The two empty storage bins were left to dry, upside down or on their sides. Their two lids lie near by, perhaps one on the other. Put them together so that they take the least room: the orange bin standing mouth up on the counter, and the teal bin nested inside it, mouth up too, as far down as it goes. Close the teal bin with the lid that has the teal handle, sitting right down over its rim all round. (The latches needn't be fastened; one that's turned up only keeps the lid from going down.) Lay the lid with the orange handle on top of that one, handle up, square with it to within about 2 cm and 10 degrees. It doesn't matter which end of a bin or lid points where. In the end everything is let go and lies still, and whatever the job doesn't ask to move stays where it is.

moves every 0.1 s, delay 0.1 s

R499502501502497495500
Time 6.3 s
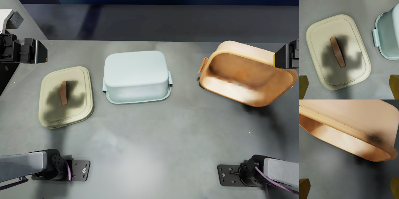C562 R601578321501589546600500497094 L410578327504589546600497496094

R498504502505494490500
R497505504508491484500
R497501506512488480500
R499499509515486478500
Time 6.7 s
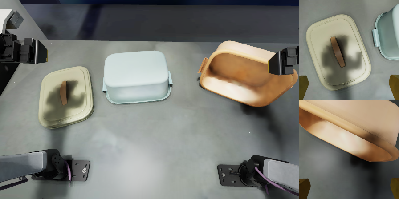C562 R599582320506588547600492503094 L410578327504589546600497496094

R501498511515486476500
R501498513516486475494
R500496515516486475494
R501496514516487475494
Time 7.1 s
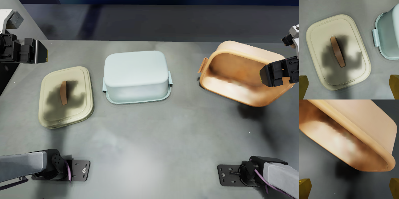C562 R597585320515581557594471517090 L410578327504589546600497496094

R501494515517487475500
R500493515517487475495
R500492515517487475500
R499490515518487476500
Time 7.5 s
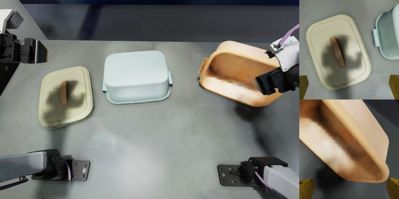C562 R596589322523570568582448526084 L410578327504589546600497496094

R499490514518487476500
R498490514518486476495
R497489514518486476495
R496488514518486476495
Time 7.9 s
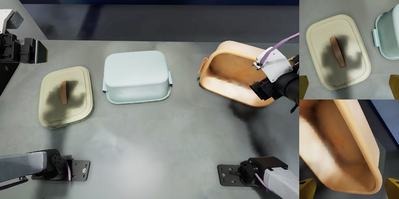C562 R596593324526556579563429530080 L410578327504589546600497496094

R494487513518486475500
R494486513518486475500
R493485512519485476500
R494484512519485476500
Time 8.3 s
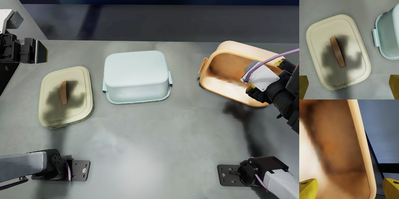C562 R595596326525542587541414530076 L410578327504589546600497496094

R492484511519485477500
R495484520518486479500
R498484527516488482500
R502481533514491488500
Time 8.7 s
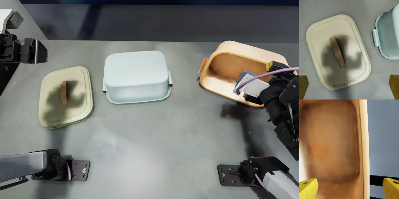C562 R594598329520528594518405524076 L410578327504589546600497496094

R502483535512493492500
R500481525511494496500
R500479521511495497500
R500475519511496498500
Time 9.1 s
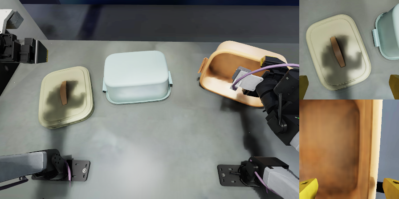C562 R596601338517525595509403524076 L410578327504589546600497496094

R502480520509497499500
R501480517508498499500
R501474515510498499500
R501473514510498499500
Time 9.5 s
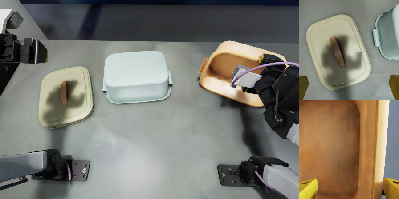C562 R597603342515525596508403524076 L410578327504589546600497496094

R502475515509499500500
R502477515508499500500
R501478514508499500500
R502478513508499499500
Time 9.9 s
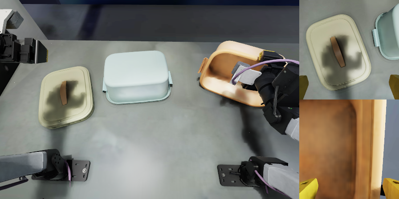C562 R597602345515523596508403522076 L410578327504589546600497496094

R501478511508499499500
R501477509507499499500
R500477507507499500500
R500478506507499500500
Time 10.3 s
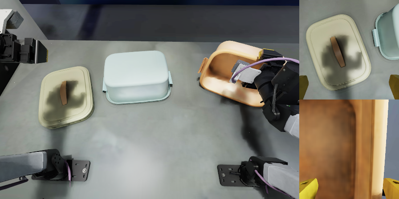C562 R598602346515522596508403521076 L410578327504589546600497496094

R500480505506499500500
R500481505506499500500
R500481505506499500500
R500481505506499500500
R500481505506499500500
R500481505506499500500
R500483504506500500500
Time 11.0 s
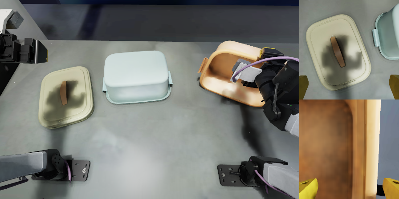C562 R598600347515521597508402520076 L410578327504589546600497496094

R500488503504500499500
R500494501
R500497501
R500498501
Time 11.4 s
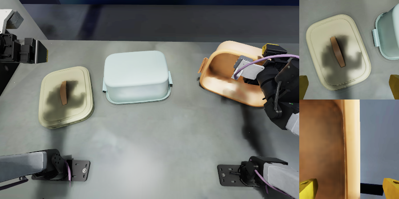C562 R598597348514517597508402516076 L410578327504589546600497496094

R500498501
R500498501
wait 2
R500498501501500500480
R500497501501500499480
R500498500501500499460
R500499500501500500460
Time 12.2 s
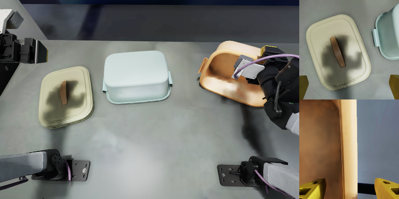C562 R598597348514517598507401516050 L410578327504589546600497496094

R500499500500500500460
R500500500500500500477
R500496500501500500486
R500496499501500499486
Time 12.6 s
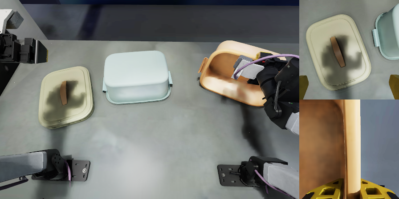C562 R598597348514517597508402517014 L410578327504589546600497496094

R500496499501500499486
R499477499507500499490
R498458499512500499490
R494438493514500498490
R491417488516499498490
R491424489516499498490
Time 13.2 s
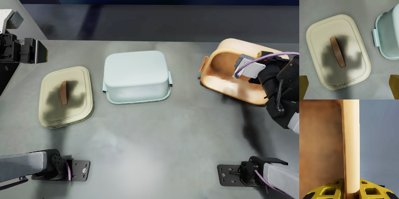C562 R597593348514517598507402516013 L410578327504589546600497496094

R489439484506497498490
R488462479493496498490
R484478474482494498490
R481483470479492498490
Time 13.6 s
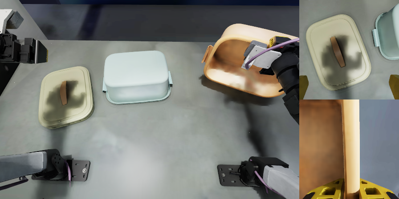C562 R594578344511516598505401515013 L410578327504589546600497496094

R475492471477492499490
R469501472475491501490
R463509474474492502490
R462514476474494504490
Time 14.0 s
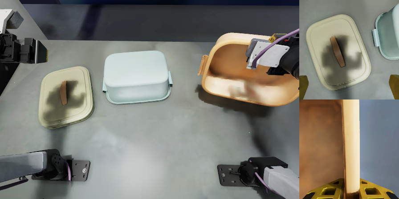C562 R585574337502539592502408538013 L410578327504589546600497496094

R463518478475496504490
R465518478476498505490
R476512483482501504490
R476511484484502504490
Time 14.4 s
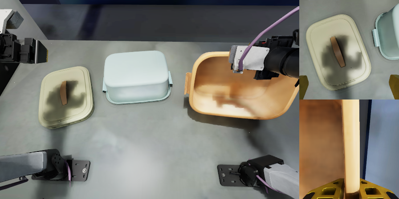C562 R571580332491562578499422562013 L410578327504589546600497496094

R473511484484502504490
R472510486485501504490
R470512486485501505490
R470513485484501505490
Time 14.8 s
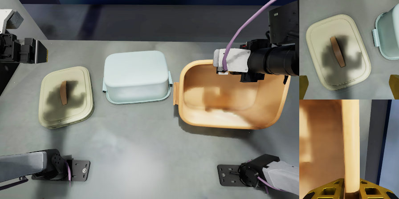C562 R561585328487575565499434575013 L410578327504589546600497496094

R469513485484500505490
R466514484483500505490
R465516483482500505490
R464516482482499505490
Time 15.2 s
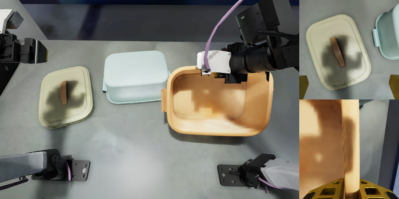C562 R550590326484584553499447585013 L410578327504589546600497496094

R463517481481499506490
R463518480480499506490
R463518479480499506490
R462519477479498505490
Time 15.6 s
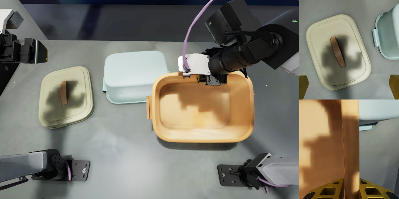C562 R537596324479590538498461592013 L410578327504589546600497496094

R462519476479498505490
R462519475478498505490
R462520474478498506490
R462520473477498506490
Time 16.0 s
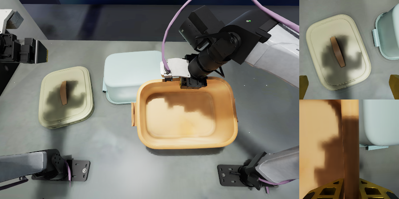C562 R525603322475594522496476597013 L410578327504589546600497496094

R462520472477498506490
R473512475481499505490
R474515474481499504490
R474516474481499504490
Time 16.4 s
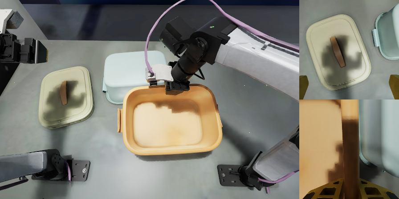C562 R514610319471595507495491599013 L410578327504589546600497496094

R472518474481499504490
R477522475483499504490
R484519477485500503490
R490514480487500503490
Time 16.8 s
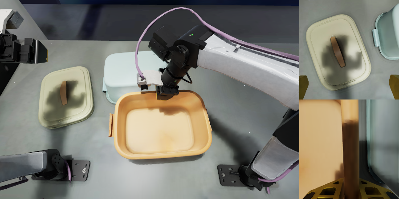C562 R506616317468595498493500600013 L410578327504589546600497496094

R496517481488500501490
R501520480489500499490
R504520480490500498490
R504516481490500498490
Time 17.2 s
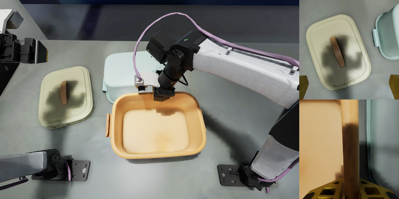C562 R504620317466594496493501600013 L410578327504589546600497496094

R505512484492500497490
R507512487493499497490
R509513489494499496490
R510515490495499495490
R510515489495499495490
R509515489495499495490
R509514489495499495490
R509514489495499495490
R509514489495499495490
R509514489495499495490
R509514489495499495490
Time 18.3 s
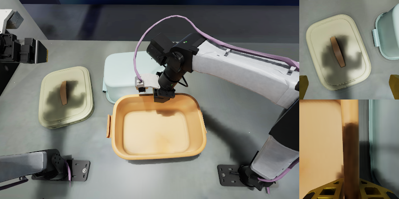C562 R504621317466594495494503600013 L410578327504589546600497496094

R508513490496499495490
R506509493497499497490
R503505496
R502503498
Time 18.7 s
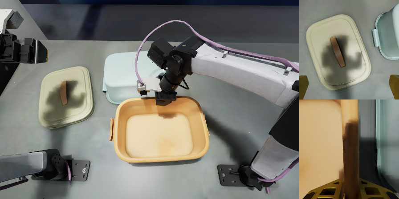C562 R507624315469595492494506600014 L410578327504589546600497496094

R501502499
hold
hold
R500501498
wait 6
R501502499
R501502500
R500502500500499499540
R500501500500499499540
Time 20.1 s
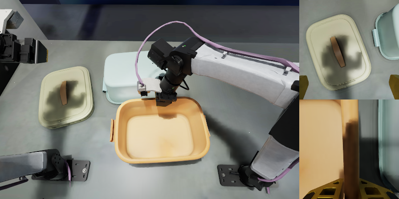C562 R507624314470595491494507600018 L410578327504589546600497496094

R500501500500500499534
R501500500500501499507
hold
R502499500
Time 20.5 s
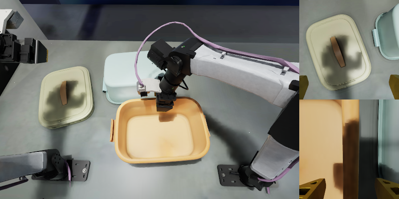C562 R506625315470595492492506599057 L410578327504589546600497496094

R502499499
R502499499
R504485500
R506472501
R512456507499502501500
R517445511498502504500
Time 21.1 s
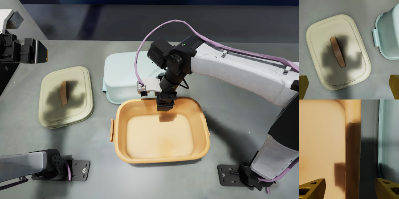C562 R507622315470595491491506599057 L410578327504589546600497496094

R528454516495502507508
R535465517492501510508
R537474516491499512505
R524477507493498511500
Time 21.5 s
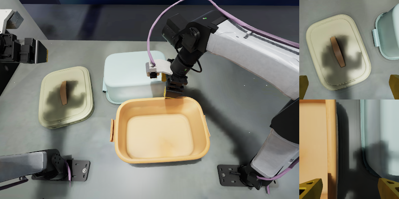C562 R515612324463592491493507600065 L410578327504589546600497496094

R519477509494496514511
R520479512494496516511
R524480518493496518506
R519485513494498513500
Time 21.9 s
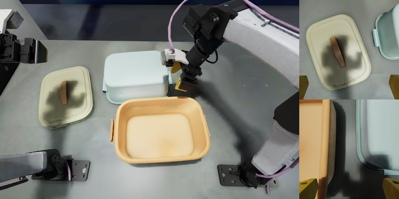C562 R523608330452587487490510599076 L410578327504589546600497496094

R515493513495497515511
R511499513495496517511
R512502518495497519506
R513511524496500519507
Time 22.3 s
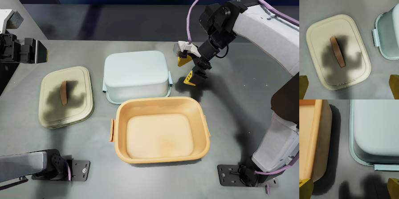C562 R530609337441579483487511598087 L410578327504589546600497496094

R508513523498501520507
R503516523500501522500
R499510514499500517500
R498515516500501516500
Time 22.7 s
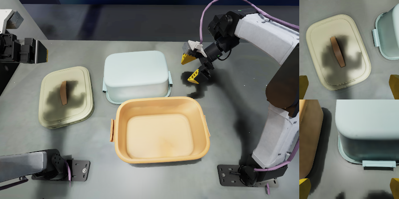C562 R535617346429568483486510599093 L410578327504589546600497496094

R497517518501502516500
R497523520500503517500
R499529524500504518500
R499527524500503518500
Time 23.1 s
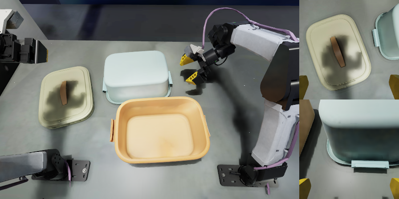C562 R536626351420558485486505599093 L410578327504589546600497496094

R498520520501503516500
R496513517501503514500
R494507513501502512500
R493505511499502511500
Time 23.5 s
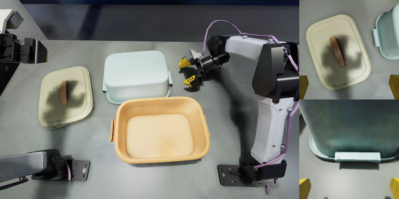C562 R536636357413549489487500599093 L410578327504589546600497496094

R495506508498502509500
R494504506497502507500
R493500503497502506500
R492500501495502505500
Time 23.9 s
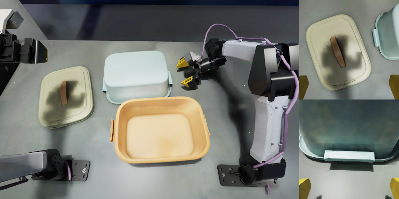C562 R535640360411544490487496599093 L410578327504589546600497496094

R492501499494502504500
R492502499493502504500
R491502498493502504500
R492501497492502503500
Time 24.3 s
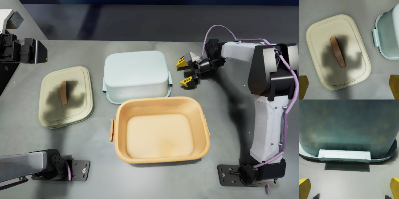C562 R534641362410542492489493599093 L410578327504589546600497496094

R493499496492501503500
R494497496492501503500
R495497496492501502500
R495496496493501502500
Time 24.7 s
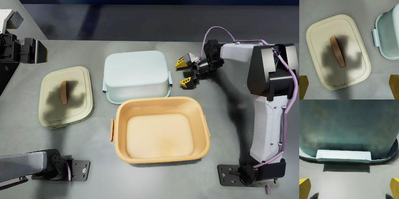C562 R533642362409542493489494599093 L410578327504589546600497496094

R495496496493501502500
R495496496493501502500
R495496495492501502500
R495496495492501502500
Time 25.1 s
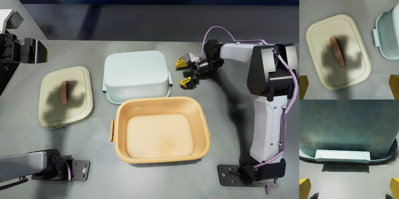C562 R533642362409542493489493599093 L410578327504589546600497496094

R495496495492501502500
R495496495492501502500
R496496495493501502500
R496496495493501502500
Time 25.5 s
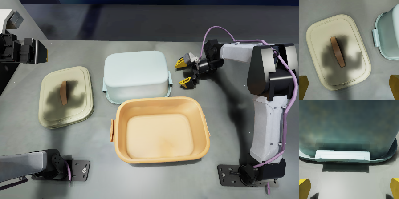C562 R533642362409542493489494599093 L410578327504589546600497496094

R488495492493500503500
R480493490495499504500
R476491489494499505500
R476487490493500505500
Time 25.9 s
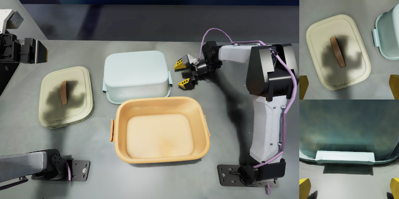C562 R531644360409541492489495599093 L410578327504589546600497496094

R480484495495501504500
R483484498496502504500
R487482500497501503500
R487481501497501503500
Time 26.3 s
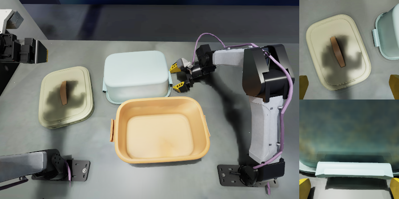C562 R525647358409540490488498599093 L410578327504589546600497496094

R488481501498501503500
R488483501498501502500
R489484500498501502500
R494484500497501501500
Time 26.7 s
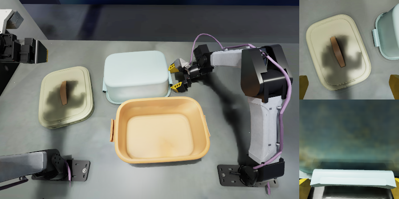C562 R523647358409540490488498599093 L410578327504589546600497496094

R498486501497502501500
R498486500497501501460
R498486500497501501460
R498485499496501501460
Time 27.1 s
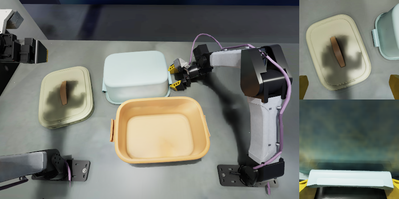C562 R523647358409540490488498599078 L410578327504589546600497496094

R498485499496501501460
R498485499496501501460
R498485500497501501490
R498485500497501501490
R498485500497501501490
R498485500497501501490
R498486500497501501490
R498485500497501501490
R498485500497501501490
R498485500497501501490
R498485500497501501490
R498486500497501501490
R498486500497501501490
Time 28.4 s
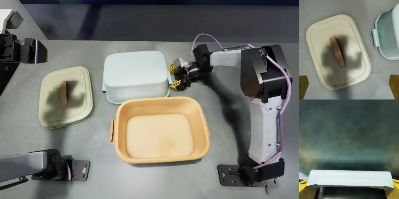C562 R523647358409540490489498599078 L410578327504589546600497496094

R498487501
R498488501
R499488501
R499488501
R499488501
R498488501
R498488501
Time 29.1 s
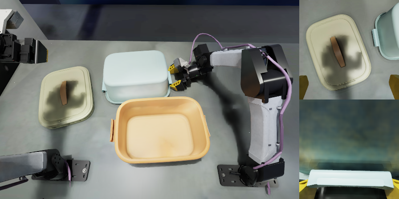C562 R523646358409540490489500599078 L410578327504589546600497496094

R498489501
R498491501
R499491501
R499491502
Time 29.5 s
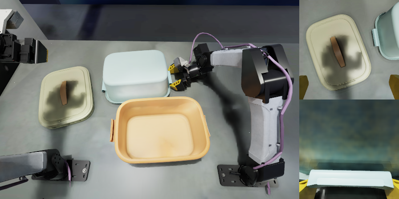C562 R522645358409540490489500599078 L410578327504589546600497496094

R499492502
R499491502
R499491502
R499491502
R499492502
R499491502
R499492502
R499492502
R499492502
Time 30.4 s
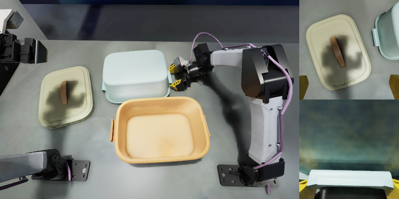C562 R522645358409540490489501599078 L410578327504589546600497496094

R499492502
R496487497496503501490
R493482492492505500490
R488479485486507501490
R484480482483509501490
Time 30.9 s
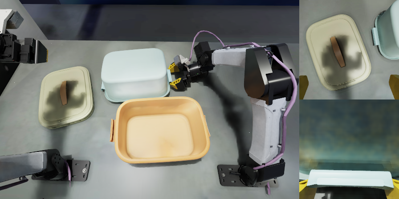C562 R522641357408539491493506600078 L410578327504589546600497496094

R482484481481509502490
R481486483480509503490
R482486488480510503490
R483486491481510504490
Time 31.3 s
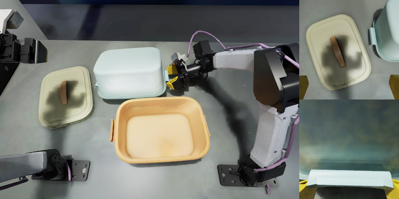C562 R517634350407537492502525597078 L410578327504589546600497496094

R484485493481510504490
R484485495482509504490
R484485497482509505490
R484486498483509505490
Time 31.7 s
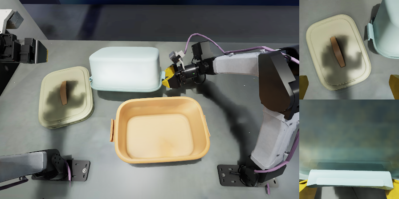C562 R513630347406533494511546588078 L410578327504589546600497496094

R485486498483509506490
R486486500484509506490
R487485502484509507490
R488484504485509507490
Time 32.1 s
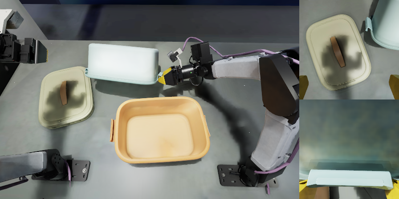C562 R509626346404529496516566574078 L410578327504589546600497496094

R489484505486509508490
R490484506487509508490
R492485508488509509490
R494485509488509509490
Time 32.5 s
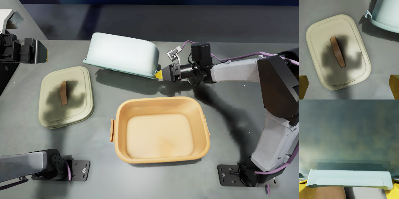C562 R507623346403523498518582555078 L410578327504589546600497496094

R496485511489509510490
R497486512490509510490
R498488513491509511490
R500490515491509512490
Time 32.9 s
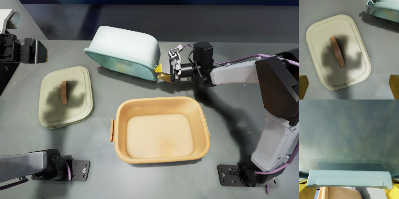C562 R506620347401516502516593534078 L410578327504589546600497496094

R502493518492508512490
R504495520492508512490
R507496522493507513490
R510497524493507513490
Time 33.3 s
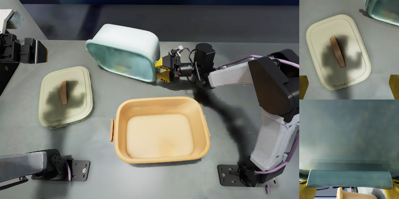C562 R506618349401509505509599512078 L410578327504589546600497496094

R511499525494507513490
R511499524496507512490
R509499520499506510490
R507500516502506508490
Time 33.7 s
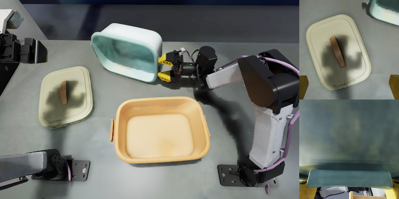C562 R508619354400501508501600494078 L410578327504589546600497496094

R507501514503506507490
R507503514504506506490
R506503513506506505490
R507504514505506505490
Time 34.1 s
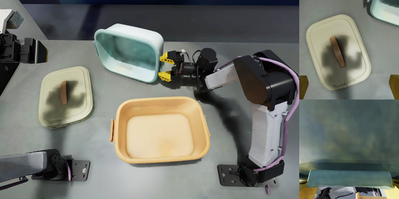C562 R509620356400498508496599486078 L410578327504589546600497496094

R507505514503506506490
R507505513504506505490
R506505512505506504490
R505505510506506503490
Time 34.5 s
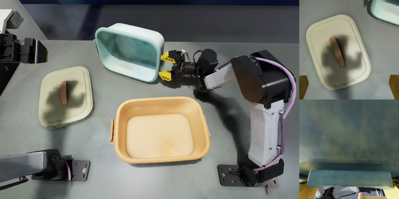C562 R510620357400495508494598483078 L410578327504589546600497496094

R504505509507506503490
R504506509507506502517
R504506509508506502517
R504506509508506502515
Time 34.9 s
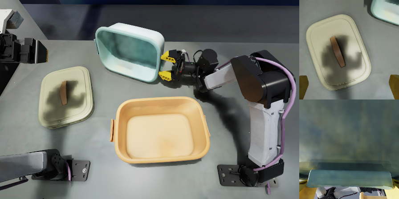C562 R510620357400495508493598482086 L410578327504589546600497496094

R504506509508506502500
R504506509508506502500
R504506509508506502500
R504506509508506502500
R504507509508506502500
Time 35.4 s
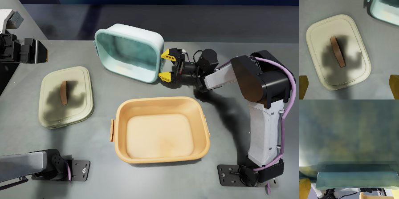C562 R510620357400495508493598482093 L410578327504589546600497496094

R504505509507506502500
R503502507507505502500
R503500505506504502500
R502502504505503501500
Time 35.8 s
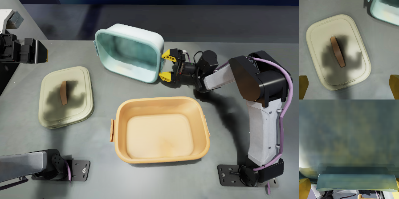C562 R510621358401494510492598485093 L410578327504589546600497496094

R502502504504503501500
R502502504504503501500
R502502504504503501500
R502502504504503501500
R502502504504503501500
R502502504504503501500
R502502504503503501500
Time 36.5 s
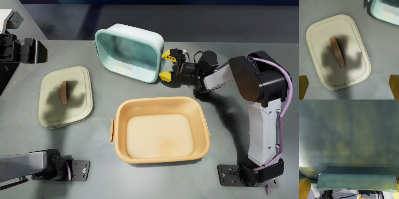C562 R511621358401493511492599486093 L410578327504589546600497496094

R502502503502503501500
R501501502
hold
hold
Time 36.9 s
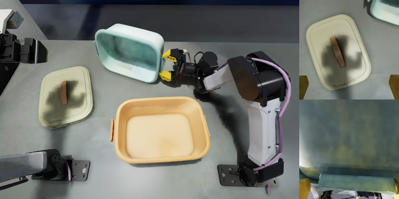C562 R511621359401492512491599488093 L410578327504589546600497496094

hold
R510504499 L505501503504504502500
R520506497 L510503507507508504500
R529505494500501499500 L514504511512513507500
R533505490498500497500 L518500515517517509500
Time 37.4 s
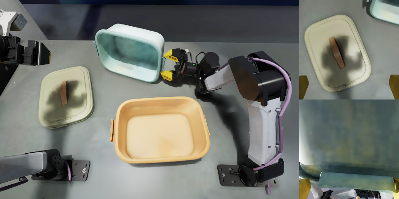C562 R514621360401491515490599490093 L412580327505588547600498492094

R528498485497500495500 L518498518520518511500
R522486481498500494500 L518496521522518512500
R516474481500500493500 L517495524523518512500
R513472482500501493500 L517494525523518512500
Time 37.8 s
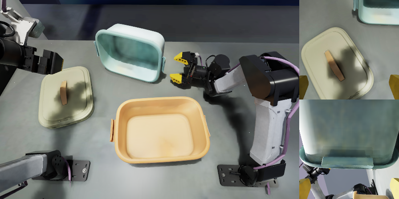C562 R524622358402496520493599487093 L419583330509581558596508473094

R513479483497501492500 L517493525523518511500
R514487483494502491500 L518492525524519511500
R515491483492502491500 L519492524524519511494
R516492482492503491500 L521490524524520511494
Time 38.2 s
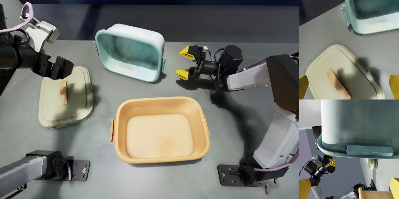C562 R529613355403502523500599490093 L425586335513572568588523459093

R516493481492503491500 L523489523525521510495
R517493480492502491500 L524488523525521510500
R517494479491502491500 L525488521525521510500
R518495478491501491500 L527486521525522510500
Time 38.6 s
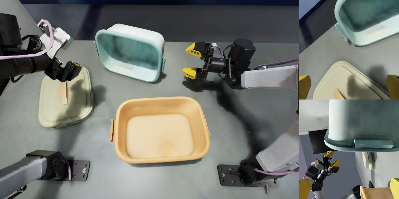C562 R534608353405510529507599487093 L430589340520561576576539448088

R518496476491501492500 L527486521526522509500
R518495476491500492500 L527486520526522509500
R518493477491499493500 L527487519525522509494
R518491477492498493500 L528488519525523509494
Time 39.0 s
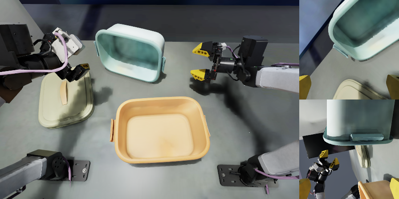C562 R541606349407520531515597481093 L437590344531549581561555443087

R518490476493498494500 L528490519524523510495
R518490474493497495500 L529493518524523510500
R518490472492497496500 L530492517524523510500
R518489472492496496500 L530491516524523509500
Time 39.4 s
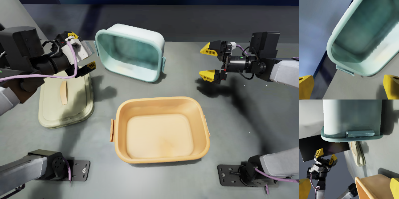C562 R548604346410528532522595477093 L444592350543538582543570444081

R517488471492495497500 L529491515524523509500
R516488469493495498500 L529492513524523509500
R515488468493495499500 L529493512524523509500
R515488467492494500500 L529494511524523510500
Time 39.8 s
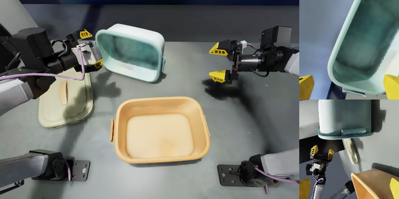C562 R555602343412536531528592473093 L451593355556529577526583450081

R514486467492494500500 L529495510524523510495
R514486468492494501500 L529494510524523510495
R507494472491495502500 L529490511525523509500
R500498477491496504500 L529486512525523508500
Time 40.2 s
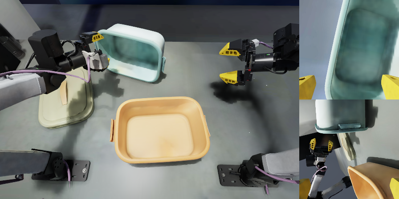C562 R562599338413540528533590472093 L458597359569524569508592461077

R494498481493497504500 L530487517523520507500
R494496486494498504500 L532490521520517506500
R494495488495498504500 L530493523514512504500
R494495488495498504500 L526495522510508502500
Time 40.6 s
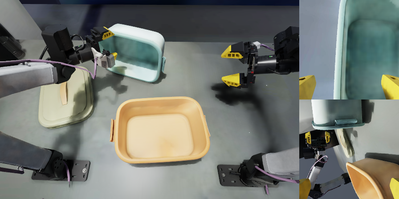C562 R563599336413541525534589470093 L466597366579518559496597476077

R494495489495499504500 L517494514507505500500
R495495490495499504500 L514494513505503500500
R495495490495499504500 L512495513504502500500
R495495490495499504500 L513496515503502499500
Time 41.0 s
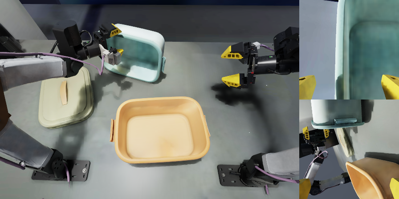C562 R563599335412541525534589470093 L471597371581516556493598481077

R495495490495499504500 L510499512
R495495490495499504500 L508500511
R495494490495499504500 L507498510
R495494491496499504500 L507496511
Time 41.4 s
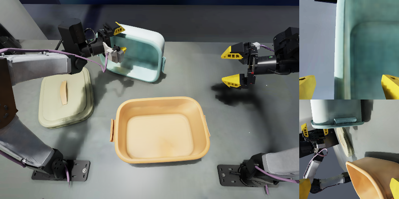C562 R563599335412542524533589469093 L474597374582516555493598482077

R496494494498499504500 L508498512
R496494495499499504500 L507499512
R496494496499499504500 L507500511
R496494496499499504500 L505499508
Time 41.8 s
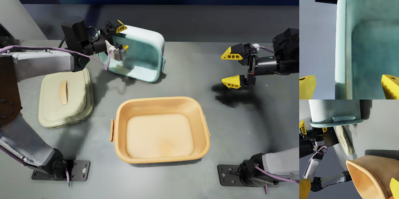C562 R563600334412542523533588467093 L476597376582516555493598483077

R496494496499499504500 L503498506
R496494496499499504500 L502498505
R496494496499499504500 L502498505
R496494497499499504500 L502498505
R496494497499500504500 L502497505
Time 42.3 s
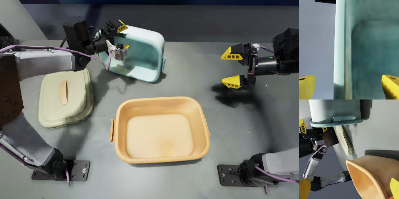C562 R563600334412542523533588467093 L476598377582516555493598483077

R497494497499500504500 L502498504
R497494497499500504500 L501498502
R496494496499500504500 L501498501
R496494496499499504500
R496494496499499504500 L501499501
R496494496499500504500
R496494496499500504500
R496494496499500504500
R496494496499500504500
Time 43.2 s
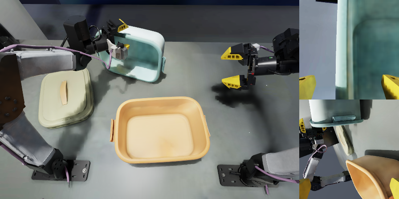C562 R563600334412542523533589468093 L477597377582515555493598483077

R496494496499500504500 L501498502501499500489
R496494496498500504500 L501497503501498500489
R496494496498500504500 L500496503502497500486
R497494496499500503500 L500496503502497500491
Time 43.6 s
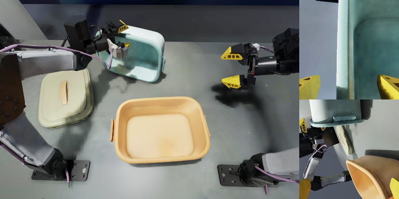C562 R563599334412541523533589468093 L477597378581514556494598484064

R497495496499500503500 L499497502501497500460
R497495496499500503500 L499498501501498500460
R497495496499500503500 L499499500500499500460
R497495496499500503500 L499498500500499500480
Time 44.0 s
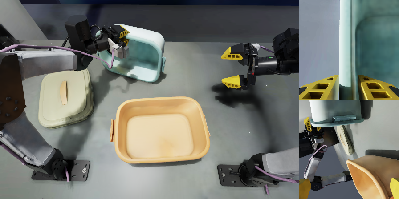C562 R563599334412541523533589467093 L477597379580514558494599484018

R497495496499500503500 L499498499501500500487
R498496496 L499498499501500500487
R499497497 L499498499501500500487
R499499497 L499479498507500499490
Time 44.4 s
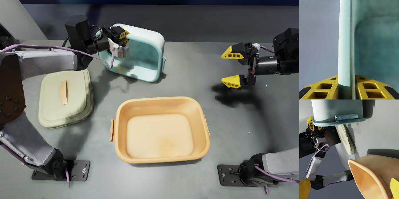C562 R562598334411540524531589467093 L477597379580514558494598484014

R499500497 L498461497512500498490
R499500497 L497439491515500497490
R499500497 L497417486518500496490
R499500497 L497418486518500496490
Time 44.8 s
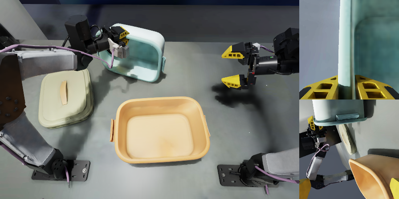C562 R562598334411539524531589468093 L477596378580515558494598483014

R499500497 L498423488518501496490
R500501497 L502425481508500496490
R500501497 L506428472497498496490
R500501497 L509425464489497496490
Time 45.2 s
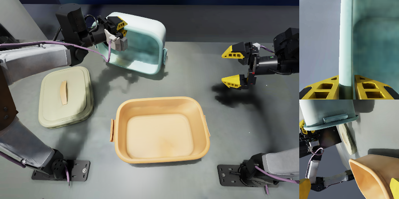C562 R562598334411539524531589467093 L477585377579513559496599485013

R499501497 L506431469495498496490
R499501497 L504435470493497496490
R499501497 L502445471488496496490
R499501497 L504448468481494497490
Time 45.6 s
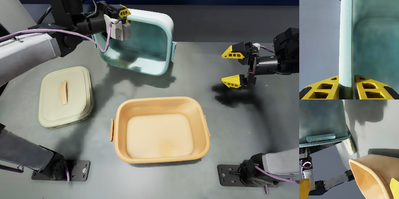C562 R562598334411539524531589467093 L482571369579520558497596471013

R499501497 L505443463480494496490
R499500498 L506440457480495496490
L504445455480495496490
L502454456478495496490
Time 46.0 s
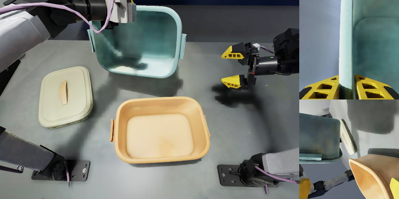C562 R562598334411539524530589467093 L487560362576533556499586449013

L504467457476494497490
L507479459473495499490
L510494462471495500490
L510504463470495501490
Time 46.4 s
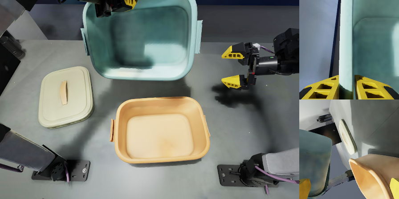C562 R562598333411539524530589467093 L491548350575543551503574432013

L509511461469495502490
L510512459470495502490
L512515459472496502490
L512520458472496502490
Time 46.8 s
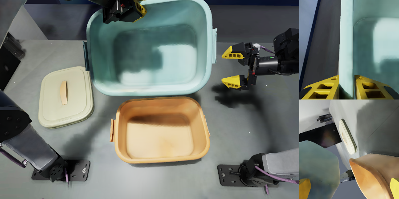C562 R562598333411539523530589467093 L497552340571559539504552414013

L507515468479497501490
L508514469481497500490
L511512468482498498490
L514512467482499497490
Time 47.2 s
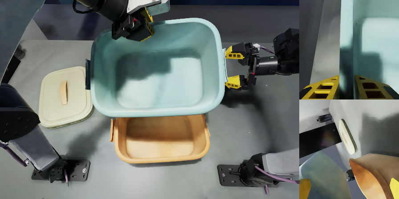C562 R562598333411539523530589467093 L501560331567570526504532405013

L516513462481500497490
L517507459481501495490
L513501462484501494490
L512499464484501493490
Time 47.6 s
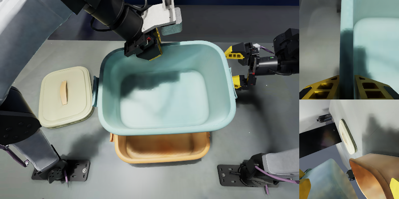C562 R562598333411539523530589467093 L507570323562577514504514401013

L512498466485501493490
L510497469487501492490
L509496472489502491490
L505489477492502490490
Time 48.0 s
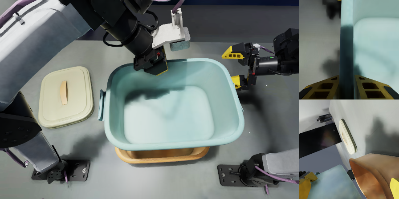C562 R562598333411539523530589467093 L510578316559581504506500400013

L501485484496502491490
L499482488498502491490
L497484489499502492490
L497483489499502493490
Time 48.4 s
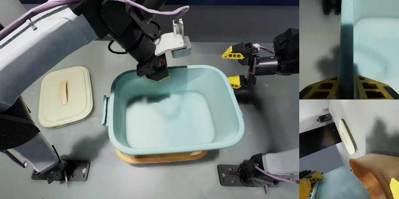C562 R562598333411539523530589467093 L511583316558581502507497400013

L496483490499502494490
L496483491500502494490
L495485493500502495490
L494488494500502496490
L493490494500502497490
L494490494500502497490
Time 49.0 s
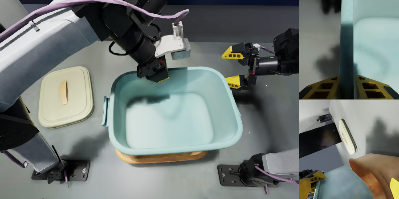C562 R562598333411539523530589467093 L511584315558582501507496400013

L494490493500502497490
L495489493499502496490
L495489492499502496490
L495489492499502496490
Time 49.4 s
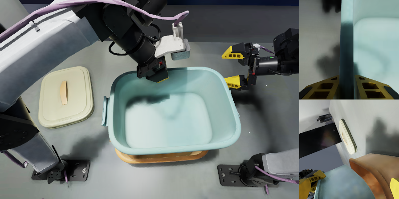C562 R562598333411539523530589467093 L511584316557582502508497400013

L495488492499502496490
L496487492499502496490
L496487492499502496490
L496487492499502496490
L496487492499502496490
L496487492499502496490
L496487492499502496490
L496487492499502496490
L496488493499502496490
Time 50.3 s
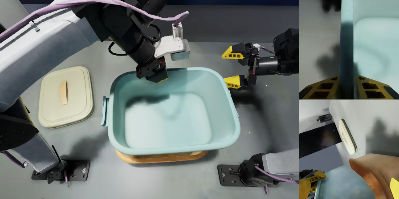C562 R562598333411539523530589467093 L510584315557582502507497400013

L498491495499502497490
L499497497
L501502499
L501502501
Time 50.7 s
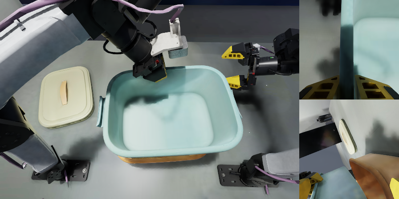C562 R562598333411539523530589467093 L509581314559581501506497400013

L501502501
L501502501
L501502501
L501502501
L501502501
L501502501
L501502501
L501502501
L501502501
L502502501
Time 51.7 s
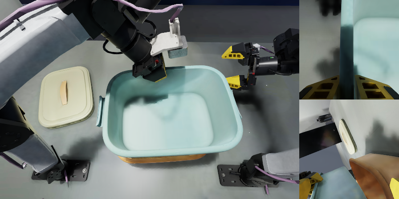C562 R562598333411539523530589467093 L509581314560580500505497400013

L502502501
L502502501
L499505501499499502490
L496508502499499503490
L495514503499498504490
L495519504499498505490
L496525503499498505490
L498524504501499502490
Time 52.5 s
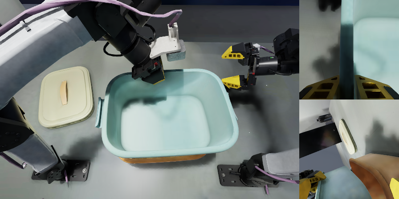C562 R562598333411539523530589467093 L508585314557582498506494400013

L499523505503499501490
L500519505504499499490
L501522507505499498490
L501531508505499499490
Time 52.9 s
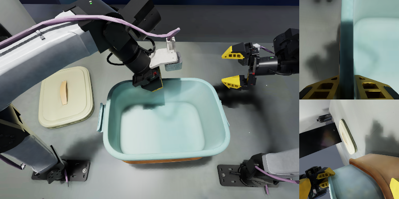C562 R562598333411539523530589467093 L507592313556583496506491401013

L500543509503499501490
L501542509502499501490
L501529509
L502520507503499499490
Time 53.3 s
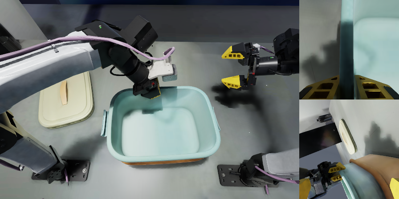C562 R562598333411539523530589467093 L506605313555583495506490401013

L502516506503499499490
L501515505503499499490
L500513504
L500509504
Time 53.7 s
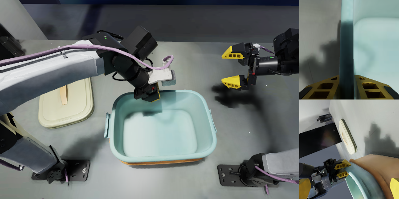C562 R562598333411539523530589467093 L507611314555583495507490401013

L500506504503499499490
L500507504
L499509504
L499511504
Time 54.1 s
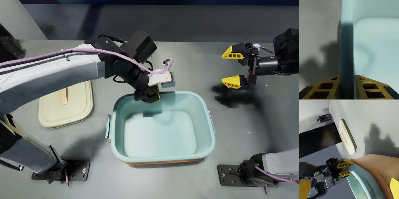C562 R562598333411539523530589467093 L507613314556583496506491401013

L499510503
L499508503
L499508503
L499508503
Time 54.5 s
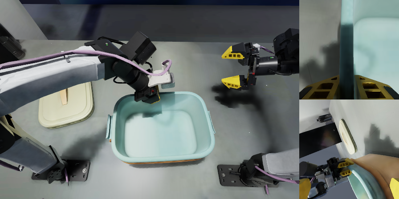C562 R562598333411539523530589467093 L507614314557582496506492401013

L499508503
L498508503
L499508503
L498507503
L498507503
L499507503
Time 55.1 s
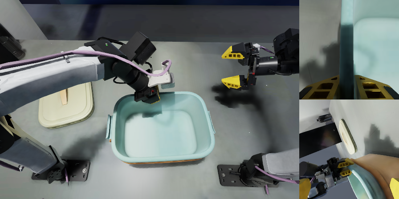C562 R562598333411539523530589467093 L507614314557582497506492401013

L499508503
L498508503
L498508503
L499507503
L499510503
L499512503
L498512503501499502540
L499511503500499502540
L498511503500499503535
L496511503500498504508
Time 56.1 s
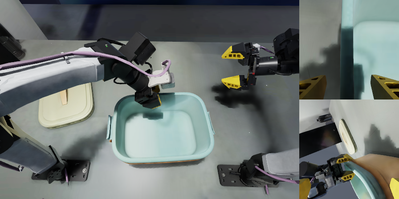C562 R562598333411539523530589467093 L508614314559581496505492400053

L495512503501498505500
L495512503501498505500
L495513503501498505500
L494513503501498505500
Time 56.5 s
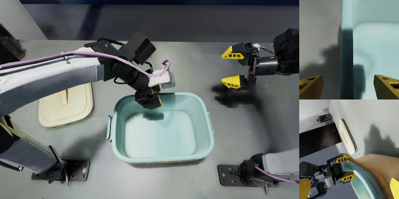C562 R562598333411539523530589467093 L508613314560580496505491401058

L491499504501498505500
L487484504501498506500
L478470508500496506500
L471460511500494506500
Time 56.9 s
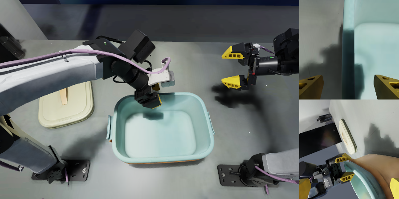C562 R562598333411539523530589467093 L507610315560580497507491401058

L460475515498488507500
L454492517495484510500
L459507513494485511500
L461514517494483512500
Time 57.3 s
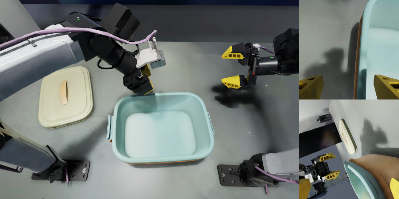C562 R562598333411539523530589467093 L498599321560580503518490402058

L460514521495482512500
L463513520496483512500
L459514521496481512500
L457514521496480512500
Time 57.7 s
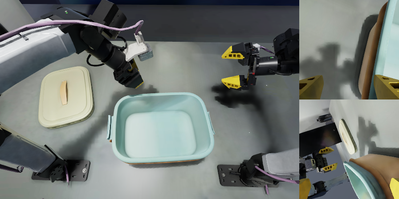C562 R562598333411539523530589467093 L489600327556582507534485407058

L461513518497482512500
L457514518497481513500
L455516516496480513500
L459515513496482512500
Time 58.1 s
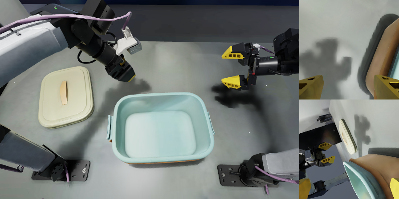C562 R562598333411539523530589467093 L480601334551585514550484415058

L455517512495480513500
L452519511494480513500
L457518508494482513500
L453519508494481513500
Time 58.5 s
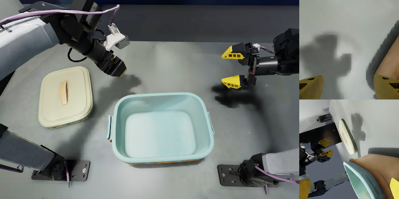C562 R562598333411539523530589467093 L469603339545587520565483426058

L451519506494480513500
L455519504494482512500
L452519503494481512500
L451519501493480512500
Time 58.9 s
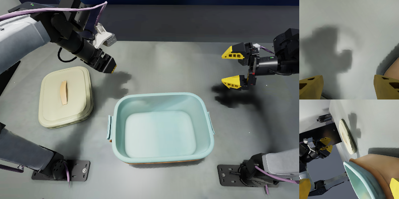C562 R562598333411539523530589467093 L459605343538589523578483439058

L455518500494482512500
L452519499493481512500
L450520497493480512500
L455518496493482512500
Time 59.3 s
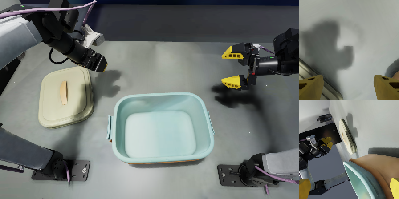C562 R562598333411539523530589467093 L448608345531592526588483455058

L452519495493481512500
L451519493493480512500
L455519492493483511500
L453518491493482511500
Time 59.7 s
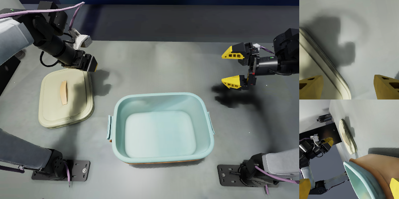C562 R562598333411539523530589467093 L436611345523594526595484473058

L452518491493481511500
L456517490493483511500
L454519488493481512500
L453519487493481512500
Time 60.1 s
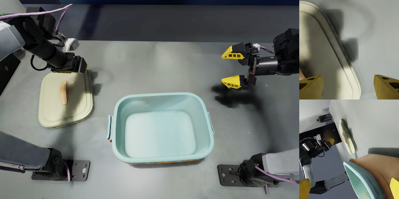C562 R562598333411539523530589467093 L425614344516595526599486490058

L456518486493483511500
L453518486493481511500
L452519485493480511500
L459517486493484510500
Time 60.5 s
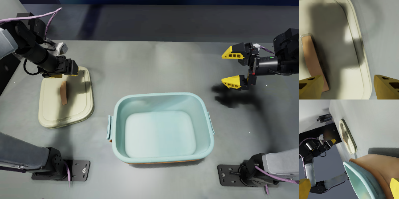C562 R562598333411539523530589467093 L414618342509597524599489509058

L461522486493485510500
L464528488493486510500
L470536488493489510500
L476538490493492509500
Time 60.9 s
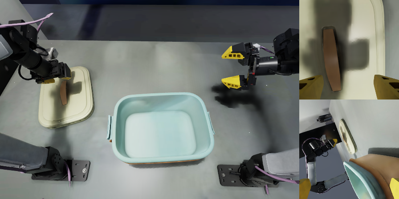C562 R562598333411539523530589467093 L405623340504597523597491524058

L483530493494496509500
L485529495494497508500
L486529496494498508500
L487532493492498507500
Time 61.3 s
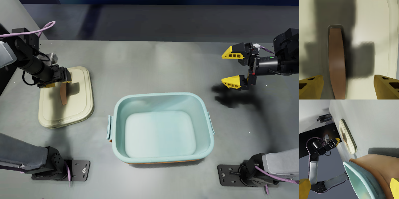C562 R562598333411539523530589467093 L403629340502597524596492527058

L487528492492498507500
L487525491492498507500
L488524491492498507500
L488525490492498507500
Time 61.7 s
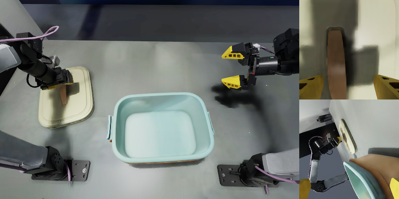C562 R562598333411539523530589467093 L403633341501597525596492527058

L489526489491498507500
L489526489491499507500
L489525489492499507500
L489522489492499507500
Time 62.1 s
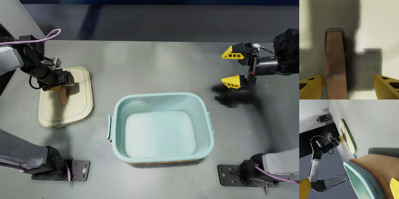C562 R562598333411539523530589467093 L403636341501597525596492528058

L489519488491499507500
L489517489491499507500
L489516488491499507500
L489516488491499507500
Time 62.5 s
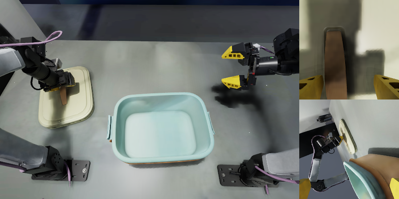C562 R562598333411539523530589467093 L403637341501597525596492528058

L489515489492499507500
L489515488492499507500
L489515488492499507500
L489516488491499507500
L489516487491499507500
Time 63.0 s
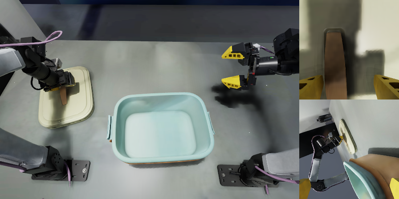C562 R562598333411539523530589467093 L403637341501597525596492527058

L489516487491499507500
L489516487491499507500
L489516487491499507500
L500500500500500500500
L500500500
L500498501
L498498500
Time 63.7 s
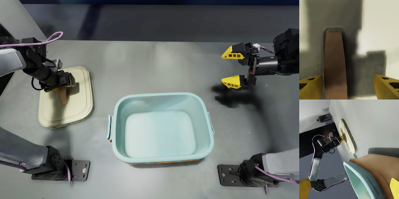C562 R562598333411539523530589467093 L402638341502597524596491528058

L498498499
L498499498
L498497498
L499493499
L500491499500500500500
L499492499
L499491499
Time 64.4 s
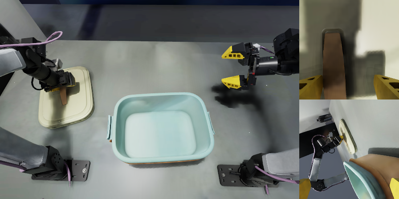C562 R562598333411539523530589467093 L403638342503597525596490528058

L499491500
L499491500
L498492500
L498492500
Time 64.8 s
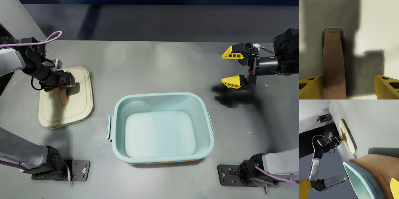C562 R562598333411539523530589467093 L403638341503597525596490528058

L498492500
L498492500
L498492500
L498492501
L498494501
L499495500
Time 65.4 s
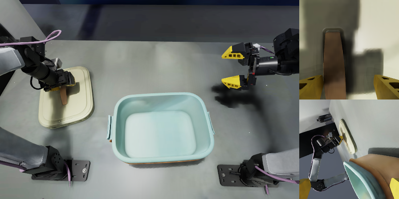C562 R562598333411539523530589467093 L403636341503597525596490528058

L499497499
L499498499
L499498500
L499498500
L498498500
L498498500
L498498500
L499498500
L499498500
L499498500
L497499497498500503500
L495499495497499504500
L495499493496499505506
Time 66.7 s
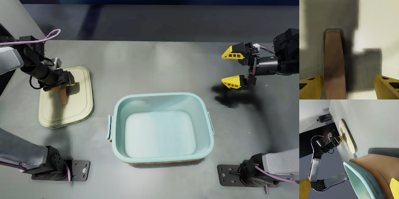C562 R562598333411539523530589467093 L403636341503597524596490528059

L495500491495499505506
L495500491494500506500
L495499492495500506500
L495500492495500506500
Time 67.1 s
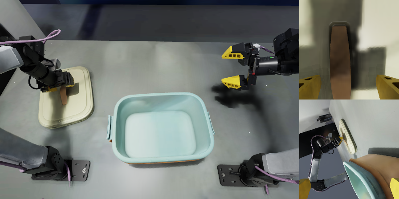C562 R562598333411539523530589467093 L401636339500598520596494529064

L495502491494500506500
L496506495496500506500
L496509498498500505500
L497512501499500504500
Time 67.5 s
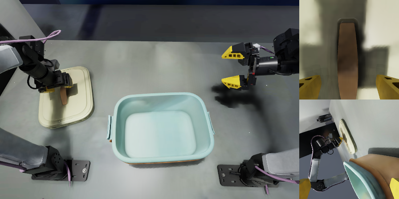C562 R562598333411539523530589467093 L400635338496598518595498530064

L499512500499500503500
L500515498
L501518496497500501500
L501520496
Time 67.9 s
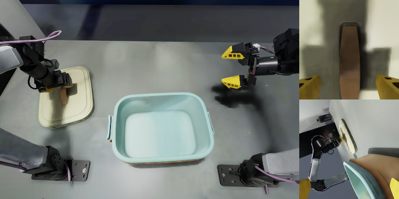C562 R562598333411539523530589467093 L399636338495598519595499530064

L501519497
L502517497
L502516497497500500500
L502516496497500500500
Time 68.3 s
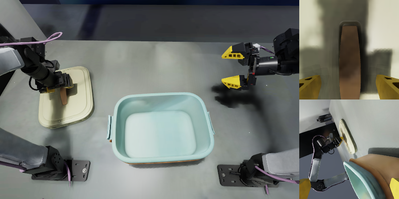C562 R562598333411539523530589467093 L399637338494598520595499530064

L502516495496500500500
L502515495496501500500
L502514496496501500500
L503514496496501500500
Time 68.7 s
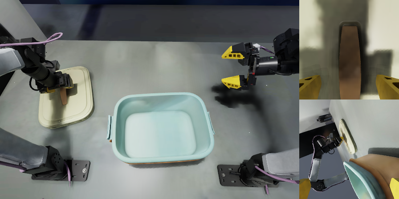C562 R562598333411539523530589467093 L399637338494598520595499530064

L503514496496501500500
L503514496496501500500
L503514496496501500500
L503514496496501500500
L503514496496501500500
L502513496497500500500
L501509497
L500503500
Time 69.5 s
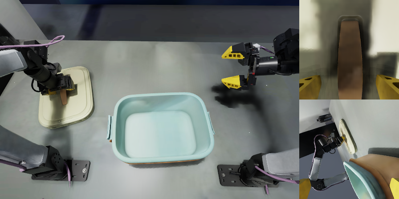C562 R562598333411539523530589467093 L399640337495598517595500530064

hold
hold
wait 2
L501502500499501501493
L502502501499501500493
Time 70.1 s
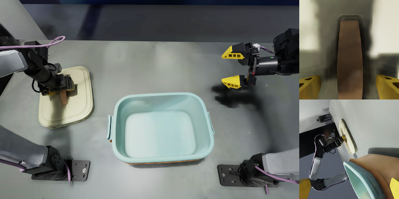C562 R562598333411539523530589467093 L399641337495598517595500530063

L502502501499501500460
L501500500500500500460
L500500500500500500461
L500500500500500500476
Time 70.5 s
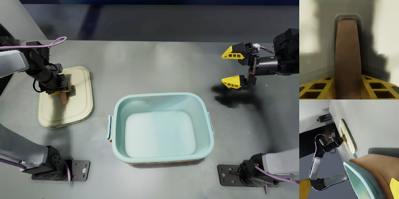C562 R562598333411539523530589467093 L400641338495598517596500529025

L500500500500500500476
L500500500500500500476
L509485504501502501490
L517471508502503501490
L529467513501508502490
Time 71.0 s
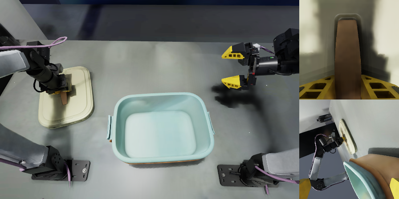C562 R562598333411539523530589467093 L401641338495599516596501528025

L535467516501510504490
L537472515500511505490
L526482509498508504490
L524487507497508504490
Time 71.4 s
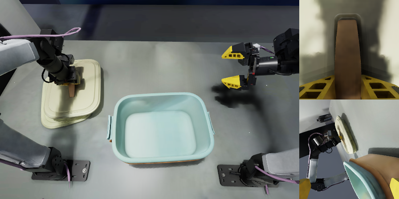C562 R562598333411539523530589467093 L414633344494598519599503514025

L526489508496509505490
L532486513497511506490
L527486512498509505490
L527487511499509504490
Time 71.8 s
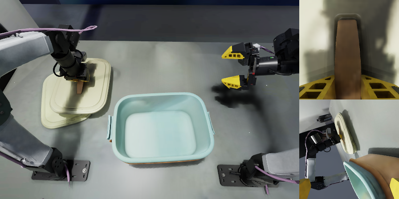C562 R562598333411539523530589467093 L425631347493599516600507502025

L527488510498510504490
L531489513498512504490
L526490511499511503490
L528492510499512502490
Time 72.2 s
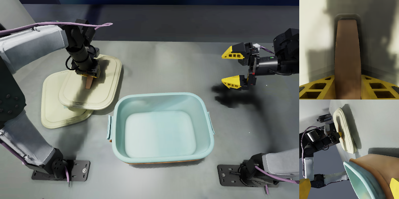C562 R562598333411539523530589467093 L435630352492598515599509490025

L529492510499513502490
L535493514500515501490
L528493511501512501490
L530495510501513499490
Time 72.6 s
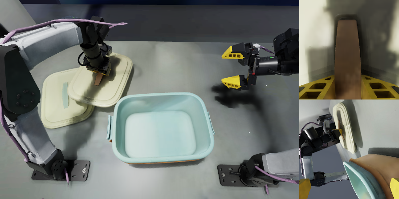C562 R562598333411539523530589467093 L446630356493599516597510477025

L531496511500514498490
L538498516501516496490
L529498513501512496490
L533499509501514495490
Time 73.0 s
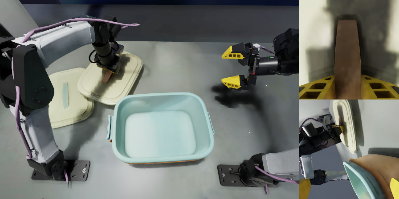C562 R562598333411539523530589467093 L456631360496598517593510465025

L537499511501515494490
L543500515502517492490
L547503515502518491490
L547505513502518491490
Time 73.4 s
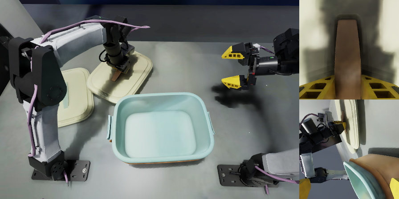C562 R562598333411539523530589467093 L466634362502599517588506452025

L541502512502516492490
L535505512503513492490
L528507511503511493490
L522507510503509494490
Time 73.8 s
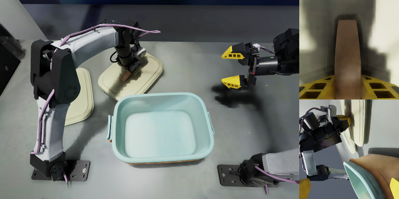C562 R562598333411539523530589467093 L477638365509598516580502440025

L517508510503506494490
L514506509503505495490
L511504508503503495490
L509505505502503496490
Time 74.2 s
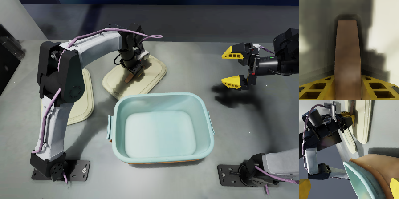C562 R562598333411539523530589467093 L481643366512598516578501437025

L507504503501503496490
L503504501500501498490
L500503501
L497503501500499500490
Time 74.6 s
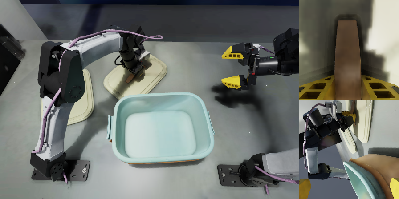C562 R562598333411539523530589467093 L481644367513598516577500436025

L494504502500498501490
L495502502
L496502502
L497501502
L497501502
L498501502
L498501502
L497501502
L497501502
L497501502
L498501502
L498501502
L498501502
L498501502
L498502502
L498502502
L498502502500499500532
L498502502500499500532
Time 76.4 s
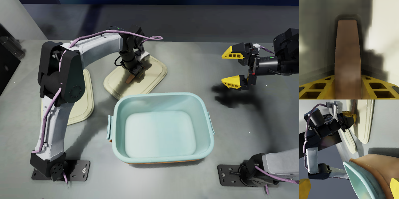C562 R562598333411539523530589467093 L481645366514598515577499437028

L497502502500499500527
L497502500
L497502499
L498502499
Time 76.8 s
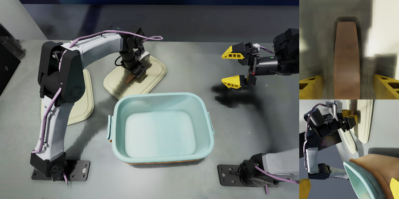C562 R562598333411539523530589467093 L481645367513598516577500437056

L498502499
L497489498
L497476498
L487464493500496500500
L478453489501493499500
L466458484502489499500
L457462482503485498500
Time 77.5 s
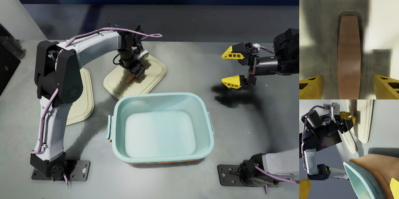C562 R562598333411539523530589467093 L478640365512598516579501439056

L454470483505483497500
L469478492505487497500
L472481495506488497506
L471481496507487496506
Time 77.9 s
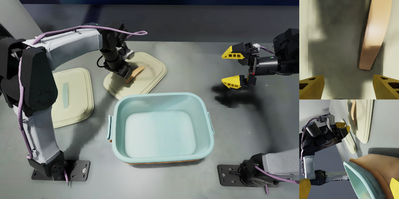C562 R562598333411539523530589467093 L465635358508598517587502451058

L462481490507485496500
L470478496507488497500
L471476499508487497505
L470479496508487497505
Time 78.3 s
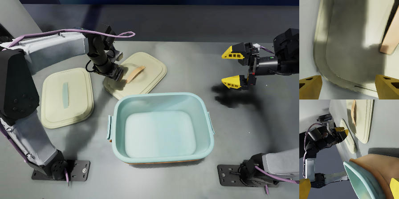C562 R562598333411539523530589467093 L454634354506598521593502462063

L461483489507485497500
L470482493506488497500
L471480496507488497505
L470481495507487497505
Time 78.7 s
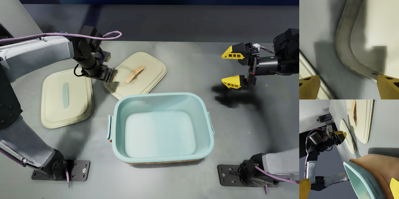C562 R562598333411539523530589467093 L444633350504597525597503475067

L461484488507485498500
L469483492506488498500
L470482495507488499500
L468483496508487499500
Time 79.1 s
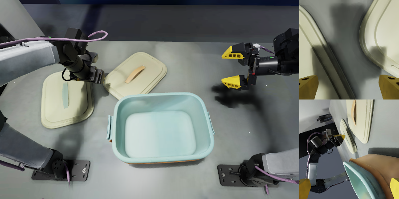C562 R562598333411539523530589467093 L433631347501596528599503488070

L461485491507485499500
L456483489508483499505
L457482491509483499505
L459483491508484500500
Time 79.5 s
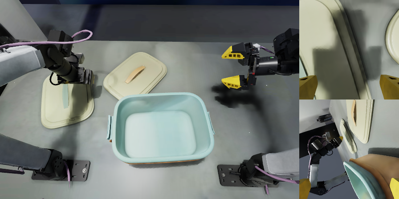C562 R562598333411539523530589467093 L421630343496595532600503504074

L460484489508485499500
L459485488507485499500
L467486489506488499500
L473493492506491498500
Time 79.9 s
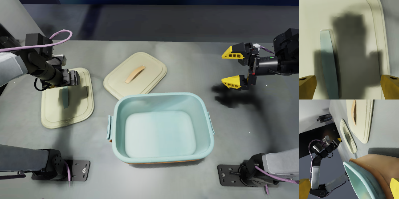C562 R562598333411539523530589467093 L408628339490593535598503521075

L476501494506492498500
L482510496505494498500
L489513501504497498500
L497513507505500498500
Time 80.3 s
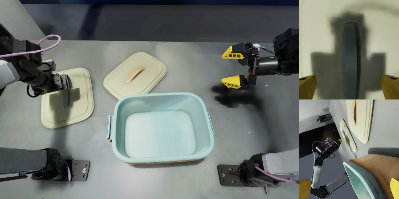C562 R562598333411539523530589467093 L400632335486593534595503531075

L498515509504501498500
L499511508503501498500
L499510508503501498500
L500508509504502499500
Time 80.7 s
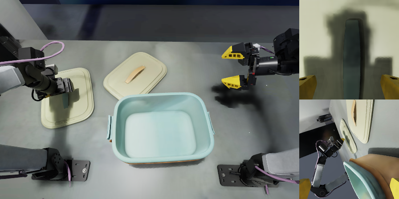C562 R562598333411539523530589467093 L399638335486593534595502532075

L500510507503502499500
L500508506502502498500
L501505506503502498500
L501504507503502499500
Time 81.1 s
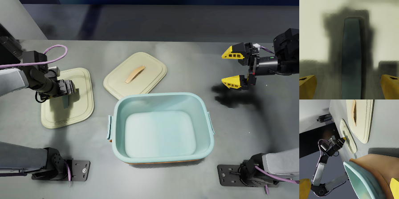C562 R562598333411539523530589467093 L399642336486593535595502532075

L502505505502502498500
L502506505502502498500
L503506505502503498500
L503504505502503498500
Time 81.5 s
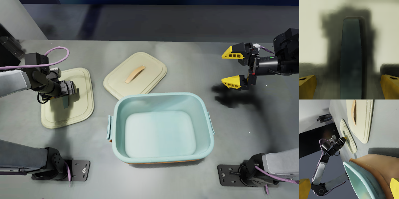C562 R562598333411539523530589467093 L399644336486592536595502532075

L503501505501503498500
L503500503
L503500502
L503500502
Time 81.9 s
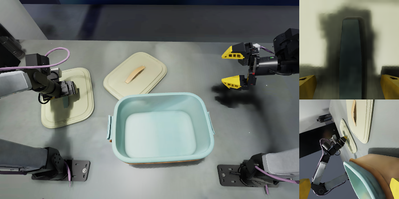C562 R562598333411539523530589467093 L399644337486592537595502531075

L503500502
L503500502
L503500502
L503500502
L502500501
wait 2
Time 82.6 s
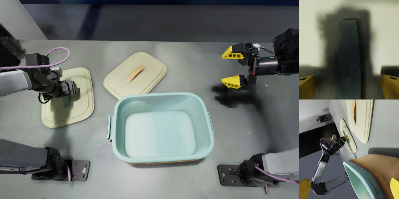C562 R562598333411539523530589467093 L399645338488592537596500529075

hold
hold
L500503499500500500482
L501507500500499500482
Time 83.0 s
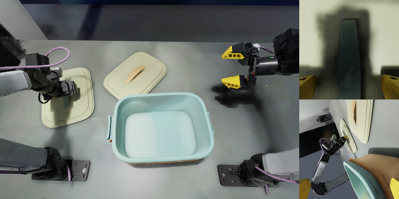C562 R562598333411539523530589467093 L399645338489592538596500529071

L500506499500499501486
L500506498
L500506497
L501506497
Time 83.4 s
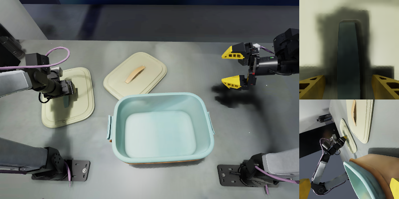C562 R562598333411539523530589467093 L399645338489592538596500529054

L501506496
L500506496
L500506496498499500460
L501506495498499500460
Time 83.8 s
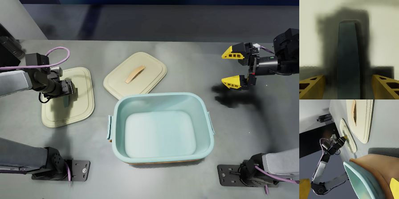C562 R562598333411539523530589467093 L399645339489591539596500529044

L501507494498499500466
L501506494498499500476
L501507494497499500476
L501507494497499500476
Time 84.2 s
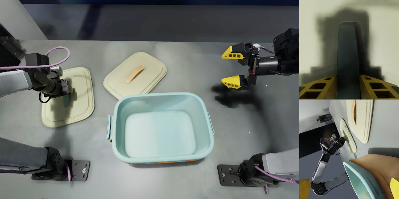C562 R562598333411539523530589467093 L399645339489591539596500529026

L507490496500500500490
L512474498502501501490
L523454494501508501490
L532435492502514500490
L537424494505520500490
L540424492505523500490
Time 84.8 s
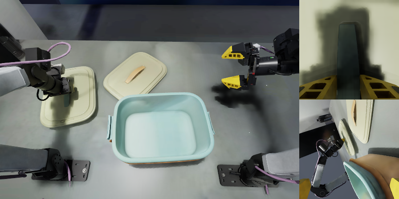C562 R562598333411539523530589467093 L406635337493592538598500520026

L543431487503526500490
L544436483501527500490
L544438481501528500490
L545438480501528499490
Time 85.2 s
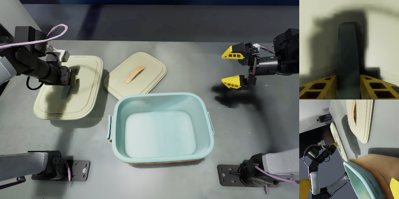C562 R562598333411539523530589467093 L419616335503591540600499494026

L547442478502528499490
L548446475502528499490
L545456473502525499490
L542463474502523499490
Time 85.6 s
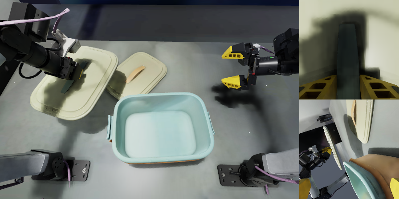C562 R562598333411539523530589467094 L434601331515592537594498465026

L534470478503519499490
L534472479503518498490
L536474480504518498490
L536475481504517498490
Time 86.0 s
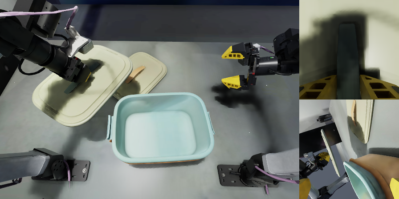C562 R562598333411539523530589467094 L446594324522592532584498446026

L538478481504518498490
L538481481503517497490
L538482481503517497490
L539483480504517497490
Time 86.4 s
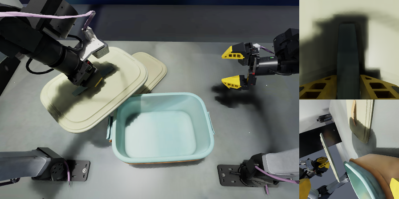C562 R562598333411539523530589467094 L458591318528592526572498430026

L540484479504517497490
L541485479504517497490
L540487480504516496490
L540488480505516496490
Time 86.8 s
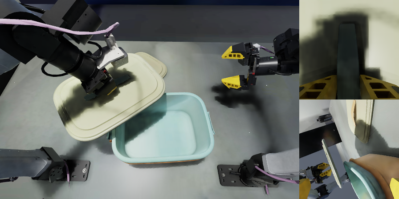C562 R562598333411539523530589467094 L471590310532593520557498418026

L541488480505516496490
L531485488505511495490
L532484490506511494490
L534484487506512493490
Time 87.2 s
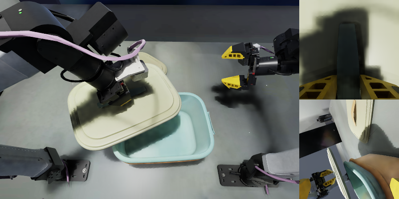C562 R562598333411539523530589467094 L482591303534593513542497409026

L541484484506515493490
L546484480506518492490
L546483481505518491490
L541482482505516490490
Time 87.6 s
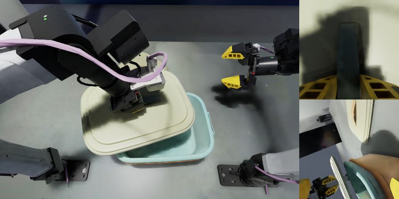C562 R562598333411539523530589467094 L492592297536593508527498404026

L542482480504516490490
L540483480504516491490
L536483483504514491490
L529491488503511491490
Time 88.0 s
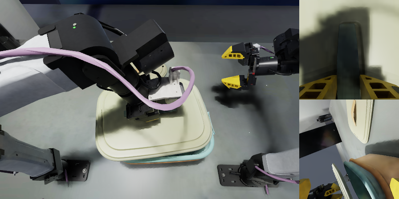C562 R562598333411539523530589467094 L503592291539592503511499401026

L523495491503508492490
L519496493503506492490
L514500496502504494490
L510502498501502495490
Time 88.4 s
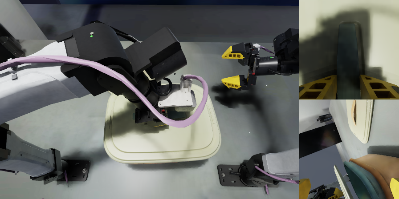C562 R562598333411539523530589467094 L508593288541591501503500400026

L507501501501500495490
L507499501501500495490
L506497502502499496490
L505495503502498496490
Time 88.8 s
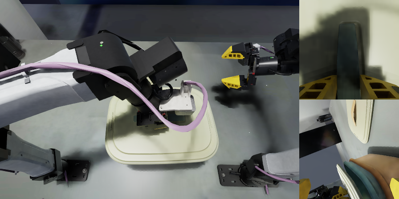C562 R562598333411539523530589467094 L508597288539592500503499400026

L503496504502497497490
L502497505502497498490
L503495504502497498490
L503494504502497497490
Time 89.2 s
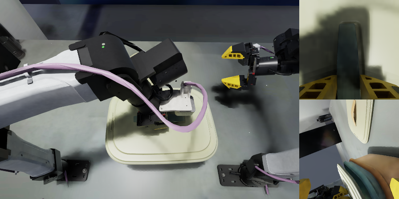C562 R562598333411539523530589467094 L508598288538592500503499400026

L503492504502498497490
L502491503502498496490
L502491503502498496490
L502491503502498496490
L502491503502498496490
L502491503502498496490
L502491503502498496490
L502491503502498497490
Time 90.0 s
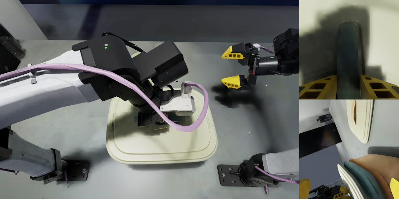C562 R562598333411539523530589467094 L509598288538592500503499400026

L501492502502499497490
L500493501
L500493501
L500493500
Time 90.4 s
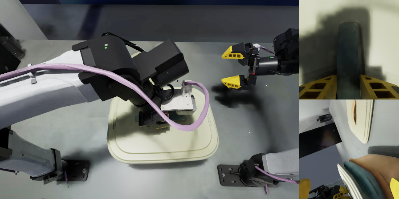C562 R562598333411539523530589467094 L509598289539592501504500400026

L499493500
L499493500
L499493500
L499493500
L499493500
L499493500
L499493500
L499494500
L500496500
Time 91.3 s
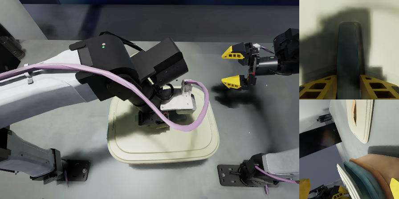C562 R562598333411539523530589467094 L509597289540592502505500400026

hold
hold
hold
L501506501
L502511502499500499490
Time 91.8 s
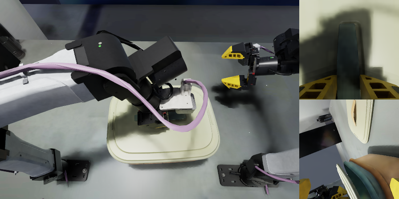C562 R562598333411539523530589467094 L509596289541591503505501400026

L502516502
L502515501
L503512500
L503506500
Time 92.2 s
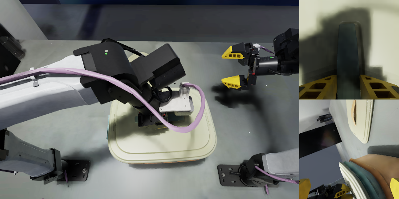C562 R562598333411539523530589467094 L509601289540592502505500400026

L502505500
L502506499
L501508499
L501509499
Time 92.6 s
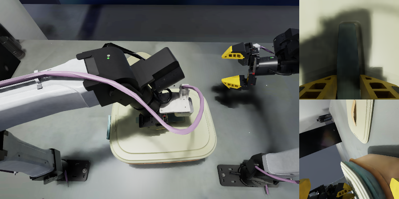C562 R562598333411539523530589467094 L509603289541591503505501400026

L501506499
L500504499
hold
hold
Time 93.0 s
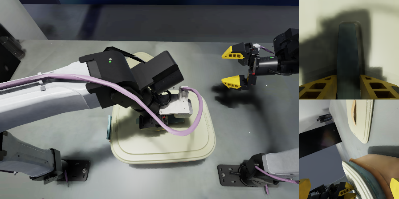C562 R562598333411539523530589467094 L509604289541591502505500400026

hold
hold
hold
hold
hold
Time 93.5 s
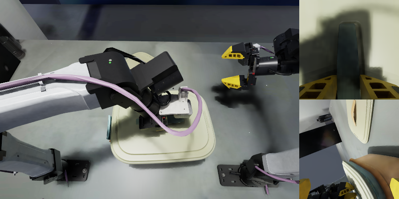C562 R562598333411539523530589467094 L509605289541591502505500400026

hold
L500502500
L500504500
L500504500500500500532
L500504500500500501532
L500505499499500501526
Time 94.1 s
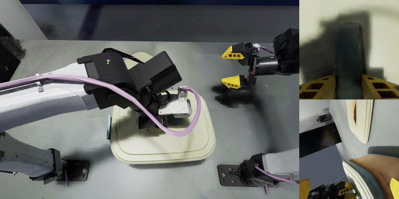C562 R562598333411539523530589467094 L509605289543590503505501400043

L498506498
L497506498499500503500
L497506497499501503500
L495491496499501503500
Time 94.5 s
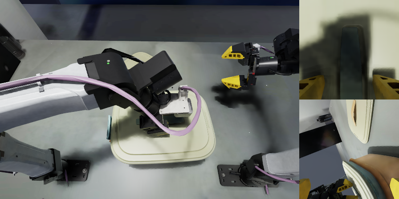C562 R562598333411539523530589467094 L510604290544590503505501400056

L494476494499501503500
L491467507499497503500
L488468520498493504500
L484490532497490507500
L484511537495489510500
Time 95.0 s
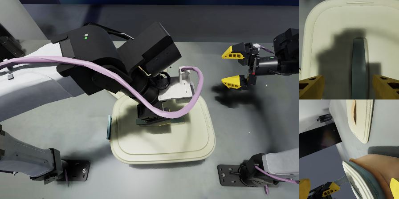C562 R562598333411539523530589467094 L510590295549587508510504401056

L487525537494490511500
L492525525494494510500
L494519526495494508506
L495515529496493506506
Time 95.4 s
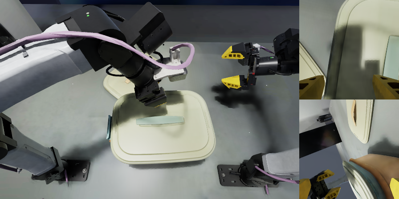C562 R562598333411539523530589467094 L506592308544589512522502403057

L494515537496491506500
L494517528496493506500
L493520527495493506500
L492522528495492506500
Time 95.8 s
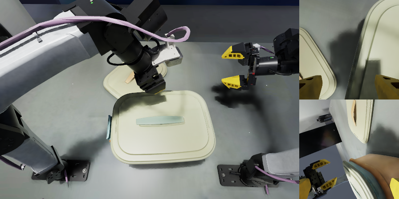C562 R562598333411539523530589467094 L504593319543589516532502405061

L491522537496490505500
L493522528496492505500
L492524527496491505508
L491525530496490504508
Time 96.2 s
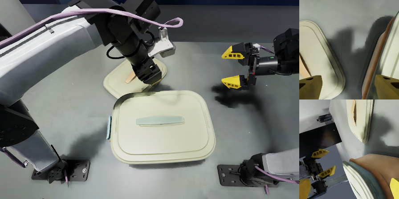C562 R562598333411539523530589467094 L501596329540590519540501409063

L488528538497488504500
L491526531497490504500
L490528529497490504500
L489529529498489504500
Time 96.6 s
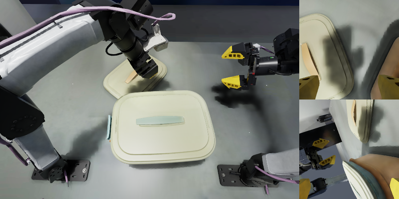C562 R562598333411539523530589467094 L497600339538590522550500413068

L484534535498487504500
L486534528497489505500
L484540525496489506505
L483542525496489506505
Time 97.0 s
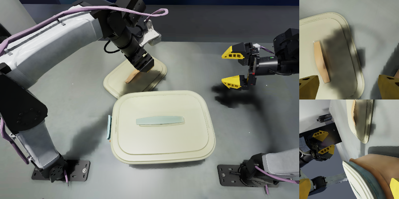C562 R562598333411539523530589467094 L493604348536589527559501419070

L479545528496487506500
L483540524496489506500
L482541524496489505500
L482542524496489505500
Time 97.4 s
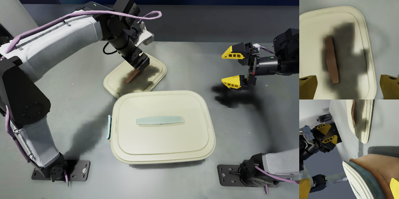C562 R562598333411539523530589467094 L487610356532590530567501426073

L480544524495488504500
L479550524495488505500
L481553522495489505500
L487553516495492505500
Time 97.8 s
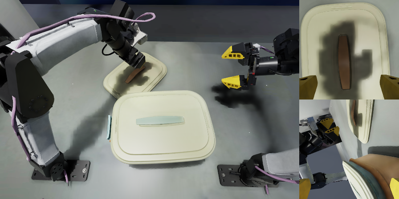C562 R562598333411539523530589467094 L481618364528590533575501434073

L492552512496494504500
L497550506496496504500
L499548504497497504500
L499539502497498504500
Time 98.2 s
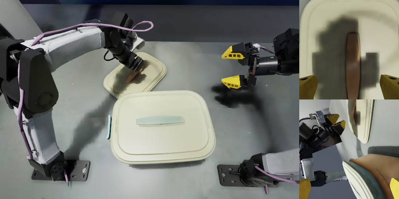C562 R562598333411539523530589467094 L479628367526590534578501437073

L499538501496498504500
L499536500496498504500
L499538499496498504500
L498537497495499504500
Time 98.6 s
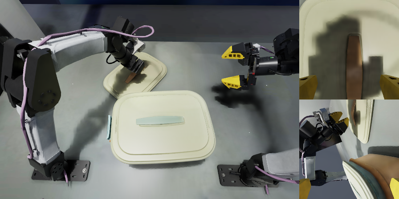C562 R562598333411539523530589467094 L480632369527590535578501438073

L499535496495499504500
L500532495495500504500
L501533494494501505500
L501534493494501505500
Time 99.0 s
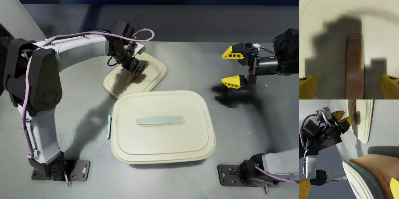C562 R562598333411539523530589467094 L480635369527589536578501438073

L502535492494502505500
L502531492494501505500
L501528491494501504500
L501527491494501504500
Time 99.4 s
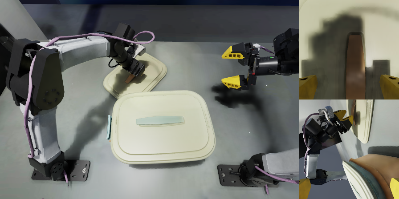C562 R562598333411539523530589467094 L480638370527590535578501438073

L501526491494501504500
L501526491494501505500
L501525491494501505500
L501526491494501505500
L500525491494501505500
L500525491494501505500
L500525491494501505500
L500525491494501505500
L500525491494501505500
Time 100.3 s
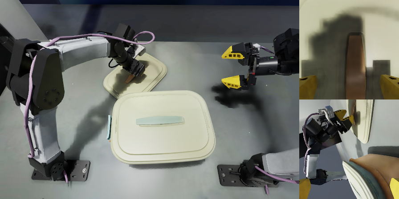C562 R562598333411539523530589467094 L480638370527590535578501438073

L499523492495501504500
L499514493496501503500
L500506495498501502500
L500502496
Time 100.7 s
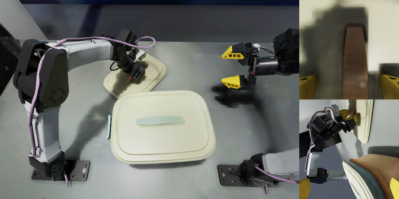C562 R562598333411539523530589467094 L480644368525591532578500438073

L500502496
L500502496
L500502496
L500502496
L500502496
L499501497
L498501498
L498501499
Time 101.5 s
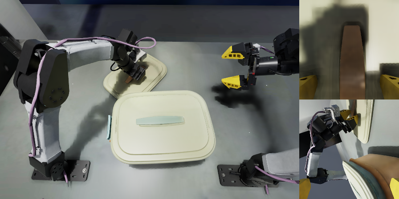C562 R562598333411539523530589467094 L480644368525592531578500437073

hold
hold
L501500499499500500484
L503499497499501500484
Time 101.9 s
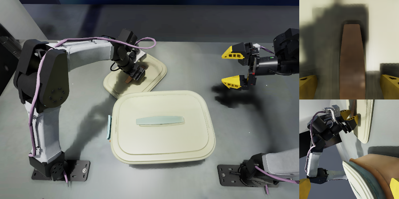C562 R562598333411539523530589467094 L480644367525592530578500437069

L503499498499501500460
L502499499499500500460
L501499499499500500460
L501499500500500500475
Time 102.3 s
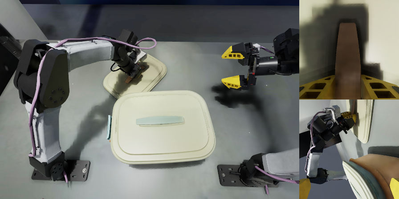C562 R562598333411539523530589467094 L481644367525592530577500436026

L501499500500500500476
L501499500500500500476
L501482503502500499490
L502466506504500498490
L499444506504501497490
L497423506505501497490
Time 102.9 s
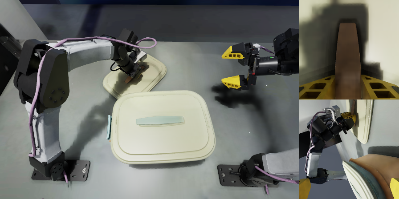C562 R562598333411539523530589467094 L480643366524593528577500436026

L499429507506501496490
L497419503507504496490
L493415499506507496490
L493429499505506496490
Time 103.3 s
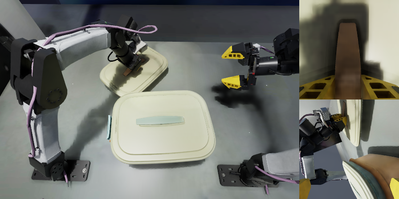C562 R562598333411539523530589467094 L481629367524593528575501434026

L491422497506510496490
L489420491505514497490
L494413481505520497490
L498416473505523496490
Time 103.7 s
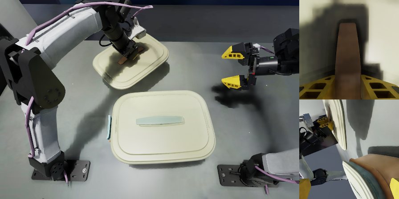C562 R562598333411539523530589467094 L479609367527591530568504427025

L503444459501522498490
L508468452497520500490
L512480449496518500490
L512476460499514497490
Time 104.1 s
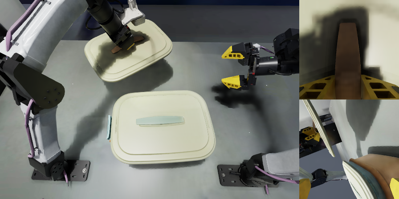C562 R562598333411539523530589467094 L479594360531591526553505416025

L515469460502512494490
L515466460504510493490
L517467455504511493490
L515469467505508493490
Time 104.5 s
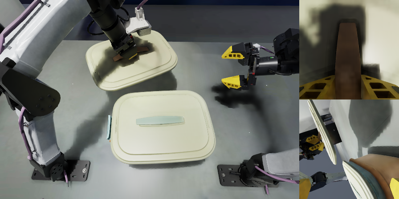C562 R562598333411539523530589467094 L483594347532593517543502410025

L517472467505508492490
L518476466504507493490
L520478460504508493490
L517475471505506492490
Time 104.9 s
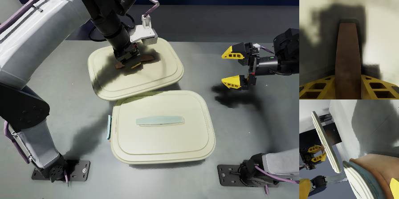C562 R562598333411539523530589467094 L487592336533594513534501406025

L517475471505505491490
L517477470505504491490
L519480464504504492490
L517478472504503492490
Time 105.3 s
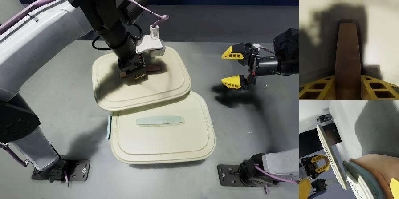C562 R562598333411539523530589467094 L492592325534594510525501403025

L518477473505503491490
L517479472504502491490
L518481466504503492490
L515479474504502492490
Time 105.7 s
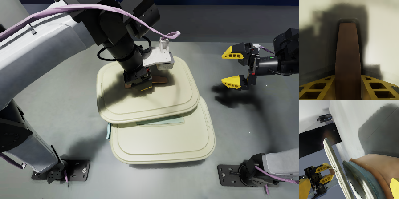C562 R562598333411539523530589467094 L498592314534594507519500402025

L517478474504502491490
L517479473504501491490
L519480467504502491490
L522484462504503491490
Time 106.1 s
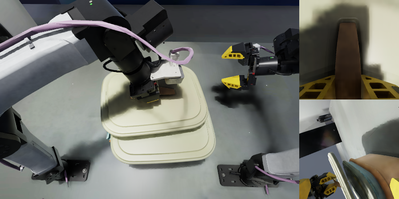C562 R562598333411539523530589467094 L503593304535594505513501401025

L522486464503503490490
L518487474503501490490
L515493484503499490490
L512496491503498490490
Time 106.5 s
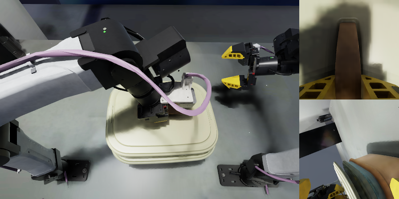C562 R562598333411539523530589467094 L508595291535594502505501400025

L510495496503497490490
L510492499503498489490
L509489502504498489490
L507489502503498489490
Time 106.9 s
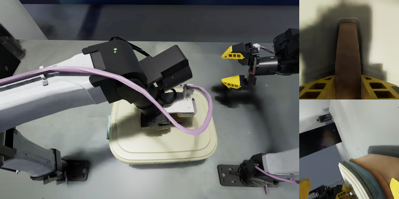C562 R562598333411539523530589467094 L509601289535594502505501400025

L506489502503498491490
L506489502502498492490
L504492502501498494490
L502494501500499496490
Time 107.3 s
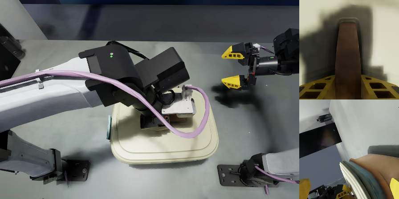C562 R562598333411539523530589467094 L510601289538592504505502400025

L499497500499499498490
L498498500
L499498500
L499498499
L499498499
L499498499
L499498499
L499498499
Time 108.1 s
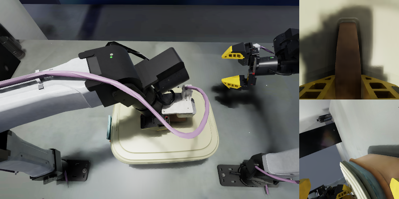C562 R562598333411539523530589467094 L510602289539592504505502400025

L499498498
L499498498
L499498498
L500498498
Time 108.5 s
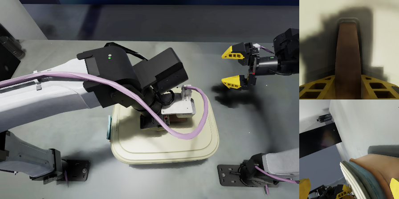C562 R562598333411539523530589467094 L510601289539592504505502400025

L499498499
L500498499
L500498498
L499498498
L500498499
L500498499
L500498499
L499499499
L499498498498500500532
L500498499498500500532
L499498499499500500527
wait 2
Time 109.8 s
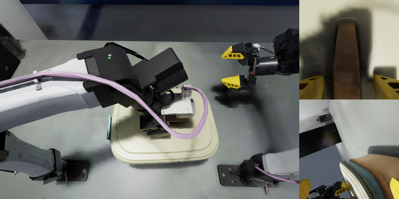C562 R562598333411539523530589467094 L510601288540592503505501400056

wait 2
L498486500
L497473500
L487462504500496499500
L479459508501491499500
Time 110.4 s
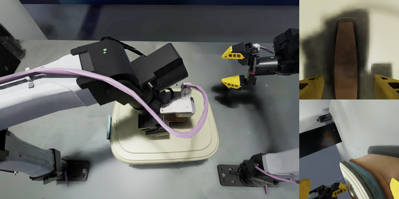C562 R562598333411539523530589467094 L509597288540592503505501400057

L465474513500486500500
L456480516501482500500
L458483516503482499500
L458486517503481499500
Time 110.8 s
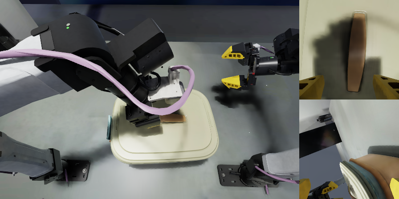C562 R562598333411539523530589467094 L500589291539592507517500401057

L459490518503480499500
L461492519502481500500
L460491519503480499500
L460489519503480499500
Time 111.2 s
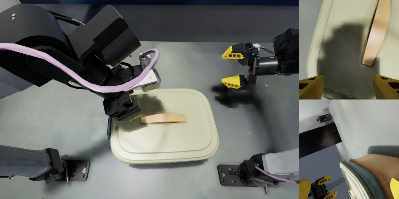C562 R562598333411539523530589467094 L487586296538591514535500406057

L463491516503482499500
L466491515503484499500
L470493513503486500500
L473494513502487500500
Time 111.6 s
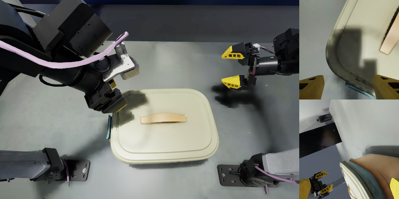C562 R562598333411539523530589467094 L477584300537591521551500414057

L478495511503489500500
L481495509503491500500
L484496508503493500500
L486495508503493500500
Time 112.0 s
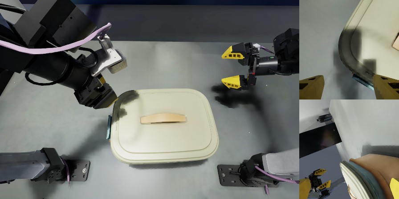C562 R562598333411539523530589467094 L470583302535590525559500419057

L487496508503494500500
L488496507502494501500
L487495507502494501500
L488495507503494500500
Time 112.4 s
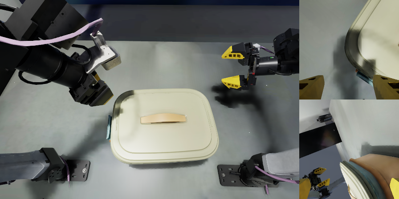C562 R562598333411539523530589467094 L467583303533591526563499422057

L491494506503495500500
L493494505504497499500
L495494504504498500500
L496495504504498500500
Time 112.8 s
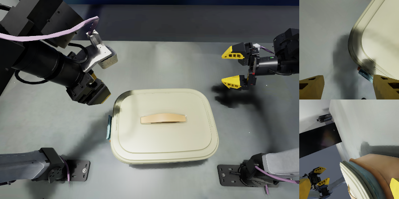C562 R562598333411539523530589467094 L465582304533591527565499424057

L497496504503498500500
L497496505503498500500
L497496504503498500500
L497496504503498500500
L497496505503498500500
L497496504503498500500
L497496504503498500500
L497496505503498500500
L497496504503498500500
L497496504503498500500
L497496505503498500500
L497496505503498500500
L497496504503498500500
L497496505503498500500
L497496505503498500500
L497496505503498500500
L497496505503498500500
L497496505503498500500
L497496504503498500500
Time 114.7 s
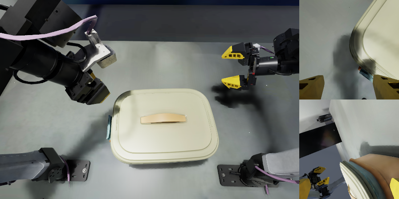C562 R562598333411539523530589467094 L465582304532591527565499424057

done
